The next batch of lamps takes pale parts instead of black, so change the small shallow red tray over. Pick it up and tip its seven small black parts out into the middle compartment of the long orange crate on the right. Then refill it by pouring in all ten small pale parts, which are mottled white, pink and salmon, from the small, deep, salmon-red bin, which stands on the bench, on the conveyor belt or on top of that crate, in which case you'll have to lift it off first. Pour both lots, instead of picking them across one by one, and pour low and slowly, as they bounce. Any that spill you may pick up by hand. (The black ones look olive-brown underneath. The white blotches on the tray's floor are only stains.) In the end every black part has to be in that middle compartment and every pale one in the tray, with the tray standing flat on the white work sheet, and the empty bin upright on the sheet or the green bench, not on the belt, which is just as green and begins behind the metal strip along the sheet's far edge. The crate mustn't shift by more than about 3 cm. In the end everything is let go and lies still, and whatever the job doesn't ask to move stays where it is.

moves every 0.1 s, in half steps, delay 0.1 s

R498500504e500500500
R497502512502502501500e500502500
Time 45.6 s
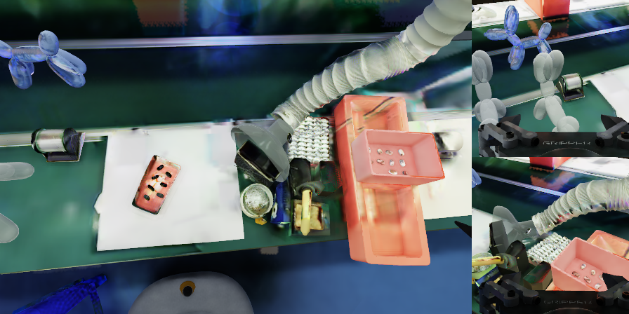C569 R609603272455559567584501555102e599573145 L351602248525558577596498470102e367569108

R494506524503506499500e499502502
R490510535504508500500e499504502
R484512543506510501500e501506503
R483516549504512500500e500506504
R478518551504514500500e500506504
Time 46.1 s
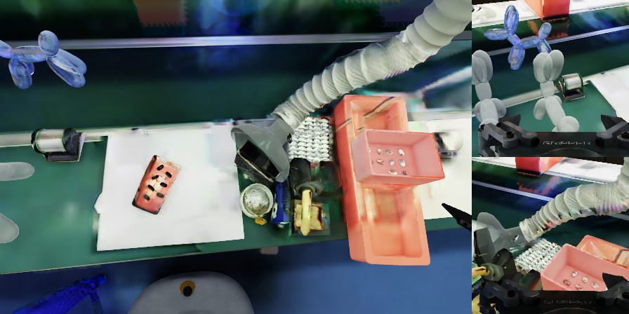C569 R608606280461556573588498548102e599573146 L351602248525558577596498470102e367569108

R476518555506516501500e500508504
R473522554504516500500e499508506
R470526550504516502500e501508507
R467528547502518501500e501508507
R467534540500520500500e501508507
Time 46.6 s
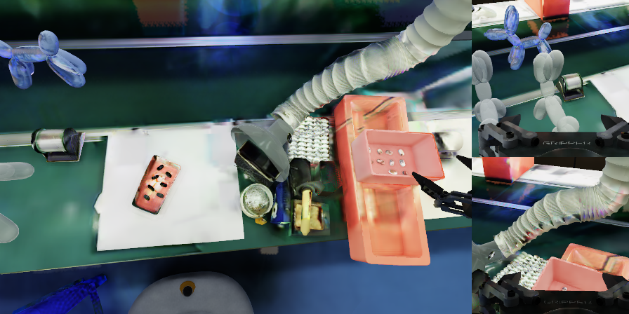C569 R604611294475553581595497532102e599575147 L351602248525558577596498470102e367569108

R462532534500518500500e501508507
R463536525497518501500e501510507
R464536519496516500500e501510509
R464536513496516500500e501508507
R465534507494516499500e501506507
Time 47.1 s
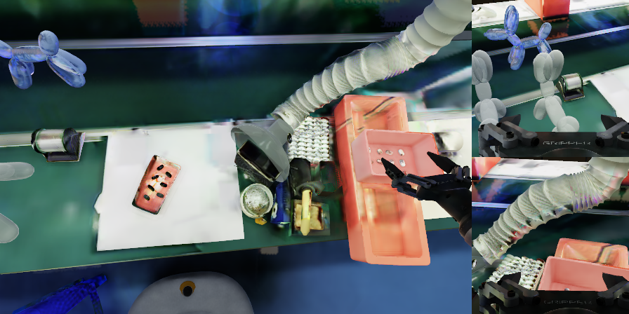C569 R598621301491555583599497513102e599577149 L351602248525558577596498470102e367569108

R466534498492514499500e501506507
R467528495494512498500e500506504
R471526492494510498500e500506504
R473524491494508499500e500506504
R480518491496506500500e500504504
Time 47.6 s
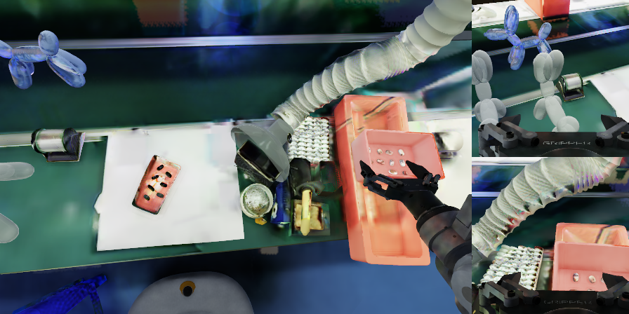C569 R591629300503560580600495500102e599579150 L351602248525558577596498470102e367569108

R483512493496504498500e501502503
R489506495e501502503
R492502499e501502503
hold
hold
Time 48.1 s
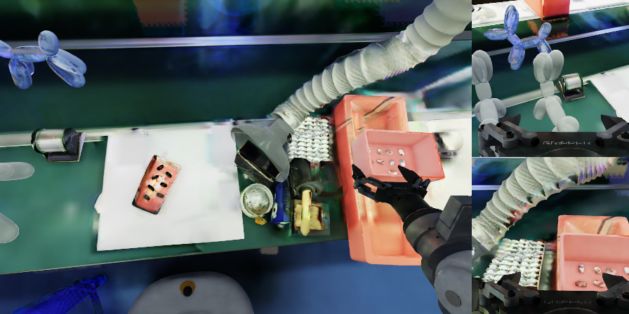C569 R589631299506562579600494497102e599579151 L351602248525558577596498470102e367569108

hold
hold
R501508524500502500477
R500518546500502500477
R501522553500500500461e543456568
R504524552500502500473e545442574
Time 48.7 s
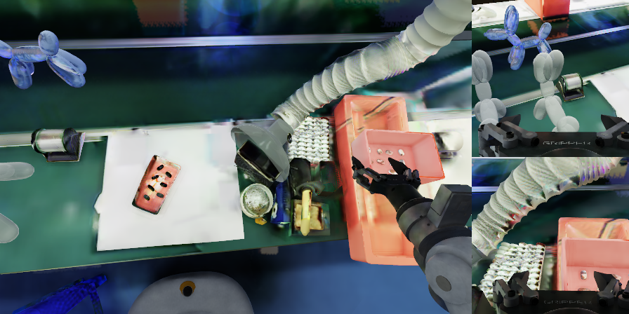C569 R588633305506561579600495496078e602578157 L351602248525558577596498470102e367569108

R505532539497500497473
R503534529496500498485
R501530522498502499492
R496530515
R478526506497500501500e512472538
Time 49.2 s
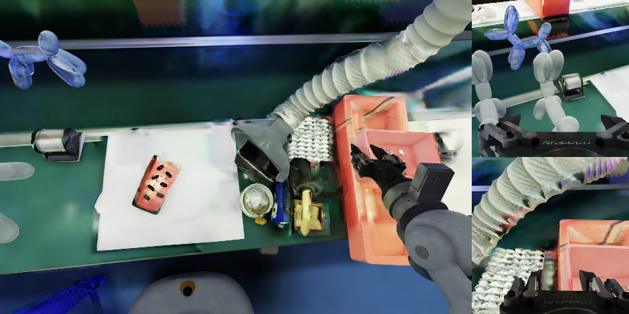C569 R588640314507561579600494495046e609569171 L351602248525558577596498470102e367569108

R463522499495502502500e513470540
R450518494493502501500
R439516491492502503500
R433512489492500503500
R436510492493500501500
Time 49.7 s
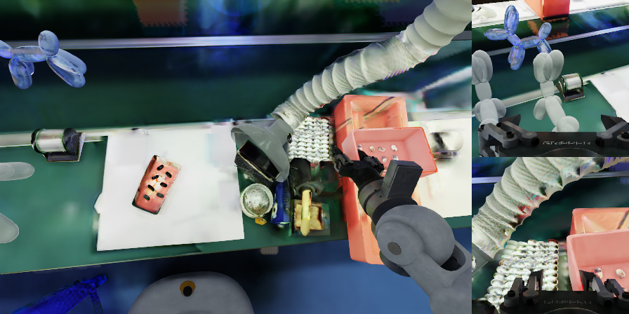C569 R578645313509565575600496492046e612560183 L351602248525558577596498470102e367569108

R438510493493500501500
R446508490493500497500e480372633
R436516486490498498500
R435520485491500501500
R439514491493500501500
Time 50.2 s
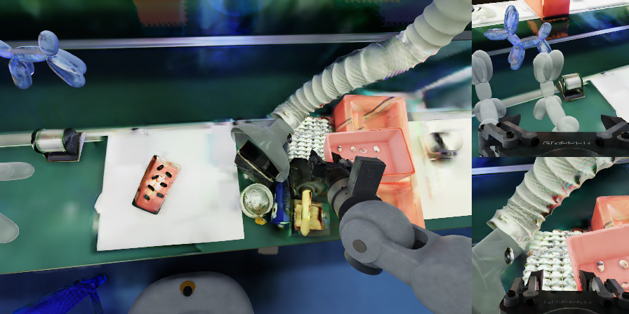C569 R564647312511569571599497488046e609537210 L351602248525558577596498470102e367569108

R437514488493500501500
R439512489495502502500
R435512490492502503500
R433512489492500503500
R428512491494498504500
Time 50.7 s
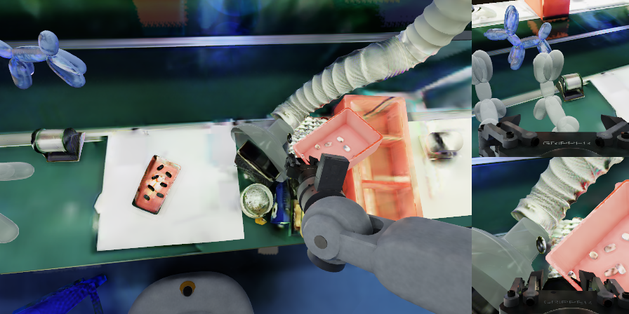C569 R553649310514573567599496484045e602533226 L351602248525558577596498470102e367569108

R500500500500500500500
R500500500500500500500
R491500501
hold
hold
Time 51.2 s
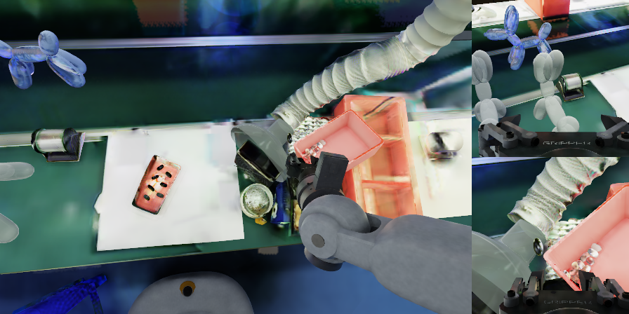C569 R553648310516573566598495482045e602533225 L351602248525558577596498470102e367569108

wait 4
R510456498500498500500
R520412493500496500500
R544410510503484497500
R561436520502470494500
R574460521502472496500
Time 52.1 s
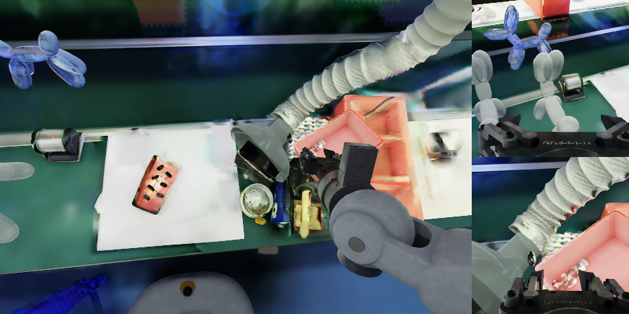C569 R559635309511574567599491493045e609537206 L351602248525558577596498470102e367569108

R566468528503470499500e495686365
R563476520503482499500e489578430
R572484514500486496500
R566488513499474493500
R563492512499484493500
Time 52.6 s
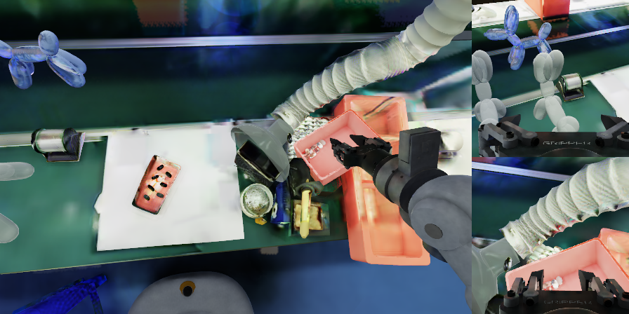C569 R572629314496573568597488519045e612563180 L351602248525558577596498470102e367569108

R560498508498484495500
R555496508498478495500
R565496510500484496500
R541498507501492498500e502482501
R533500505499494497500e502480505
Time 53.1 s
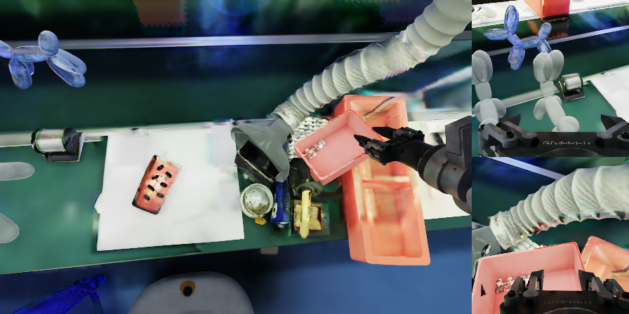C569 R585627316487573567592484536045e612560179 L351602248525558577596498470102e367569108

R527502503500488496500
R533498505500490496500
R529500504499494497500
R524498506501496498500
R518500503499496497500
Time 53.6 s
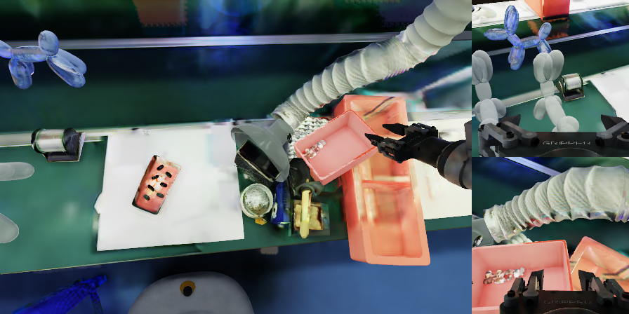C569 R590626317483574565588481544045e612557180 L351602248525558577596498470102e367569108

R516500503499496497500
R515498504501494498500
R519500502
R516500503500498500500
R508500501e500488504
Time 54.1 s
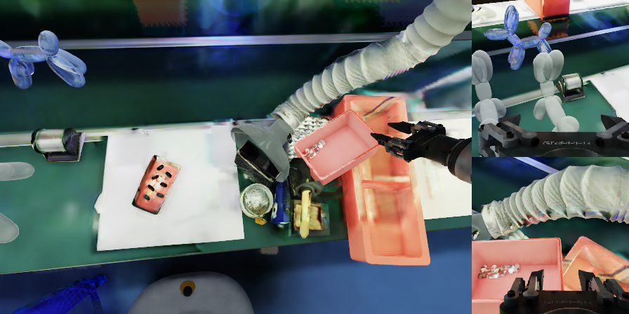C569 R593626318481574564586481548045e613556181 L351602248525558577596498470102e367569108

R506502501e501490503
R504504500
R504502500
hold
hold
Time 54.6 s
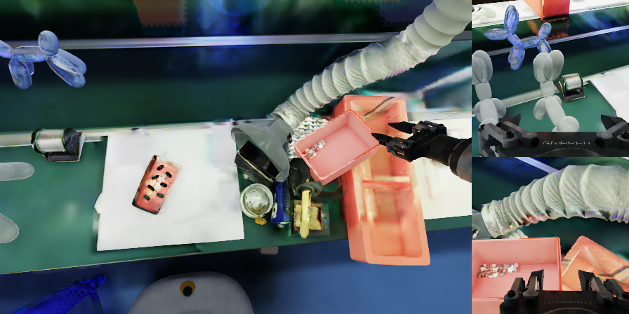C569 R594626318480574564585481548045e613555182 L351602248525558577596498470102e367569108

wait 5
R496518514
R490534528
R485544530498498499500
R489546530496496498500
R491546531
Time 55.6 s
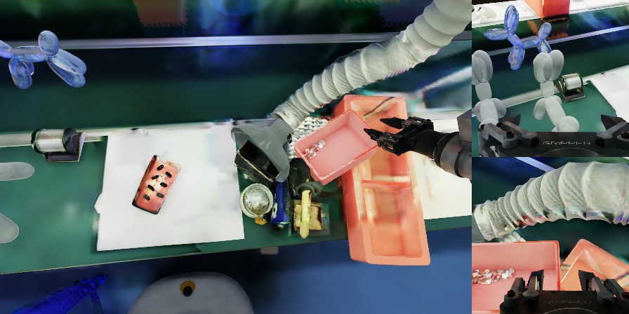C569 R592632324480574565585480549045e613552189 L351602248525558577596498470102e367569108

R491546531
R492542525
R494540519497498501500
R498534514
R502532510
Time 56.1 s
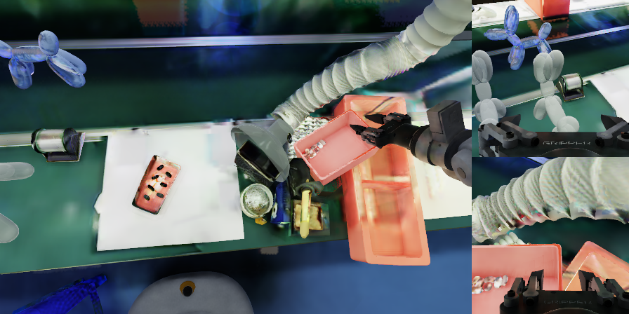C569 R590641331479574564584481550045e612548201 L351602248525558577596498470102e367569108

R501518503500500500460
R501508498500500500460
R498502499500500500468
R499502497500500500487
R498502499499500502495
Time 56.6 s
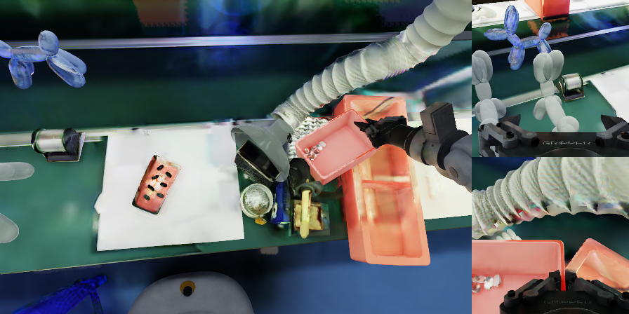C569 R590644332479574564584481550005e611547204 L351602248525558577596498470102e367569108

R498502499499500502495
R499502497500500500495
R509492504
R520480509
R529452497
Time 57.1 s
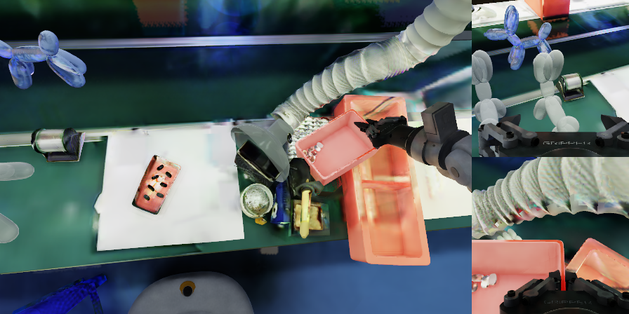C569 R591644332479575563584481551005e612548203 L351602248525558577596498470102e367569108

R529426488
R511406485503498508495
R496396485504494515495
R484388491507492525495
R474386495506488531495
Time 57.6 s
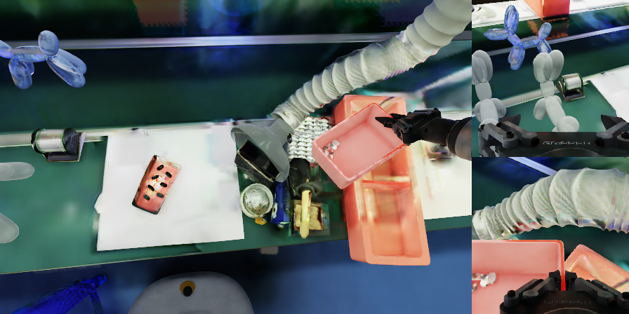C569 R594626327471573561583488554005e613550194 L351602248525558577596498470102e367569108

R475384498506488533495
R478386499507488534495
R492430503506494518495
R506474507
R498490504
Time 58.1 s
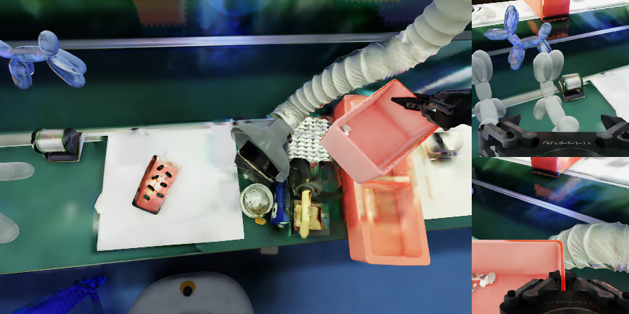C569 R588605325450563560579505561005e613551192 L351602248525558577596498470102e367569108

R498490504
R498490504
R499494502
R499496502
hold
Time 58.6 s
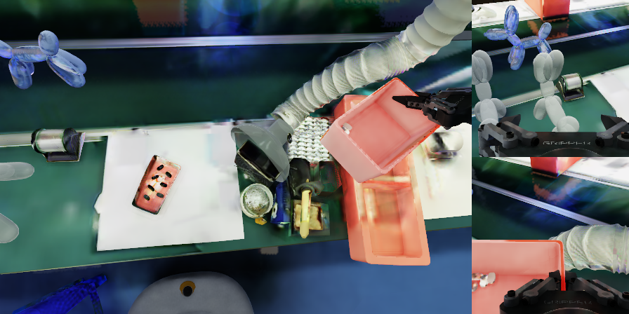C569 R588604325450562560579504561005e613550193 L351602248525558577596498470102e367569108

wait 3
R491498507e500498504
R464492524503494499495e499488523
R423486543504486495495e496474550
R382486558504480491495e489464576
R339486566505474489495e480456598
R298494566506468492495e467454617
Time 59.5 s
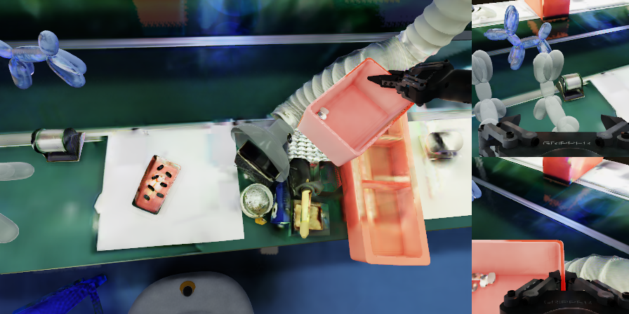C569 R570600336447562557573499569005e611545205 L351602248525558577596498470102e367569108

R264504553505464493495e450454631
R236520533502460494495e434458639
R213534505500460496495e415466642
R200546474499460497495e400476638
R196554437496458500495e386484629
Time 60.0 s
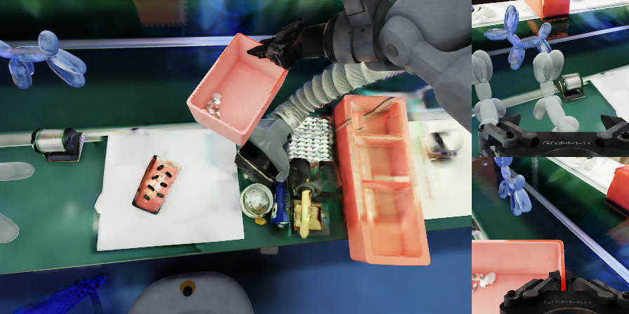C569 R505602346434563541548493588005e595535237 L351602248525558577596498470102e367569108

R208562405493460501495e375494618
R229566382493464501495e372504602
R253566360490466502495e372510585
R286560350489470504495e378514567
R326552358490476502495e392516549
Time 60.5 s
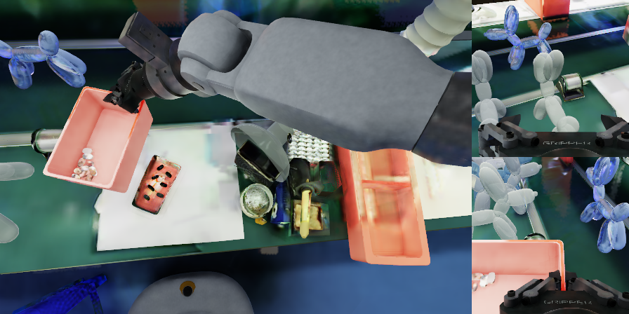C569 R435615320423562515518499598005e564533264 L351602248525558577596498470102e367569108

R367546373491480501495e409516535
R405532401493486501495e431514523
R446518438495492502495e462510512
R481510474e485506504
R497504497
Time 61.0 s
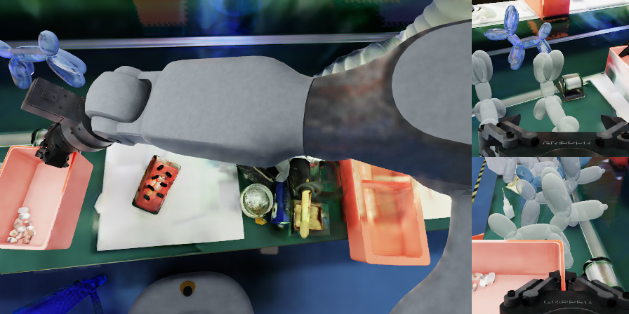C569 R409623296421562501505505600005e545536272 L351602248525558577596498470102e367569108

R502504501
R502504501
R502504501
R502504501
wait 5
R500530500
R500560500
R502578496
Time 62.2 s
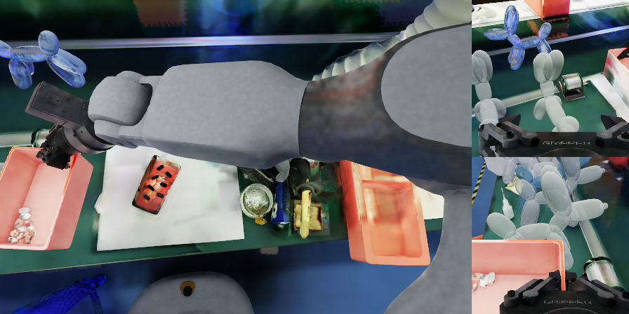C569 R409627296421561501505505600005e545538272 L351602248525558577596498470102e367569108

R501574498
R500572500
R501572498
R501574498
R501574498
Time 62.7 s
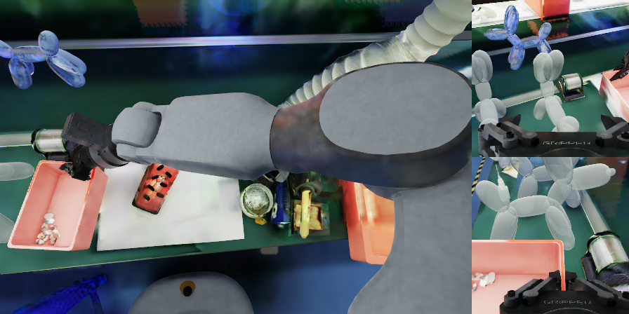C569 R409645296421561501505505600005e541549274 L351602248525558577596498470102e367569108

R501572498
R500562500
R500554500
R498538499e478508501
R499524497e480498502
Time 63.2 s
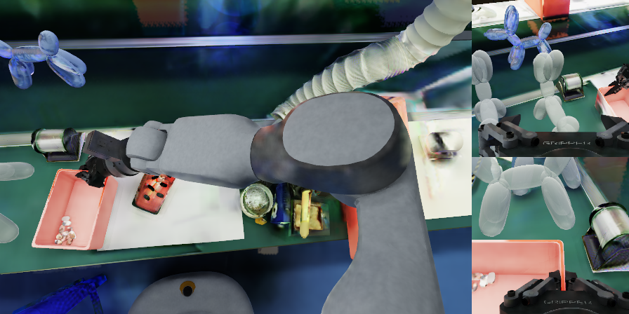C569 R409661296421561501505505600005e536558274 L351602248525558577596498470102e367569108

R500510500503498499540
R501500503503500499540
R500498500501500498532
R499500497500498500512
R499500497
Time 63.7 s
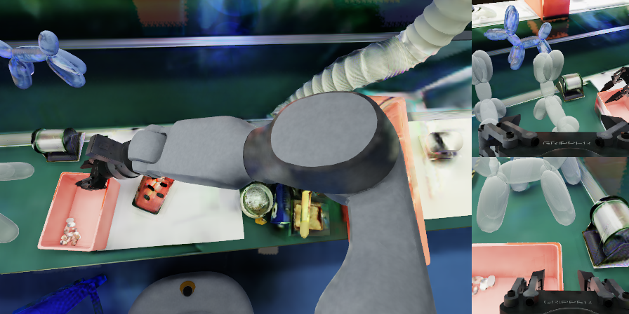C569 R409663296421561501505505600043e534558274 L351602248525558577596498470102e367569108

hold
hold
hold
R512472497500500500540
R525442498500500500540
R530424506500500500540
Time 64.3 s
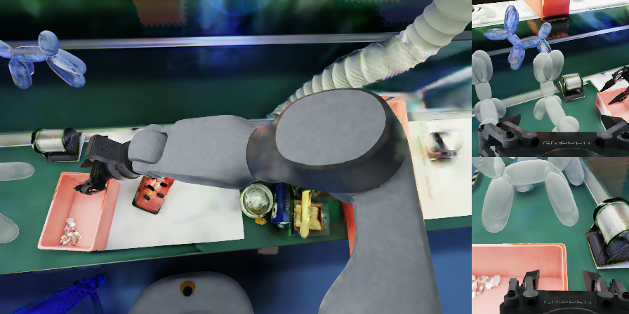C569 R410660295421562500504505600065e536556274 L351602248525558577596498470102e367569108

R526422505500500500527
R514452502502500501515
R504480502501500503506
hold
hold
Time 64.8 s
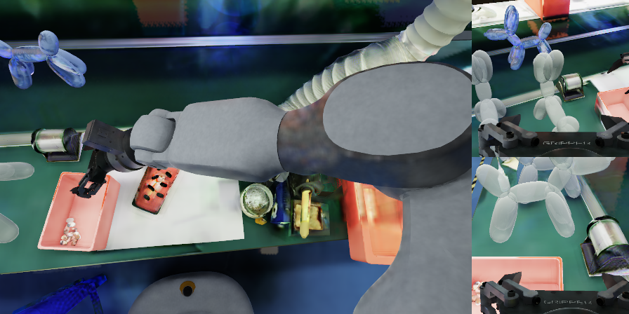C569 R415648295421562501504505600101e543547273 L351602248525558577596498470102e367569108

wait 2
R512500498495516496500
R521502496492530492500
R523500488490532493500
R523498488490532493500
R524498489490532493500
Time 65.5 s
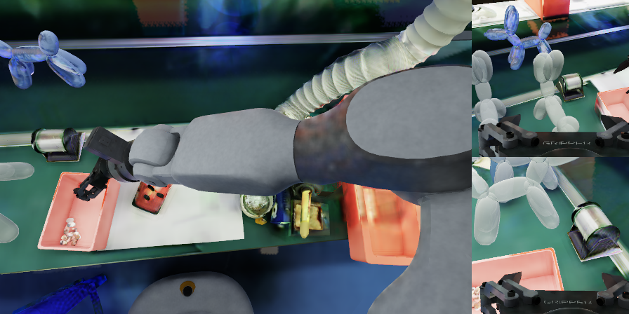C569 R419650296426566514526509596101e547547272 L351602248525558577596498470102e367569108

R523498488490532493500
R523500488490532493500e501486498
R523502486490532493500e495484502
R524500491491532492500
R522500490491532492500
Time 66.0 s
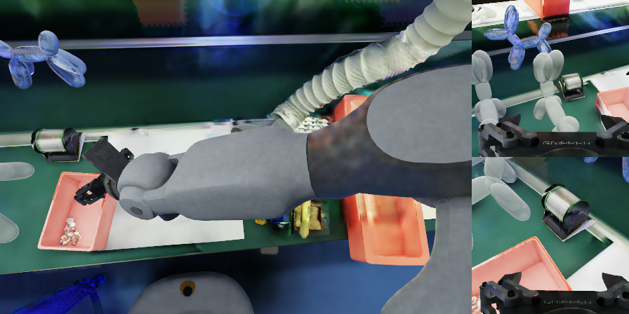C569 R427651295438573530556515581101e549546272 L351602248525558577596498470102e367569108

R518498488492532494500
R519502486490532493500
R521502487490532493500e478494506
R518500488492532494500e475490507
R521500492492530492500
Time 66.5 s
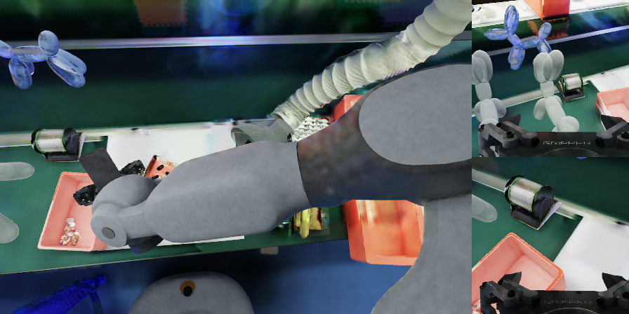C569 R434651294455580540580517557101e547546272 L351602248525558577596498470102e367569108

R521500492491532492500
R521500492490532493500
R517500490490532493500
R521502492490534493500
R518502493492532494500
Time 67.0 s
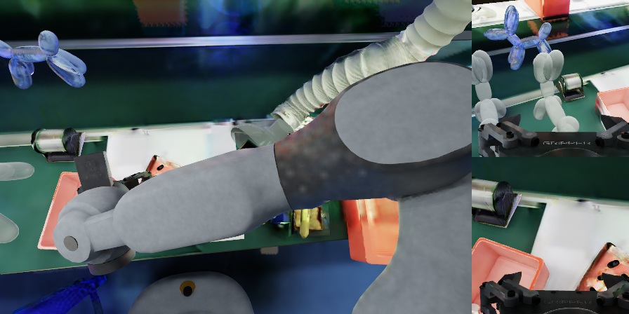C569 R441652292475586544595514528101e542548273 L351602248525558577596498470102e367569108

R522502494491532492500e476512505
R522502494491534492500
R519502497492534494500
R520504493490534493500
R512500498495520496500
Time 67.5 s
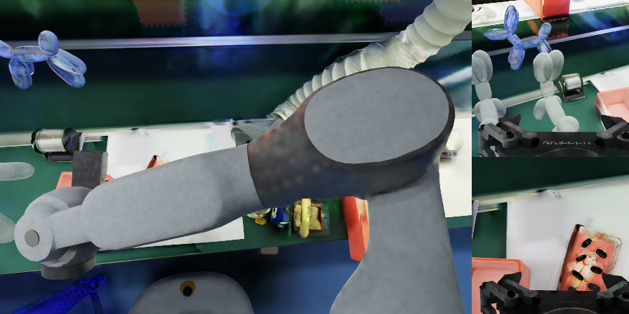C569 R448653291495591541600508496101e536551274 L351602248525558577596498470102e367569108

R507500499497516497500
R515502496493522495500
R512502497493520497500
R506500501496512498500
R507500499497510497500
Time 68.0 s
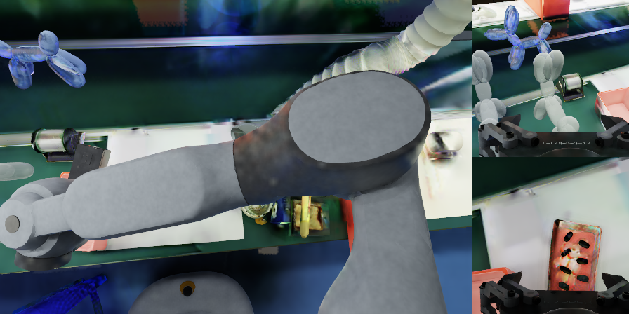C569 R451653290505593537598504479101e533553275 L351602248525558577596498470102e367569108

R508502497495514496500e494516499
R508502497494516498500e494518499
R508502497496516498500
R507500499497512497500
hold
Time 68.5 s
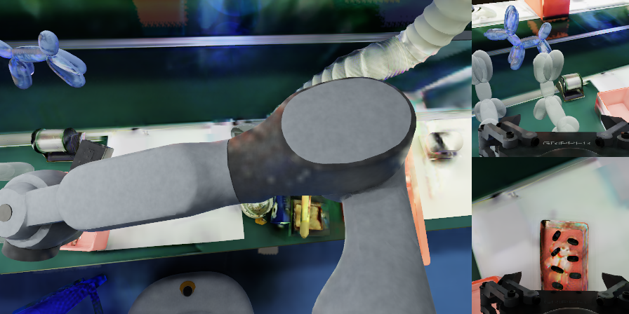C569 R454654290512594533594500467101e532555275 L351602248525558577596498470102e367569108

hold
hold
hold
R505520504
R510540513
R514552517
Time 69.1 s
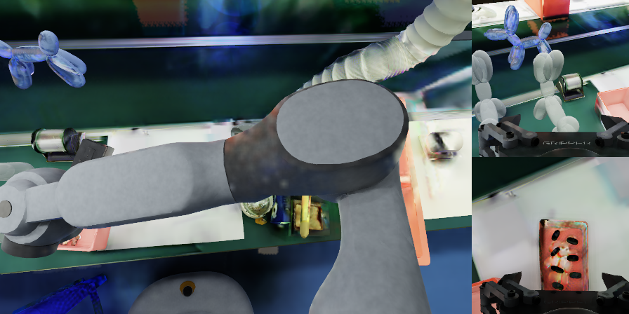C569 R454656290512594532594499466101e531556274 L351602248525558577596498470102e367569108

R515552520500500500500
R514548517
R515544515
R511538511
R509534508
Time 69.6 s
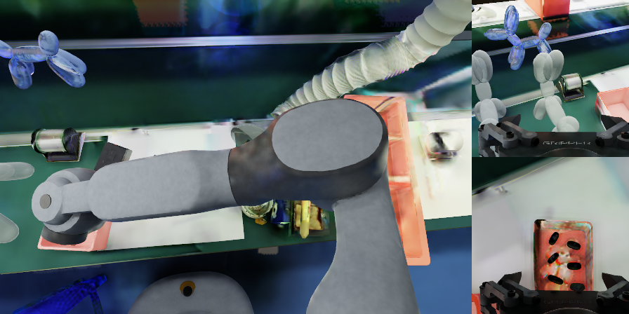C569 R456668294512594532594500466101e532562274 L351602248525558577596498470102e367569108

R506530507
R504526506
R503518503
R502508501500498500464
R499502502500498500464
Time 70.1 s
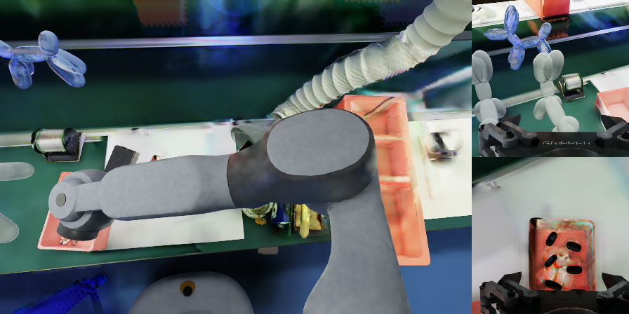C569 R458674295512594532594500465096e532566273 L351602248525558577596498470102e367569108

R501500503500498500474
R501500503500500500484
R501500503500500500484
R501500503500500500484
R501486503
R501470503
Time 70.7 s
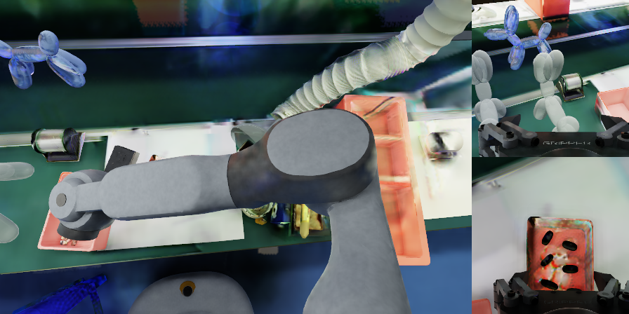C569 R458674295512594532594499466081e532566273 L351602248525558577596498470102e367569108

R499474502
R497488501
hold
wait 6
R504500506500484500490
R508500512500466500490
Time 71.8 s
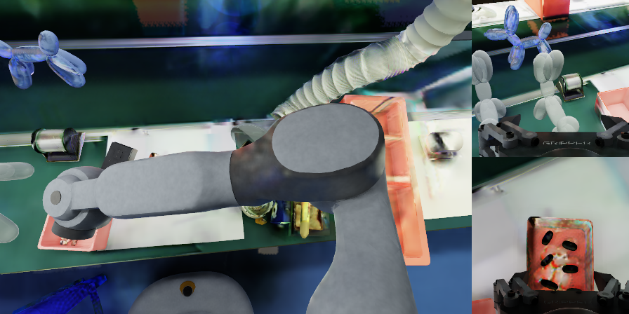C569 R457670295511594532595500468081e534563273 L351602248525558577596498470102e367569108

R515500515500462500490
R514500513500464500490
R512500514503464499490
R513500514503462499490
R514500513500462500490
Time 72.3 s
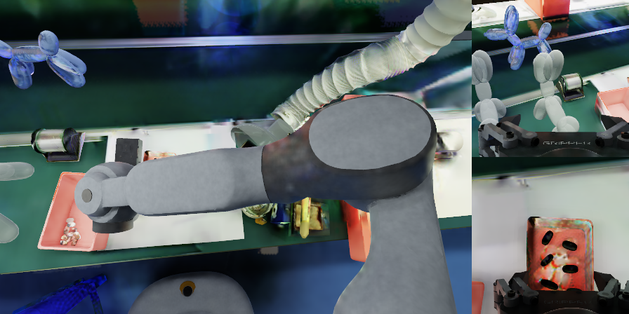C569 R459670299499594534600500502081e542558273 L351602248525558577596498470102e367569108

R515500515500464500490
R513502514501464498490e516458498
R514502513501464498490e509452499
R514498517501462498490
R517500516501462498490
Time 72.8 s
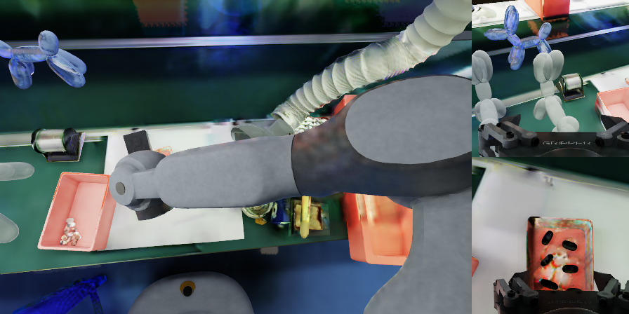C569 R461670301487594531593500537081e547549272 L351602248525558577596498470102e367569108

R516506518501468498490
R515512515501470498490
R511516511500484500490e493484501
R510520507e485490504
R503512503501500498521
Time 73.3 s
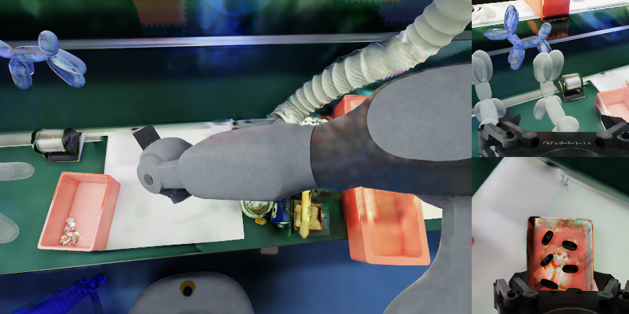C569 R464672304480594527581500558081e550545271 L351602248525558577596498470102e367569108

R499506502501500498521
R499502502500500500517
R500502500500500500505
hold
hold
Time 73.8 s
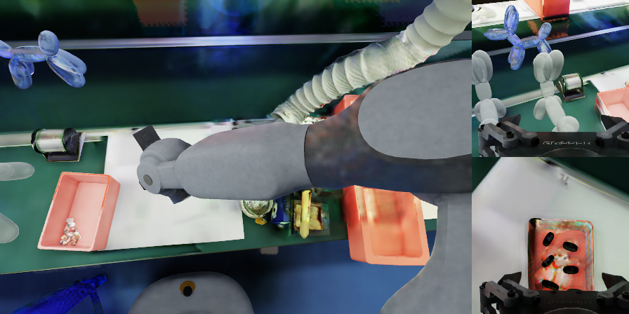C569 R464673304481594528581500558101e549545271 L351602248525558577596498470102e367569108

hold
R504502495513500510500
R506502492527500518500
R515510470524498519500
R512508468524498521500
R514506473524500519500e518516494
R513510471524500519500e501516498
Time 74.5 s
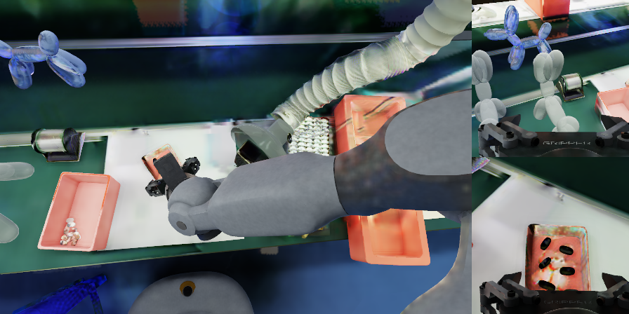C569 R465672305465579550582499558101e558550269 L351602248525558577596498470102e367569108

R512508472527498518500
R513510471524498519500
R514512473524500519500
R516512478524502519500e495558496
R512514483513500510464e492534499
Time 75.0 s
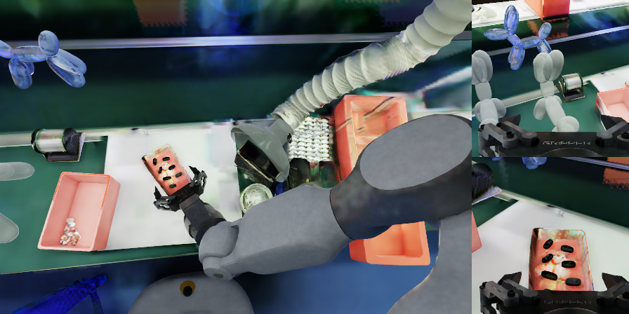C569 R467671301452555568581499558101e559558268 L351602248525558577596498470102e367569108

R505512489502500501464
R498500499500500500474
R496500498500498500488
R496500498500498500488
R498500499500500500488
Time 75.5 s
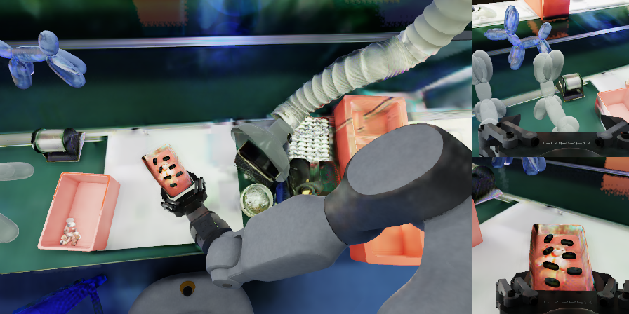C569 R468672299451552570582499558078e558561268 L351602248525558577596498470102e367569108

R500480500
R503462499
R524430506
R544410508e580426465
R553398509e596420448
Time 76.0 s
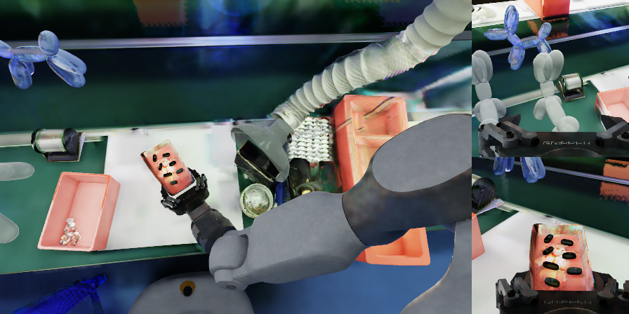C569 R471663299451552570581499558078e563554266 L351602248525558577596498470102e367569108

R551396507
R551396507
R553398508
R553396509e586428402
R553396509e586440387
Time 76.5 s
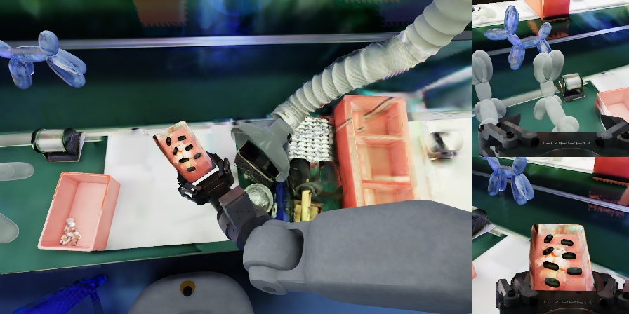C569 R485638301451552569581499559078e585533249 L351602248525558577596498470102e367569108

R554394510
R553392509
R529432508
R508472506
hold
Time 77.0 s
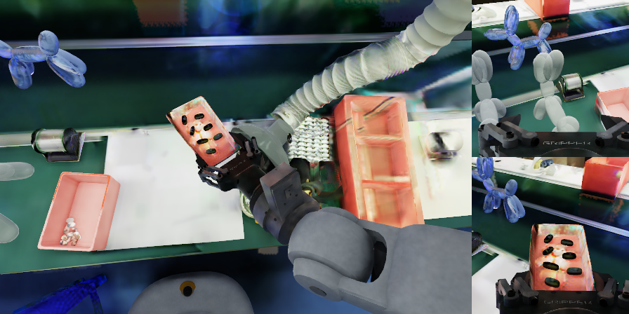C569 R496617303451551570582499558078e601524224 L351602248525558577596498470102e367569108

hold
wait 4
R502500501e504506495
R510498507499506502490e514522482
R526492515499512506490e528544464
R545490522499520506490e538564442
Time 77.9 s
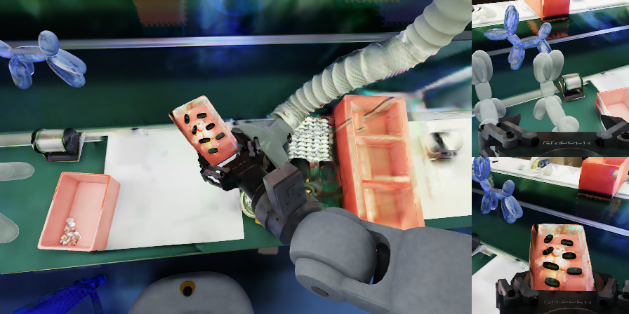C569 R497617304452551571583500556078e603528220 L351602248525558577596498470102e367569108

R569490527499526506490e541578424
R593488527499532506490e540588402
R625492523498538504490e533592383
R650496514500542500490e520588367
R676502501497546497490e506580359
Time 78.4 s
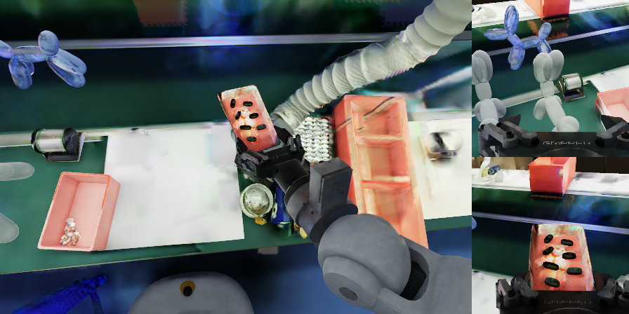C569 R521615310472551581595504531078e612547197 L351602248525558577596498470102e367569108

R695510481494548493490e491570353
R701508462495548491490e478556353
R698512443492546488490e467542364
R682512430490542487490e462528381
R653508428492536488490e462518401
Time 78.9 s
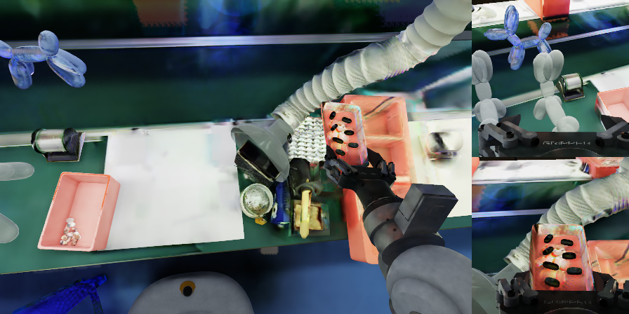C569 R570618302510556582599496490078e608562163 L351602248525558577596498470102e367569108

R616504439493528491490e466510427
R567502459494516493490e480504456
R527500483497506497490e492500483
R506500496
R503500497
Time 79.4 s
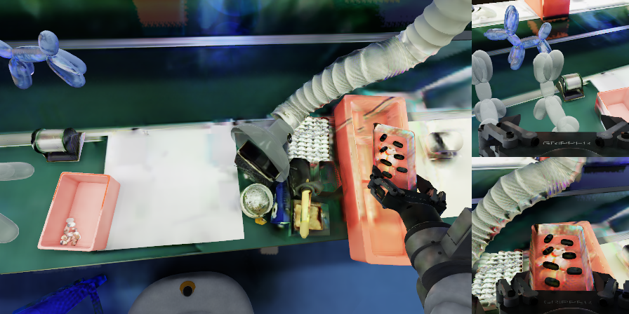C569 R590618291527559576596489474078e603565149 L351602248525558577596498470102e367569108

R503500497
hold
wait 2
R527516498495490496490
R551532498491482492490
R577540494489486491490e503450493
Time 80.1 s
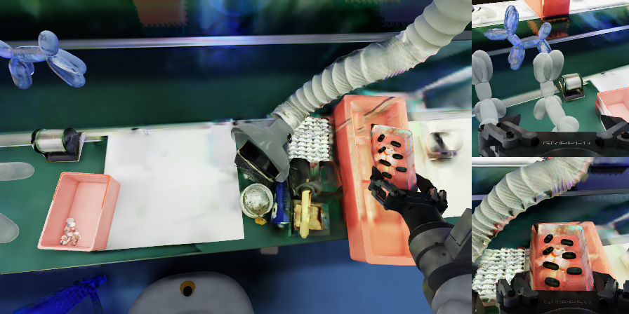C569 R592620291523560577597487481078e602563148 L351602248525558577596498470102e367569108

R550524495493492495490e509450504
R550526495492490492490
R555532498489482489490
R575538497488482488490
R548522499493490495490
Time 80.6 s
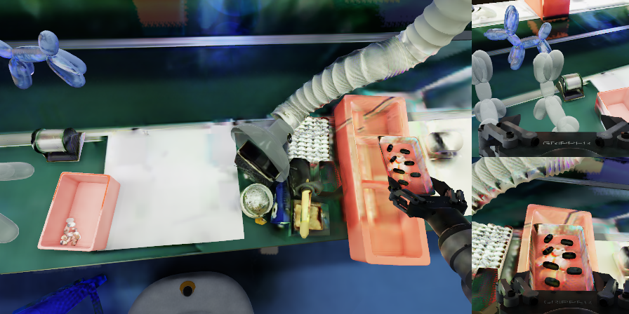C569 R606628290517565574598479497078e603555148 L351602248525558577596498470102e367569108

R549522497493492495490
R555530499491484492490
R572538498489482489490
R548524499494490493490
R546520500491488490490
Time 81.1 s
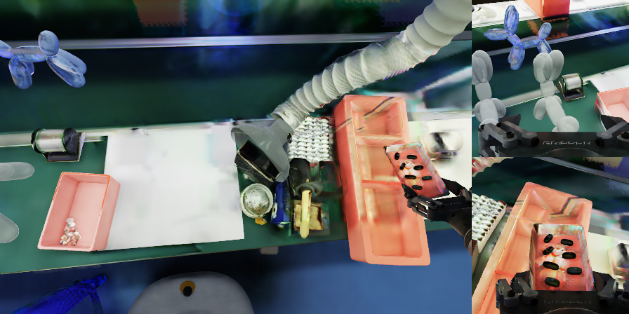C569 R619635290511569571595473512078e606551152 L351602248525558577596498470102e367569108

R548524505487478484490e512508529
R544514510485478478490e512514529
R523498517488482477490
R505488524490482478490
R503492519490480478490
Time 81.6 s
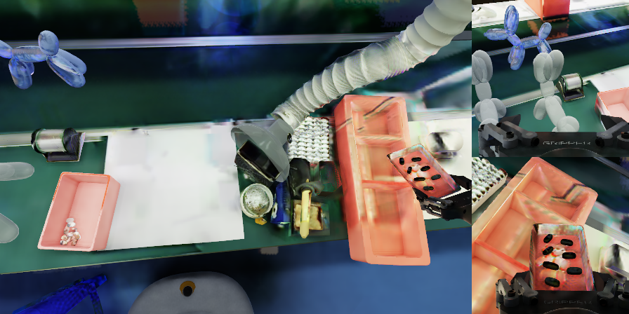C569 R627639291511575565586460532078e608551158 L351602248525558577596498470102e367569108

R504492517488480477490e507506525
R506494518488482477490e507512525
R499490523494482478490
R497496518492480477490
R493498517492480477490
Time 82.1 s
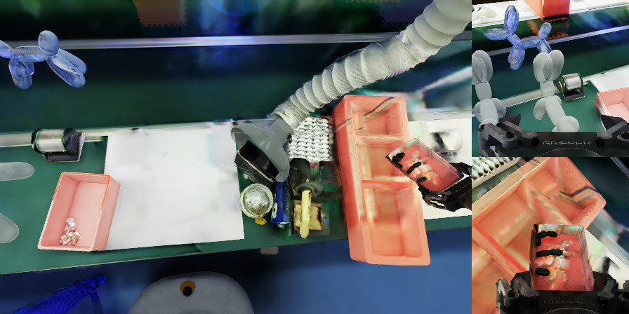C569 R628637295517578560568447550078e610551164 L351602248525558577596498470102e367569108

R490498518495480476490
R487500514495480476490e503510514
R487500516493480475490e503514514
R486500518495480476490
R484500517497480477490
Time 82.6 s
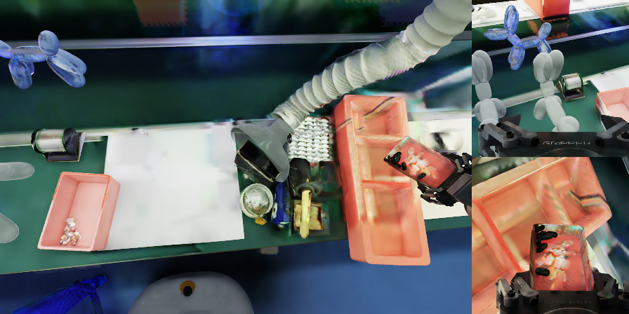C569 R627637299525577559544437564078e611552169 L351602248525558577596498470102e367569108

R485506511498480475490
R483508510499480476490
R480510507499480476490e499508502
R481510505499480476490e500512500
R480506507501480477490
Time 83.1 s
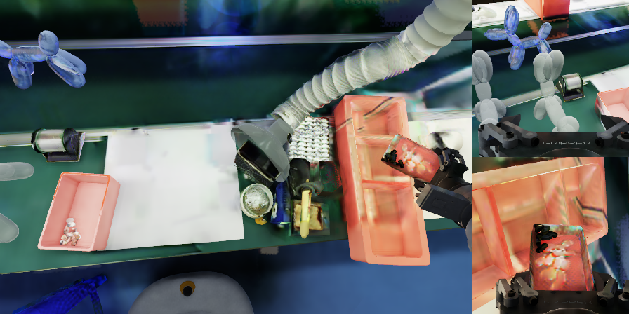C569 R624637302532570563515430570078e612551171 L351602248525558577596498470102e367569108

R482506507502480475490
R481510503502480475490
R480512500503480477490
R482512497503482477490e499510493
R483512495506482476490e498514490
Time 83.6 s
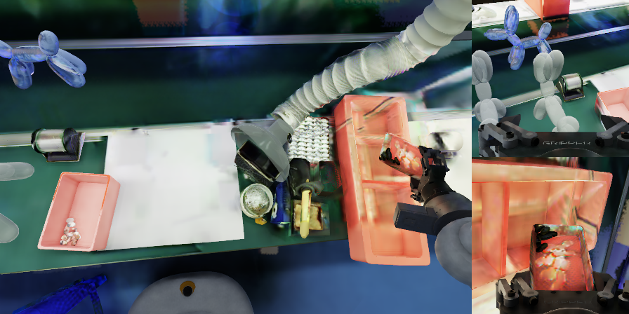C569 R620638303535560572486428568078e612551171 L351602248525558577596498470102e367569108

R482506497508482477490
R483508493506480476490
R483510493508480477490
R487512490508482477490
R489512489507484479490e497514488
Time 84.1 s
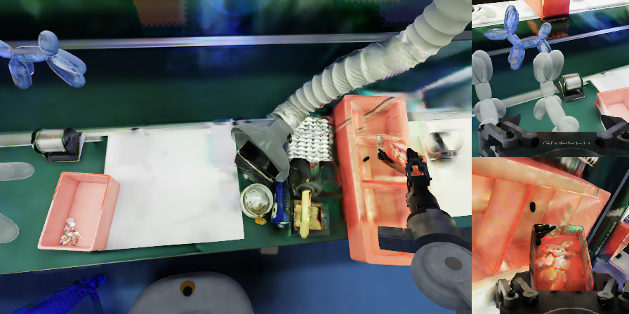C569 R616638303533546582458429556078e611551170 L351602248525558577596498470102e367569108

R491508490509484480490e496520483
R496504489512484481490
R496502489512484481490
R499504487511484481490
R497506486511484481490e494520482
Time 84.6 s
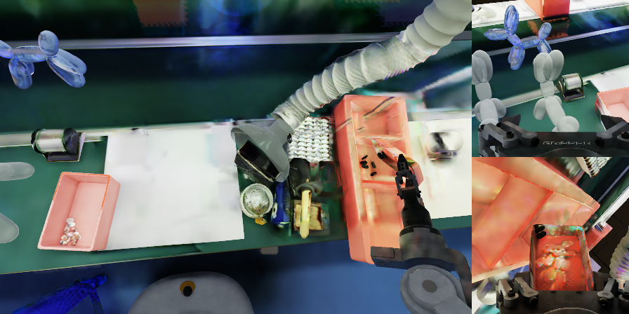C569 R613638301526531591437434540078e611553168 L351602248525558577596498470102e367569108

R497508488511484481490e492530477
R498504488512486483490
R502494494507492490490
R505490498
R508474506492510509490e483520449
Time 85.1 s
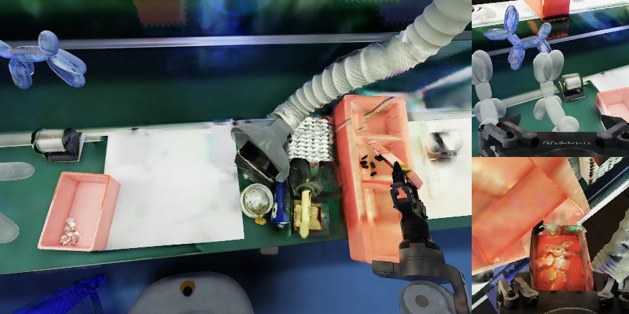C569 R612638299519520596424440527078e610557165 L351602248525558577596498470102e367569108

R509466510484520522490e478526439
R505444519489524526490
R501446522489522526490
R487432525486516527490
R476416531486512529490
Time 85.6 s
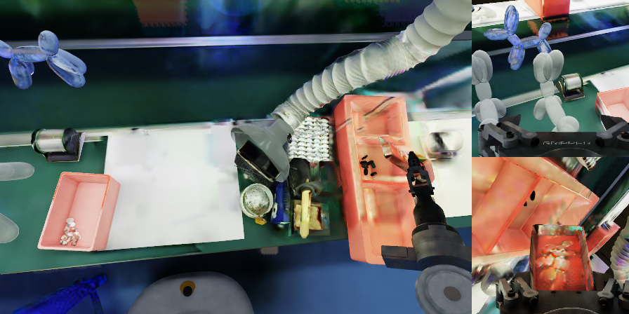C569 R614631300530540587445433550078e607560157 L351602248525558577596498470102e367569108

R461392540490506528490
R454386541491502527490
R451380542491500527490
R451380542491500527490
R456380542491500527490
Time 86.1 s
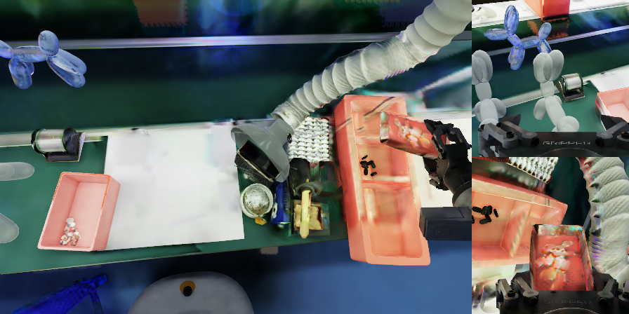C569 R604608307521560577467430563078e608562162 L351602248525558577596498470102e367569108

R459384541490502528490
R481424529498502514490
R499468517
R504500502
hold
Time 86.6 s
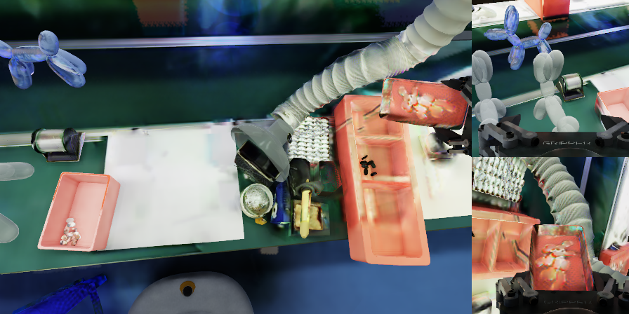C569 R597591313512566574478429567078e611560174 L351602248525558577596498470102e367569108

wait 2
R499500502e501500503
R489506504500498504490e500502500
R473514506502496512490e498506499
R460522507504496517490e497512497
R449528507505496519490e496516494
R434532507507496525490e496520494
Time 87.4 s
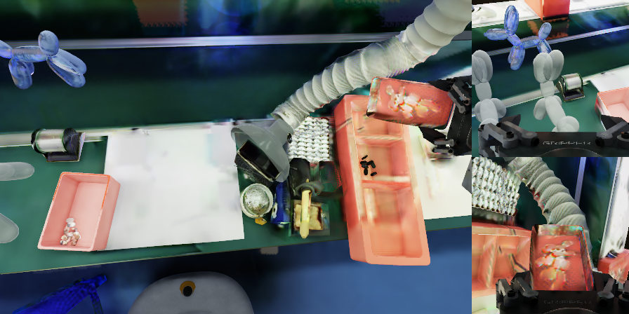C569 R591594315504565576483426565078e611562173 L351602248525558577596498470102e367569108

R423534506506496531490e494524493
R417536506507496535490e494526493
R409532509508498538490e493530495
R404532507509498541490e493534497
R397526506509500545490e490538498
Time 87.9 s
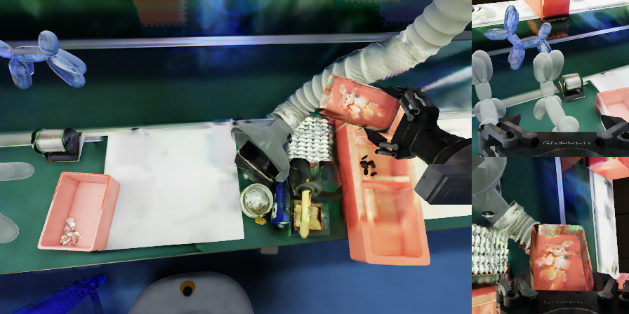C569 R570602318483557581507419558078e610569172 L351602248525558577596498470102e367569108

R396526503506502546490e490540502
R394522504504504547490e488542508
R393520502503506549490e488544512
R393516502500508550490e486546513
R394520498497508549490e486546518
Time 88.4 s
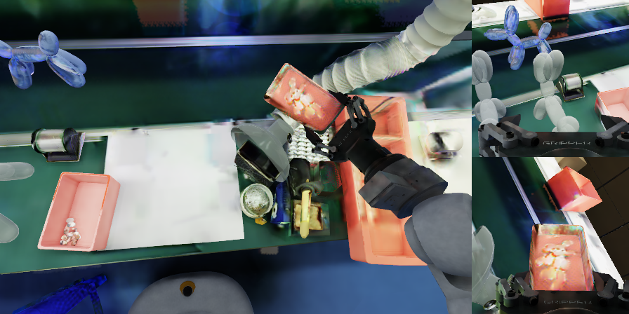C569 R544607320466540585545427552078e607579174 L351602248525558577596498470102e367569108

R395518496496508546490e484544522
R395524490492510544490e483544525
R395526486488510543490e483542530
R395530481485506539490e481540533
R397532476483506534490e482538536
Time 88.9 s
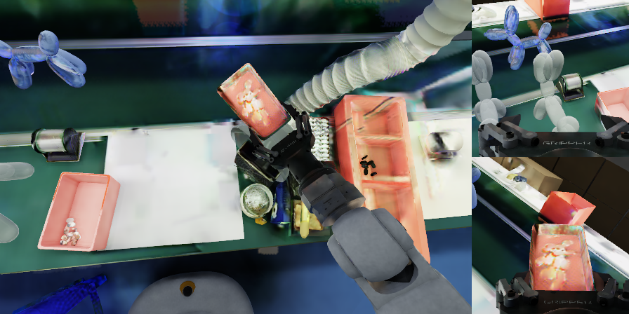C569 R519614318461531587575456550078e603590180 L351602248525558577596498470102e367569108

R400534470481506529490e481534540
R397536462481502524490e482532542
R403536458480500522490e482528542
R408538452478500517490e482524542
R415536450480498511490e484520543
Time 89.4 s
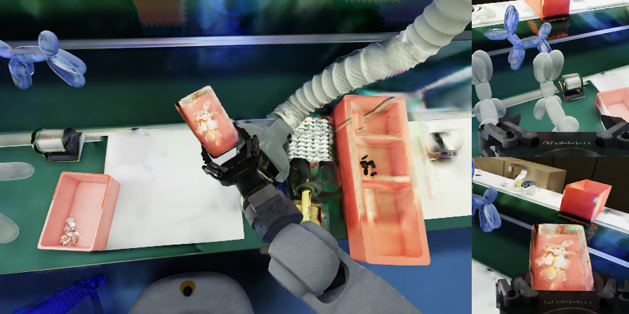C569 R496624310458538583585484550078e598598190 L351602248525558577596498470102e367569108

R422532449481496509490e485516539
R432532449482496506490e485514535
R442526453486496503490e486512533
R451522457487496501490e490508528
R461516464489496500490e492506523
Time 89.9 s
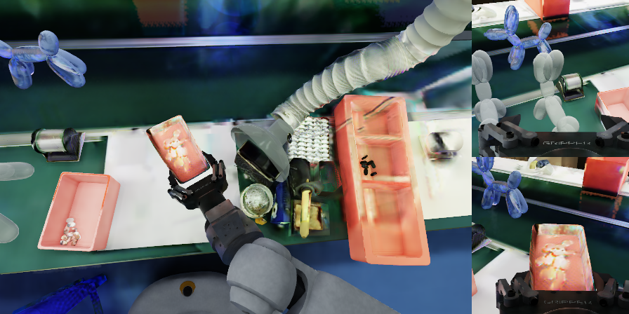C569 R480633298455548575585497553078e595602199 L351602248525558577596498470102e367569108

R471510472493496501490e494504515
R483504484e497500507
R492500494e498500504
R494498498
R496498498
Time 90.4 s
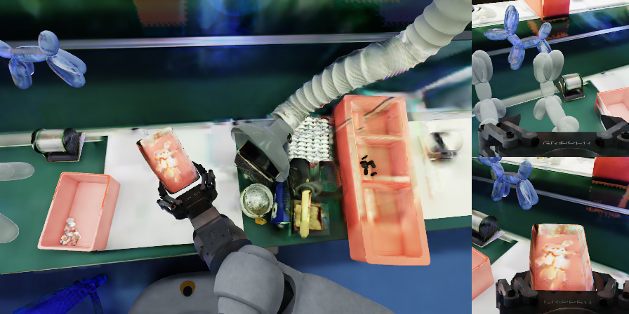C569 R476636294454552572584499554078e593603202 L351602248525558577596498470102e367569108

R498496499
R498496499
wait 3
R500530500
R500560500
R502580494
R502578494e501498503
R502580496e499500506
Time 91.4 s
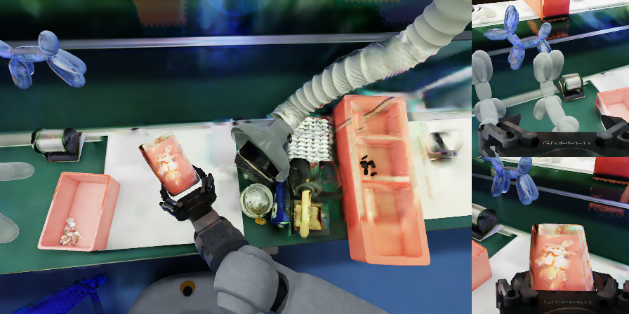C569 R475645294453550573584500554078e593604201 L351602248525558577596498470102e367569108

R503574497
R503574497
R502578496
R502578494
R502564494
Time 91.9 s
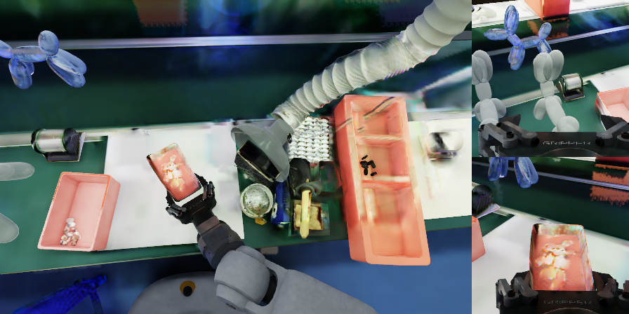C569 R475662294453550573584500554078e591606201 L351602248525558577596498470102e367569108

R502554494
R502540496
R502530494
R500516496498498499524
R500510496498498499524
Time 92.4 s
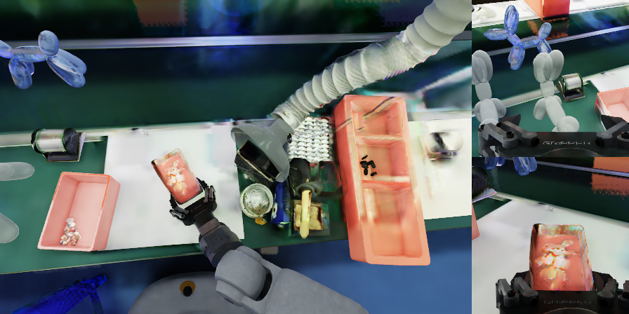C569 R475671294453551572584500554080e589608201 L351602248525558577596498470102e367569108

R502506496498500499519
R501506498498500499505
R501506498
R501504498
hold
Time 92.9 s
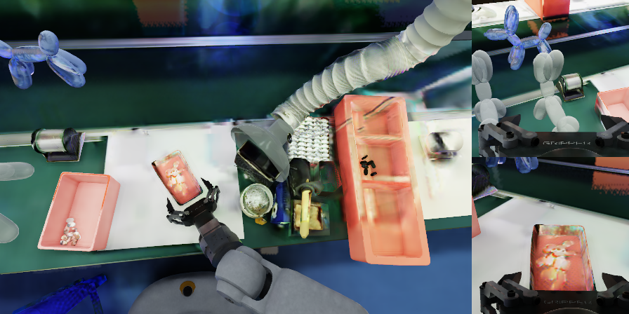C569 R475672294453552572584500555101e590607201 L351602248525558577596498470102e367569108

R507454488
R514408478
R515378476
R513378471
R505424483
R499472493
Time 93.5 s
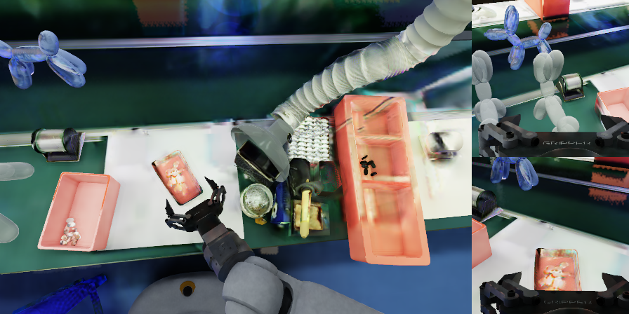C569 R479650289453552572584500555101e597599199 L351602248525558577596498470102e367569108

hold
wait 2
R494502499500498500500e498500504
R473504506499490502500e493506517
R444506513500480504500e484512537
R422508519499474506500e475516559
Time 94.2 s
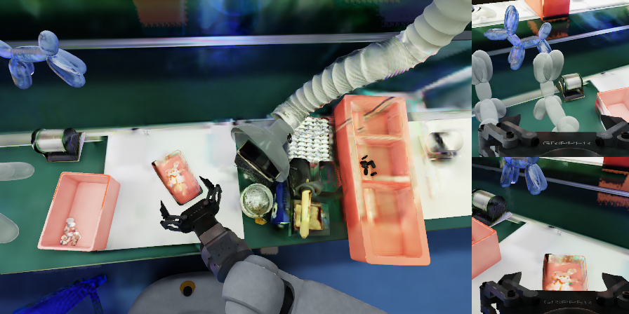C569 R474649288448552568580501559101e596599202 L351602248525558577596498470102e367569108

R403508519498466506500e467514577
R394504520498460504500e460508594
R391498521499456502500e454496607
R397496517498452499500e451482614
R410492518500452496500e448466617
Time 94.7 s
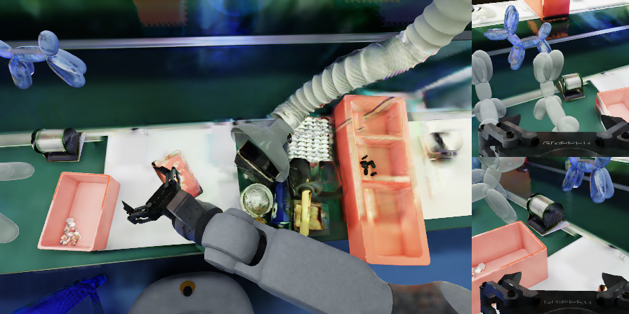C569 R447650290425550543553507584101e587600223 L351602248525558577596498470102e367569108

R427492519500454489500e447452614
R444488519501458487500e447440608
R464484524502464486500e451432594
R483484525501468483500e457430580
R491482527502476486500e462436562
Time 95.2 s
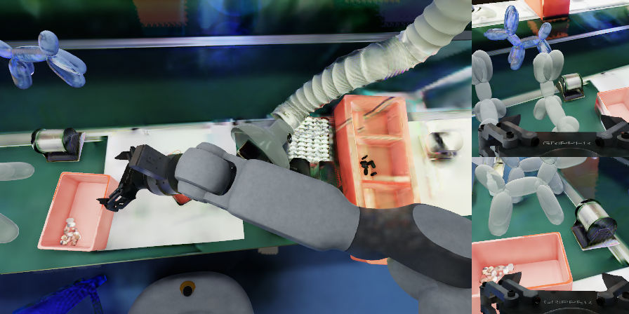C569 R432648291419558510517506598101e575587249 L351602248525558577596498470102e367569108

R498484525503484488500e472448545
R502492516501490492500e483468525
R501496509e491486511
R500502504
hold
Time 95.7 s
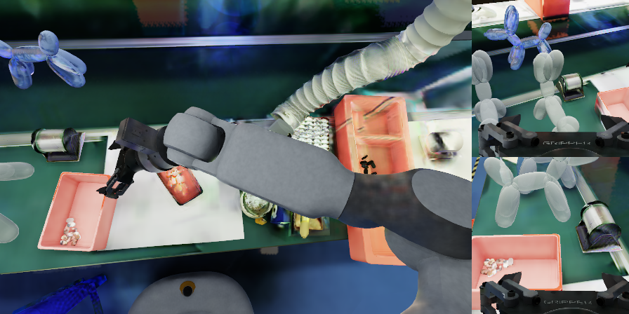C569 R431645295423564502506505600101e569578258 L351602248525558577596498470102e367569108

hold
hold
hold
R480512500500500500486
R461524499499500502486
R453534497499500502476
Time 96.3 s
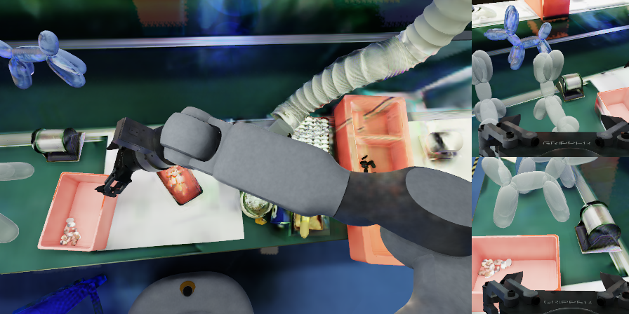C569 R428646295423564502506504600093e567579259 L351602248525558577596498470102e367569108

R457538499499500502484
R454536500499500502476e455508518
R454536500500500500484e454506517
R458534502501500498478
R460532502500500500486
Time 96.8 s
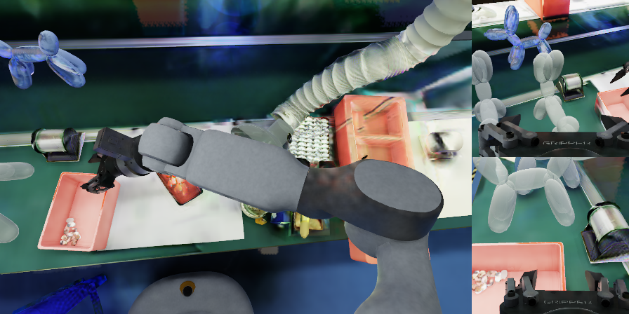C569 R416654295422563502506505600059e556583262 L351602248525558577596498470102e367569108

R470536498499500502488
R478534499500500500495
R487534501
R487528501
R496520500500502500460
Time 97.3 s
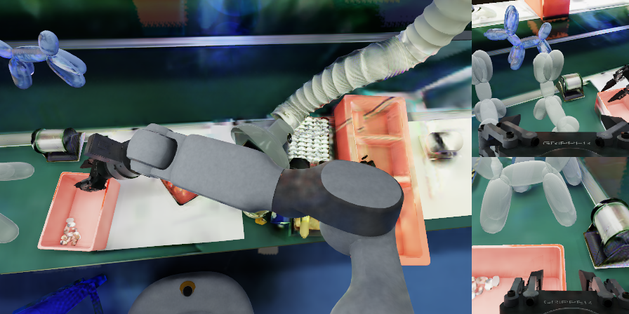C569 R410661295422562501506505600046e549587263 L351602248525558577596498470102e367569108

R498510499500500500460
R501504498500500500467
R501502498500500500487
R501502498500500500495
R499502497500500500495
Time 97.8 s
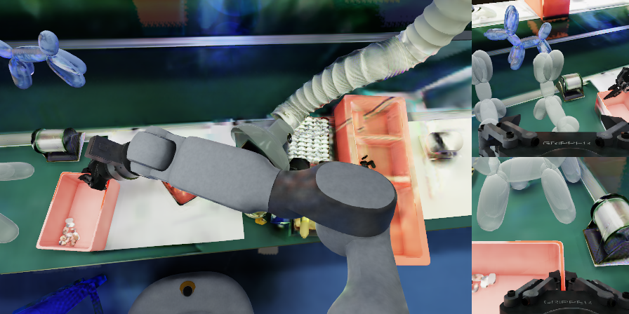C569 R409663295422562502506505600005e548587263 L351602248525558577596498470102e367569108

R499500497500500500495
R501490498
R501478498
R499450502
R497426507
R494446508
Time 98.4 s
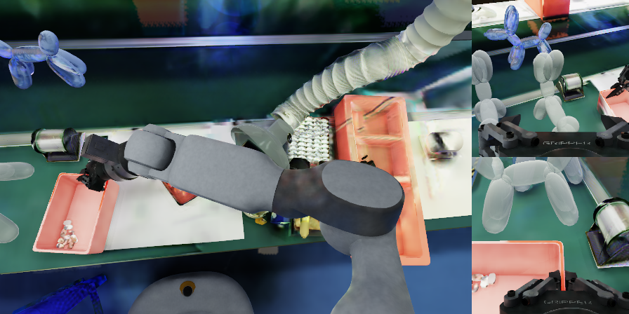C569 R410658294423563501506506600005e549586263 L351602248525558577596498470102e367569108

R498476506e501482507
R501494503e500488504
R499494506
R498494506
R498494506
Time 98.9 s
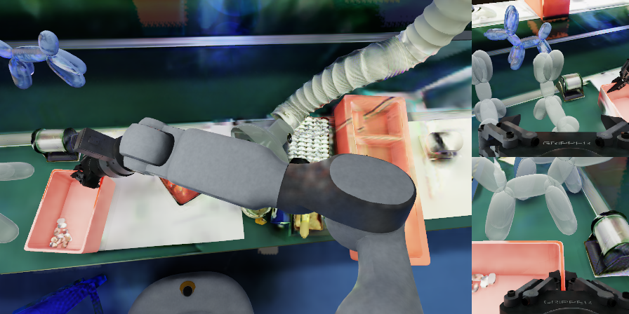C569 R409654294422563501506505600005e550583265 L351602248525558577596498470102e367569108

R498494506
R498496504
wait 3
R513492525506488496495
R529484549511476489495
R528486556511484489495
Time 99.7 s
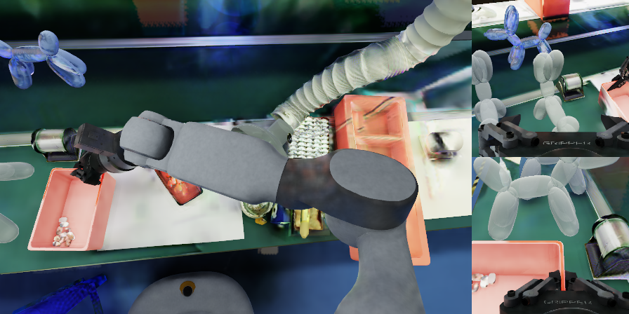C569 R411652297423564497499503600005e549580266 L351602248525558577596498470102e367569108

R527488553513482490495
R534490547514474487495
R525488548511486489495
R524484541514486488495
R532484533520476485495
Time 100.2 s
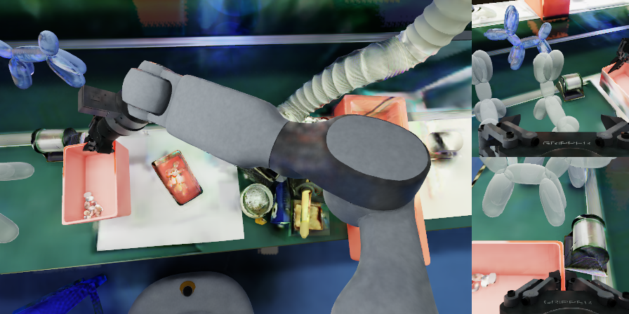C569 R417648309430571492482493598005e544568271 L351602248525558577596498470102e367569108

R535472545524474484495
R536472544524474484495
R535476535525476487495
R535476530527478488495
R534478521527476488495
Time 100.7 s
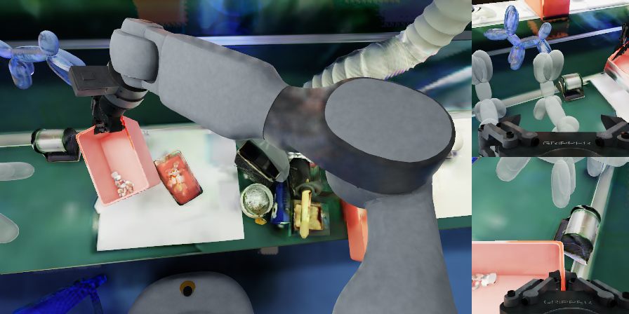C569 R425641318441581494457476587005e540556273 L351602248525558577596498470102e367569108

R533478519526476489495
R536480513528476490495
R540482508528476490495
R539482501529478493495e539476491
R539482501528478495495e544480488
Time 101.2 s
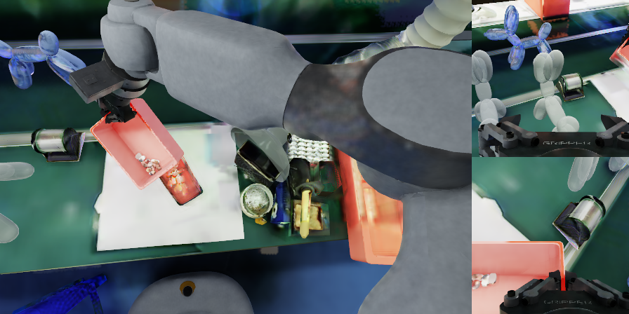C569 R434635322449586504437460567005e544546273 L351602248525558577596498470102e367569108

R533484490528478497495
R531486489532480496495
R527494477529484497495
R522500475525490498495
R517502475520492500495
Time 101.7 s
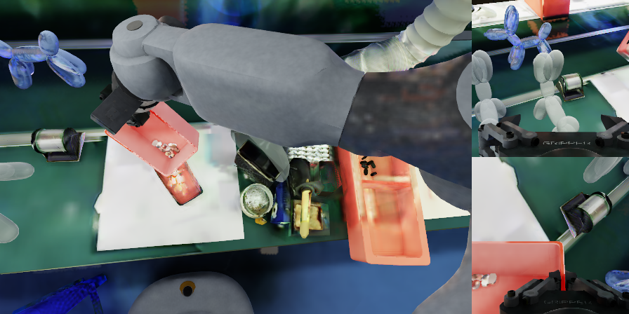C569 R441632321449584519427446542005e555540269 L351602248525558577596498470102e367569108

R509502484511494500495
R509502489509496499495
R509500493513496499495
R514502488513496499495
R512502488512496498495
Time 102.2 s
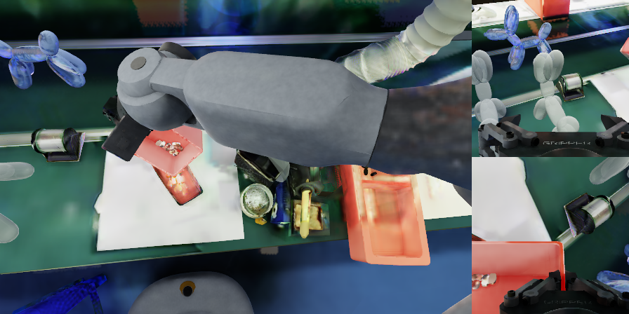C569 R443631318448581527425441531005e560539267 L351602248525558577596498470102e367569108

R511502489512496498495
R508500492511498500495
R507502494
R505502498
R506502502
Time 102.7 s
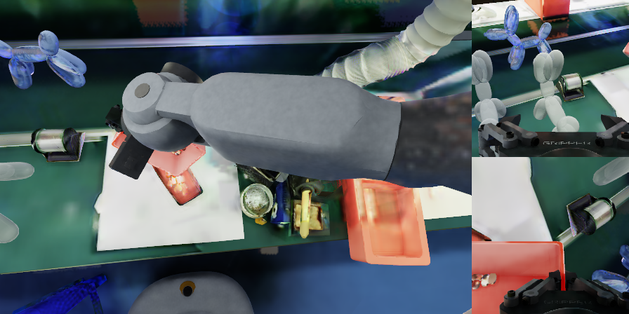C569 R444631315447579531425439525005e563538266 L351602248525558577596498470102e367569108

R505502504
R505502504
R504500502
hold
hold
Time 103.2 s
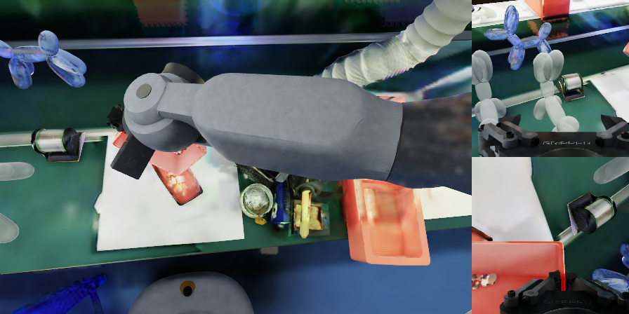C569 R445631316447579532425439525005e564538265 L351602248525558577596498470102e367569108

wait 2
R501504478514492502495
R499506456530486502495
R501516433528482501495
R497514431527482503495
R503512442524488504495
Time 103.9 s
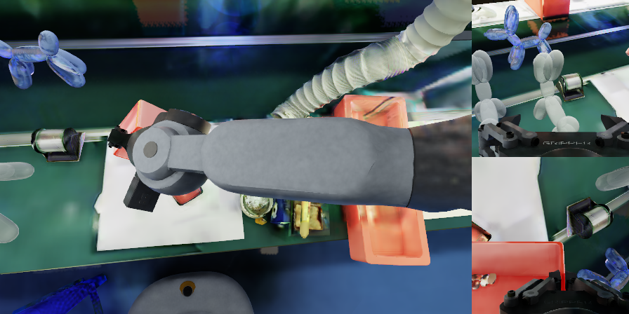C569 R445631309442570542424435504005e567538264 L351602248525558577596498470102e367569108

R504514445521492502495
R505514452520494504495
R505512452522492505495
R507514457518494503495
R506514461514496504495e516542494
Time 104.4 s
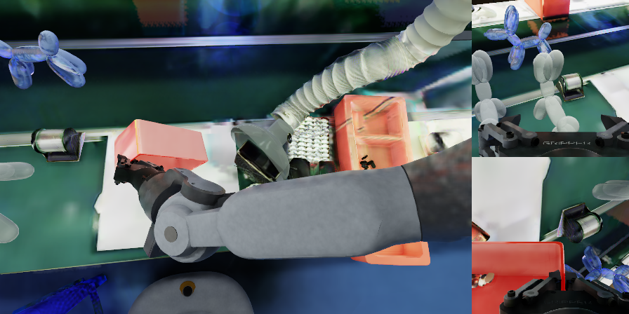C569 R446632299437556553427433484005e569542263 L351602248525558577596498470102e367569108

R504510469512496503495e521552492
R506512472509500504495
R499506482511500505495
R497510486510498502495e509542493
R493508491510496502495e515550489
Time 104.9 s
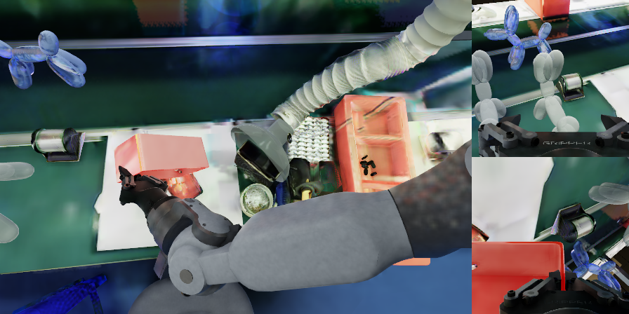C569 R446633294434546559430434473005e571550262 L351602248525558577596498470102e367569108

R495508496507498503495
R496508500509500504495
R493508501512500503495e507548490
R494512499510500502495
R495508502507500503495
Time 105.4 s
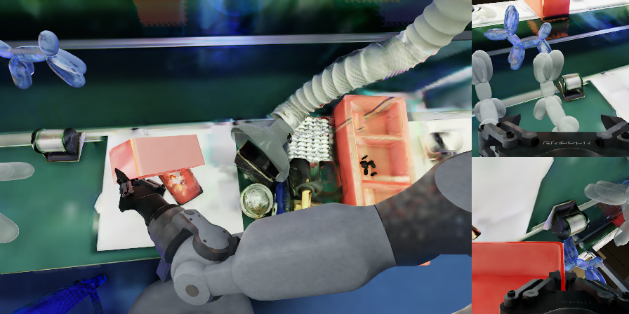C569 R444634293431538562433436464005e573560260 L351602248525558577596498470102e367569108

R495506502509500504495
R494506504511500505495e513550480
R497510503509500504495
R497510501510500502495
R499506497512498503495
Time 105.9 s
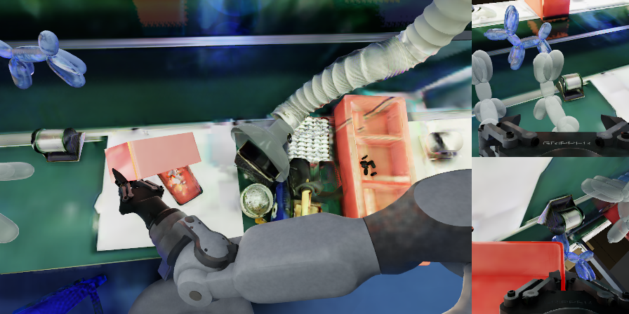C569 R443634293429529564435437457005e575571256 L351602248525558577596498470102e367569108

R504508491511500505495
R504506495506500502495e519546467
R505508493504500502495
R505500493507500503495
R506506487507500503495e513538469
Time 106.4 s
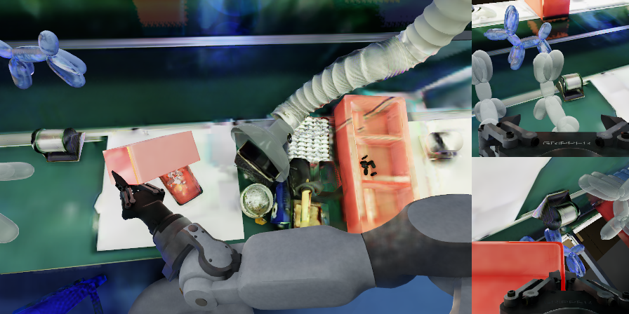C569 R443634292427521565438440450005e578579251 L351602248525558577596498470102e367569108

R506506487506500501495e519544460
R506510496
R502504501
hold
hold
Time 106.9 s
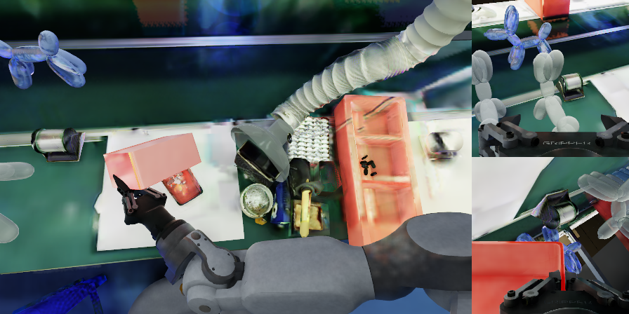C569 R444635290427518566438441448005e580584246 L351602248525558577596498470102e367569108

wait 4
R490490518486506498495
R482480536470510494495
R470454544469508496495e486496513
R472452545471510496495e481502514
R476468540468512497495
R474476535467510497495
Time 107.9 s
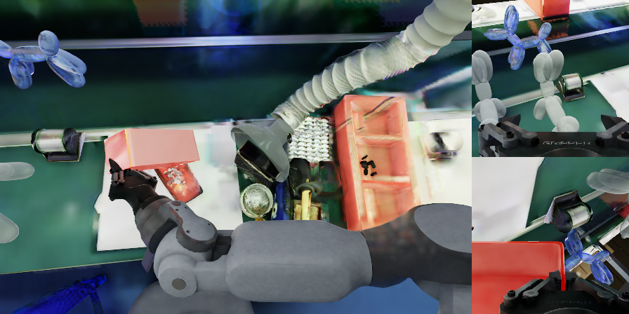C569 R440632299435542564430434472005e577583250 L351602248525558577596498470102e367569108

R479480539469510496495
R479482539469510496495
R481486535467510497495
R481486535468510497495
R483488530468510497495
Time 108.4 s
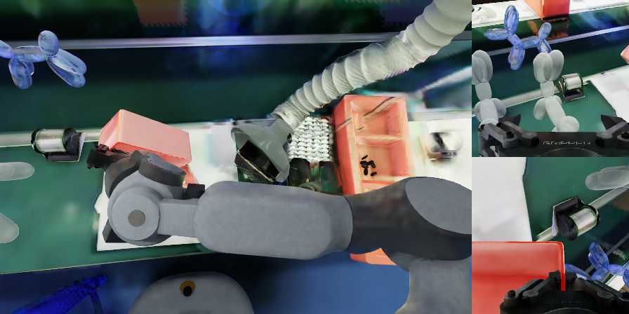C569 R436631306443564551426433501005e567580258 L351602248525558577596498470102e367569108

R484488522466510498495
R486488518466510498495
R487488520468510499495
R486494512466510498495
R488500508466510498495
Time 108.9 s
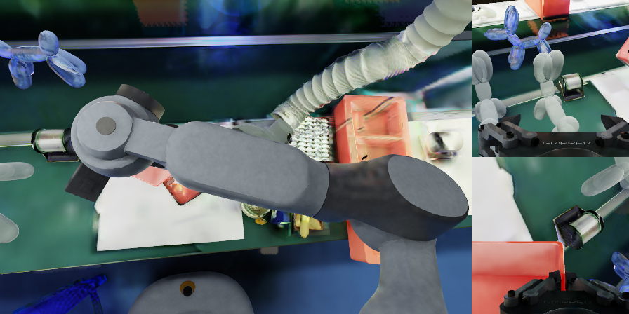C569 R432630309448579532426440529005e557578264 L351602248525558577596498470102e367569108

R487504501465510500495
R490508498464510502495
R490512493464510502495
R491518490464510502495
R489524480463508504495e479496508
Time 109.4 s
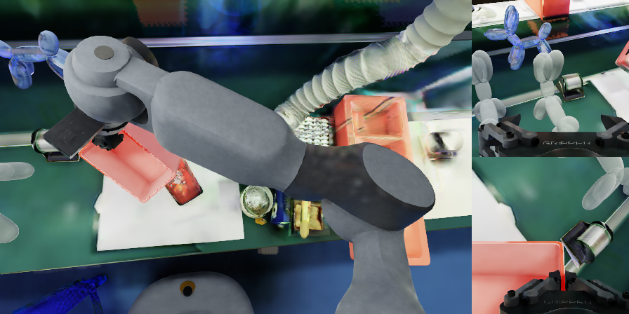C569 R430633307450586509429453553005e549579266 L351602248525558577596498470102e367569108

R491528476462508503495e482494506
R495530481464508502495
R494530478464508502495
R495538472463508504495
R493542471463508506495e483512499
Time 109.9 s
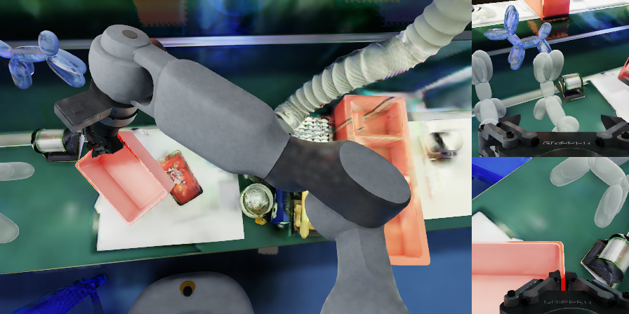C569 R428640300446583484435472571005e544582267 L351602248525558577596498470102e367569108

R495550472461508505495e483510499
R499556476463506504495
R499560476463506506495
R500566480463506506495
R500562489469506506495e458514497
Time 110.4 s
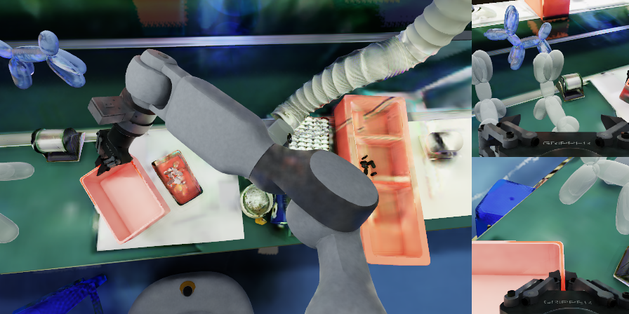C569 R426652293440570460440494580005e538588265 L351602248525558577596498470102e367569108

R500560496474506504495e456506501
R507548503488502497495
R501528503
R498512499500500500540
R500506496500500500540
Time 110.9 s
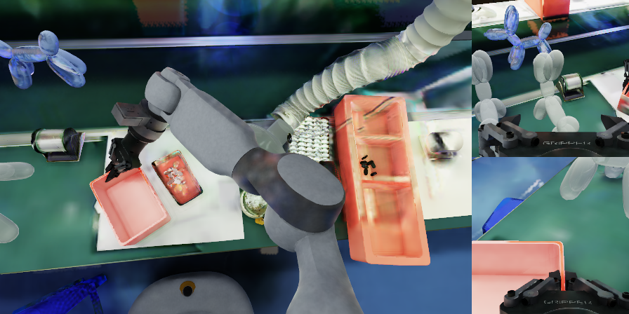C569 R426663292438562453443504582009e530590265 L351602248525558577596498470102e367569108

R500502496500500500532
R502502496498498499512
hold
hold
hold
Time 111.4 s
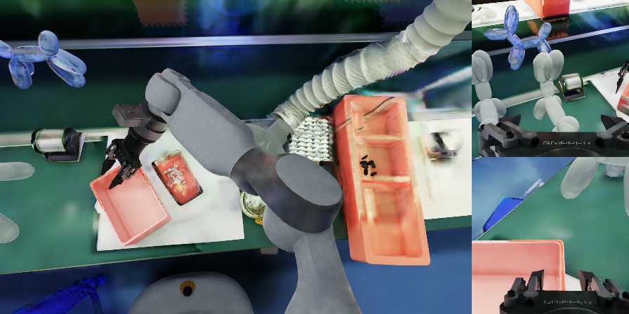C569 R427664292438562453442505582044e530590265 L351602248525558577596498470102e367569108

hold
R510456507500500500540
R522416516500500500540
R538398529508502492540e560422528
R548404529513502486527e564406528
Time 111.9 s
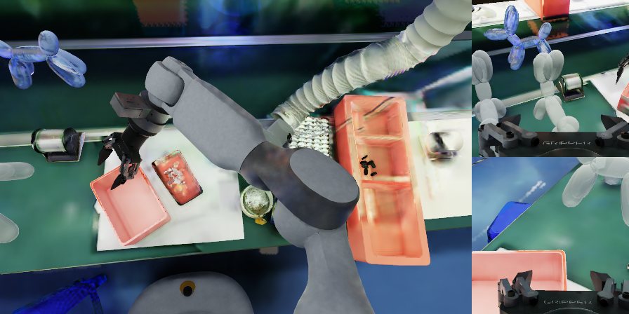C569 R429653294438563453443506582080e535586266 L351602248525558577596498470102e367569108

R564416528518500477515
R565420526517502477506
R566418524517500477500
R566418528517502475500e536392507
R565416530519502476500e531384504
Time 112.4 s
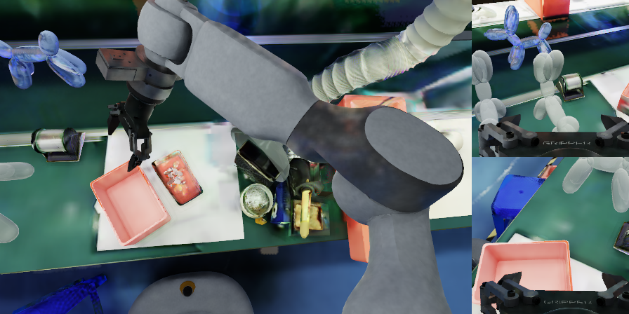C569 R445632300451579463446506584101e548564270 L351602248525558577596498470102e367569108

R569418532520502474500
R568418529517502475500
R566418528517502475500
R540450519511502485500e507426490
R510484507e501458494
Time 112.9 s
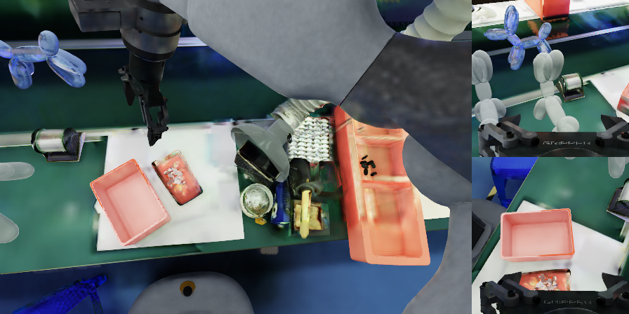C569 R461612307469592477449505586101e554541270 L351602248525558577596498470102e367569108

R507506503
hold
hold
hold
hold
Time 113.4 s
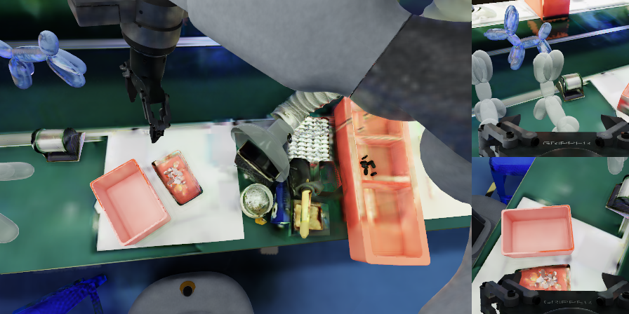C569 R463611308471593477449505586101e553537269 L351602248525558577596498470102e367569108

hold
hold
hold
hold
hold
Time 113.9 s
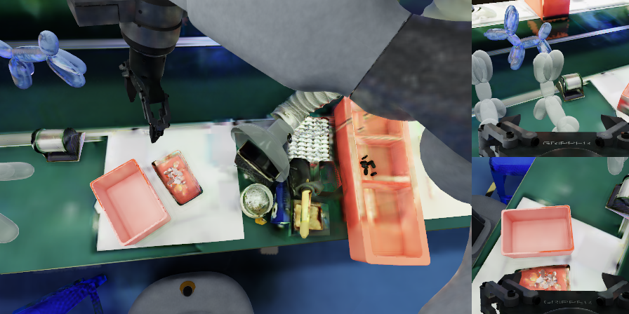C569 R462611308471593478449505586101e553536269 L351602248525558577596498470102e367569108

hold
hold
hold
hold
hold
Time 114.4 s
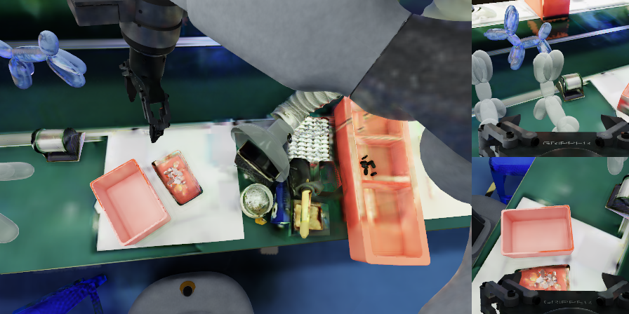C569 R462611308471593478449505586101e553536269 L351602248525558577596498470102e367569108

done
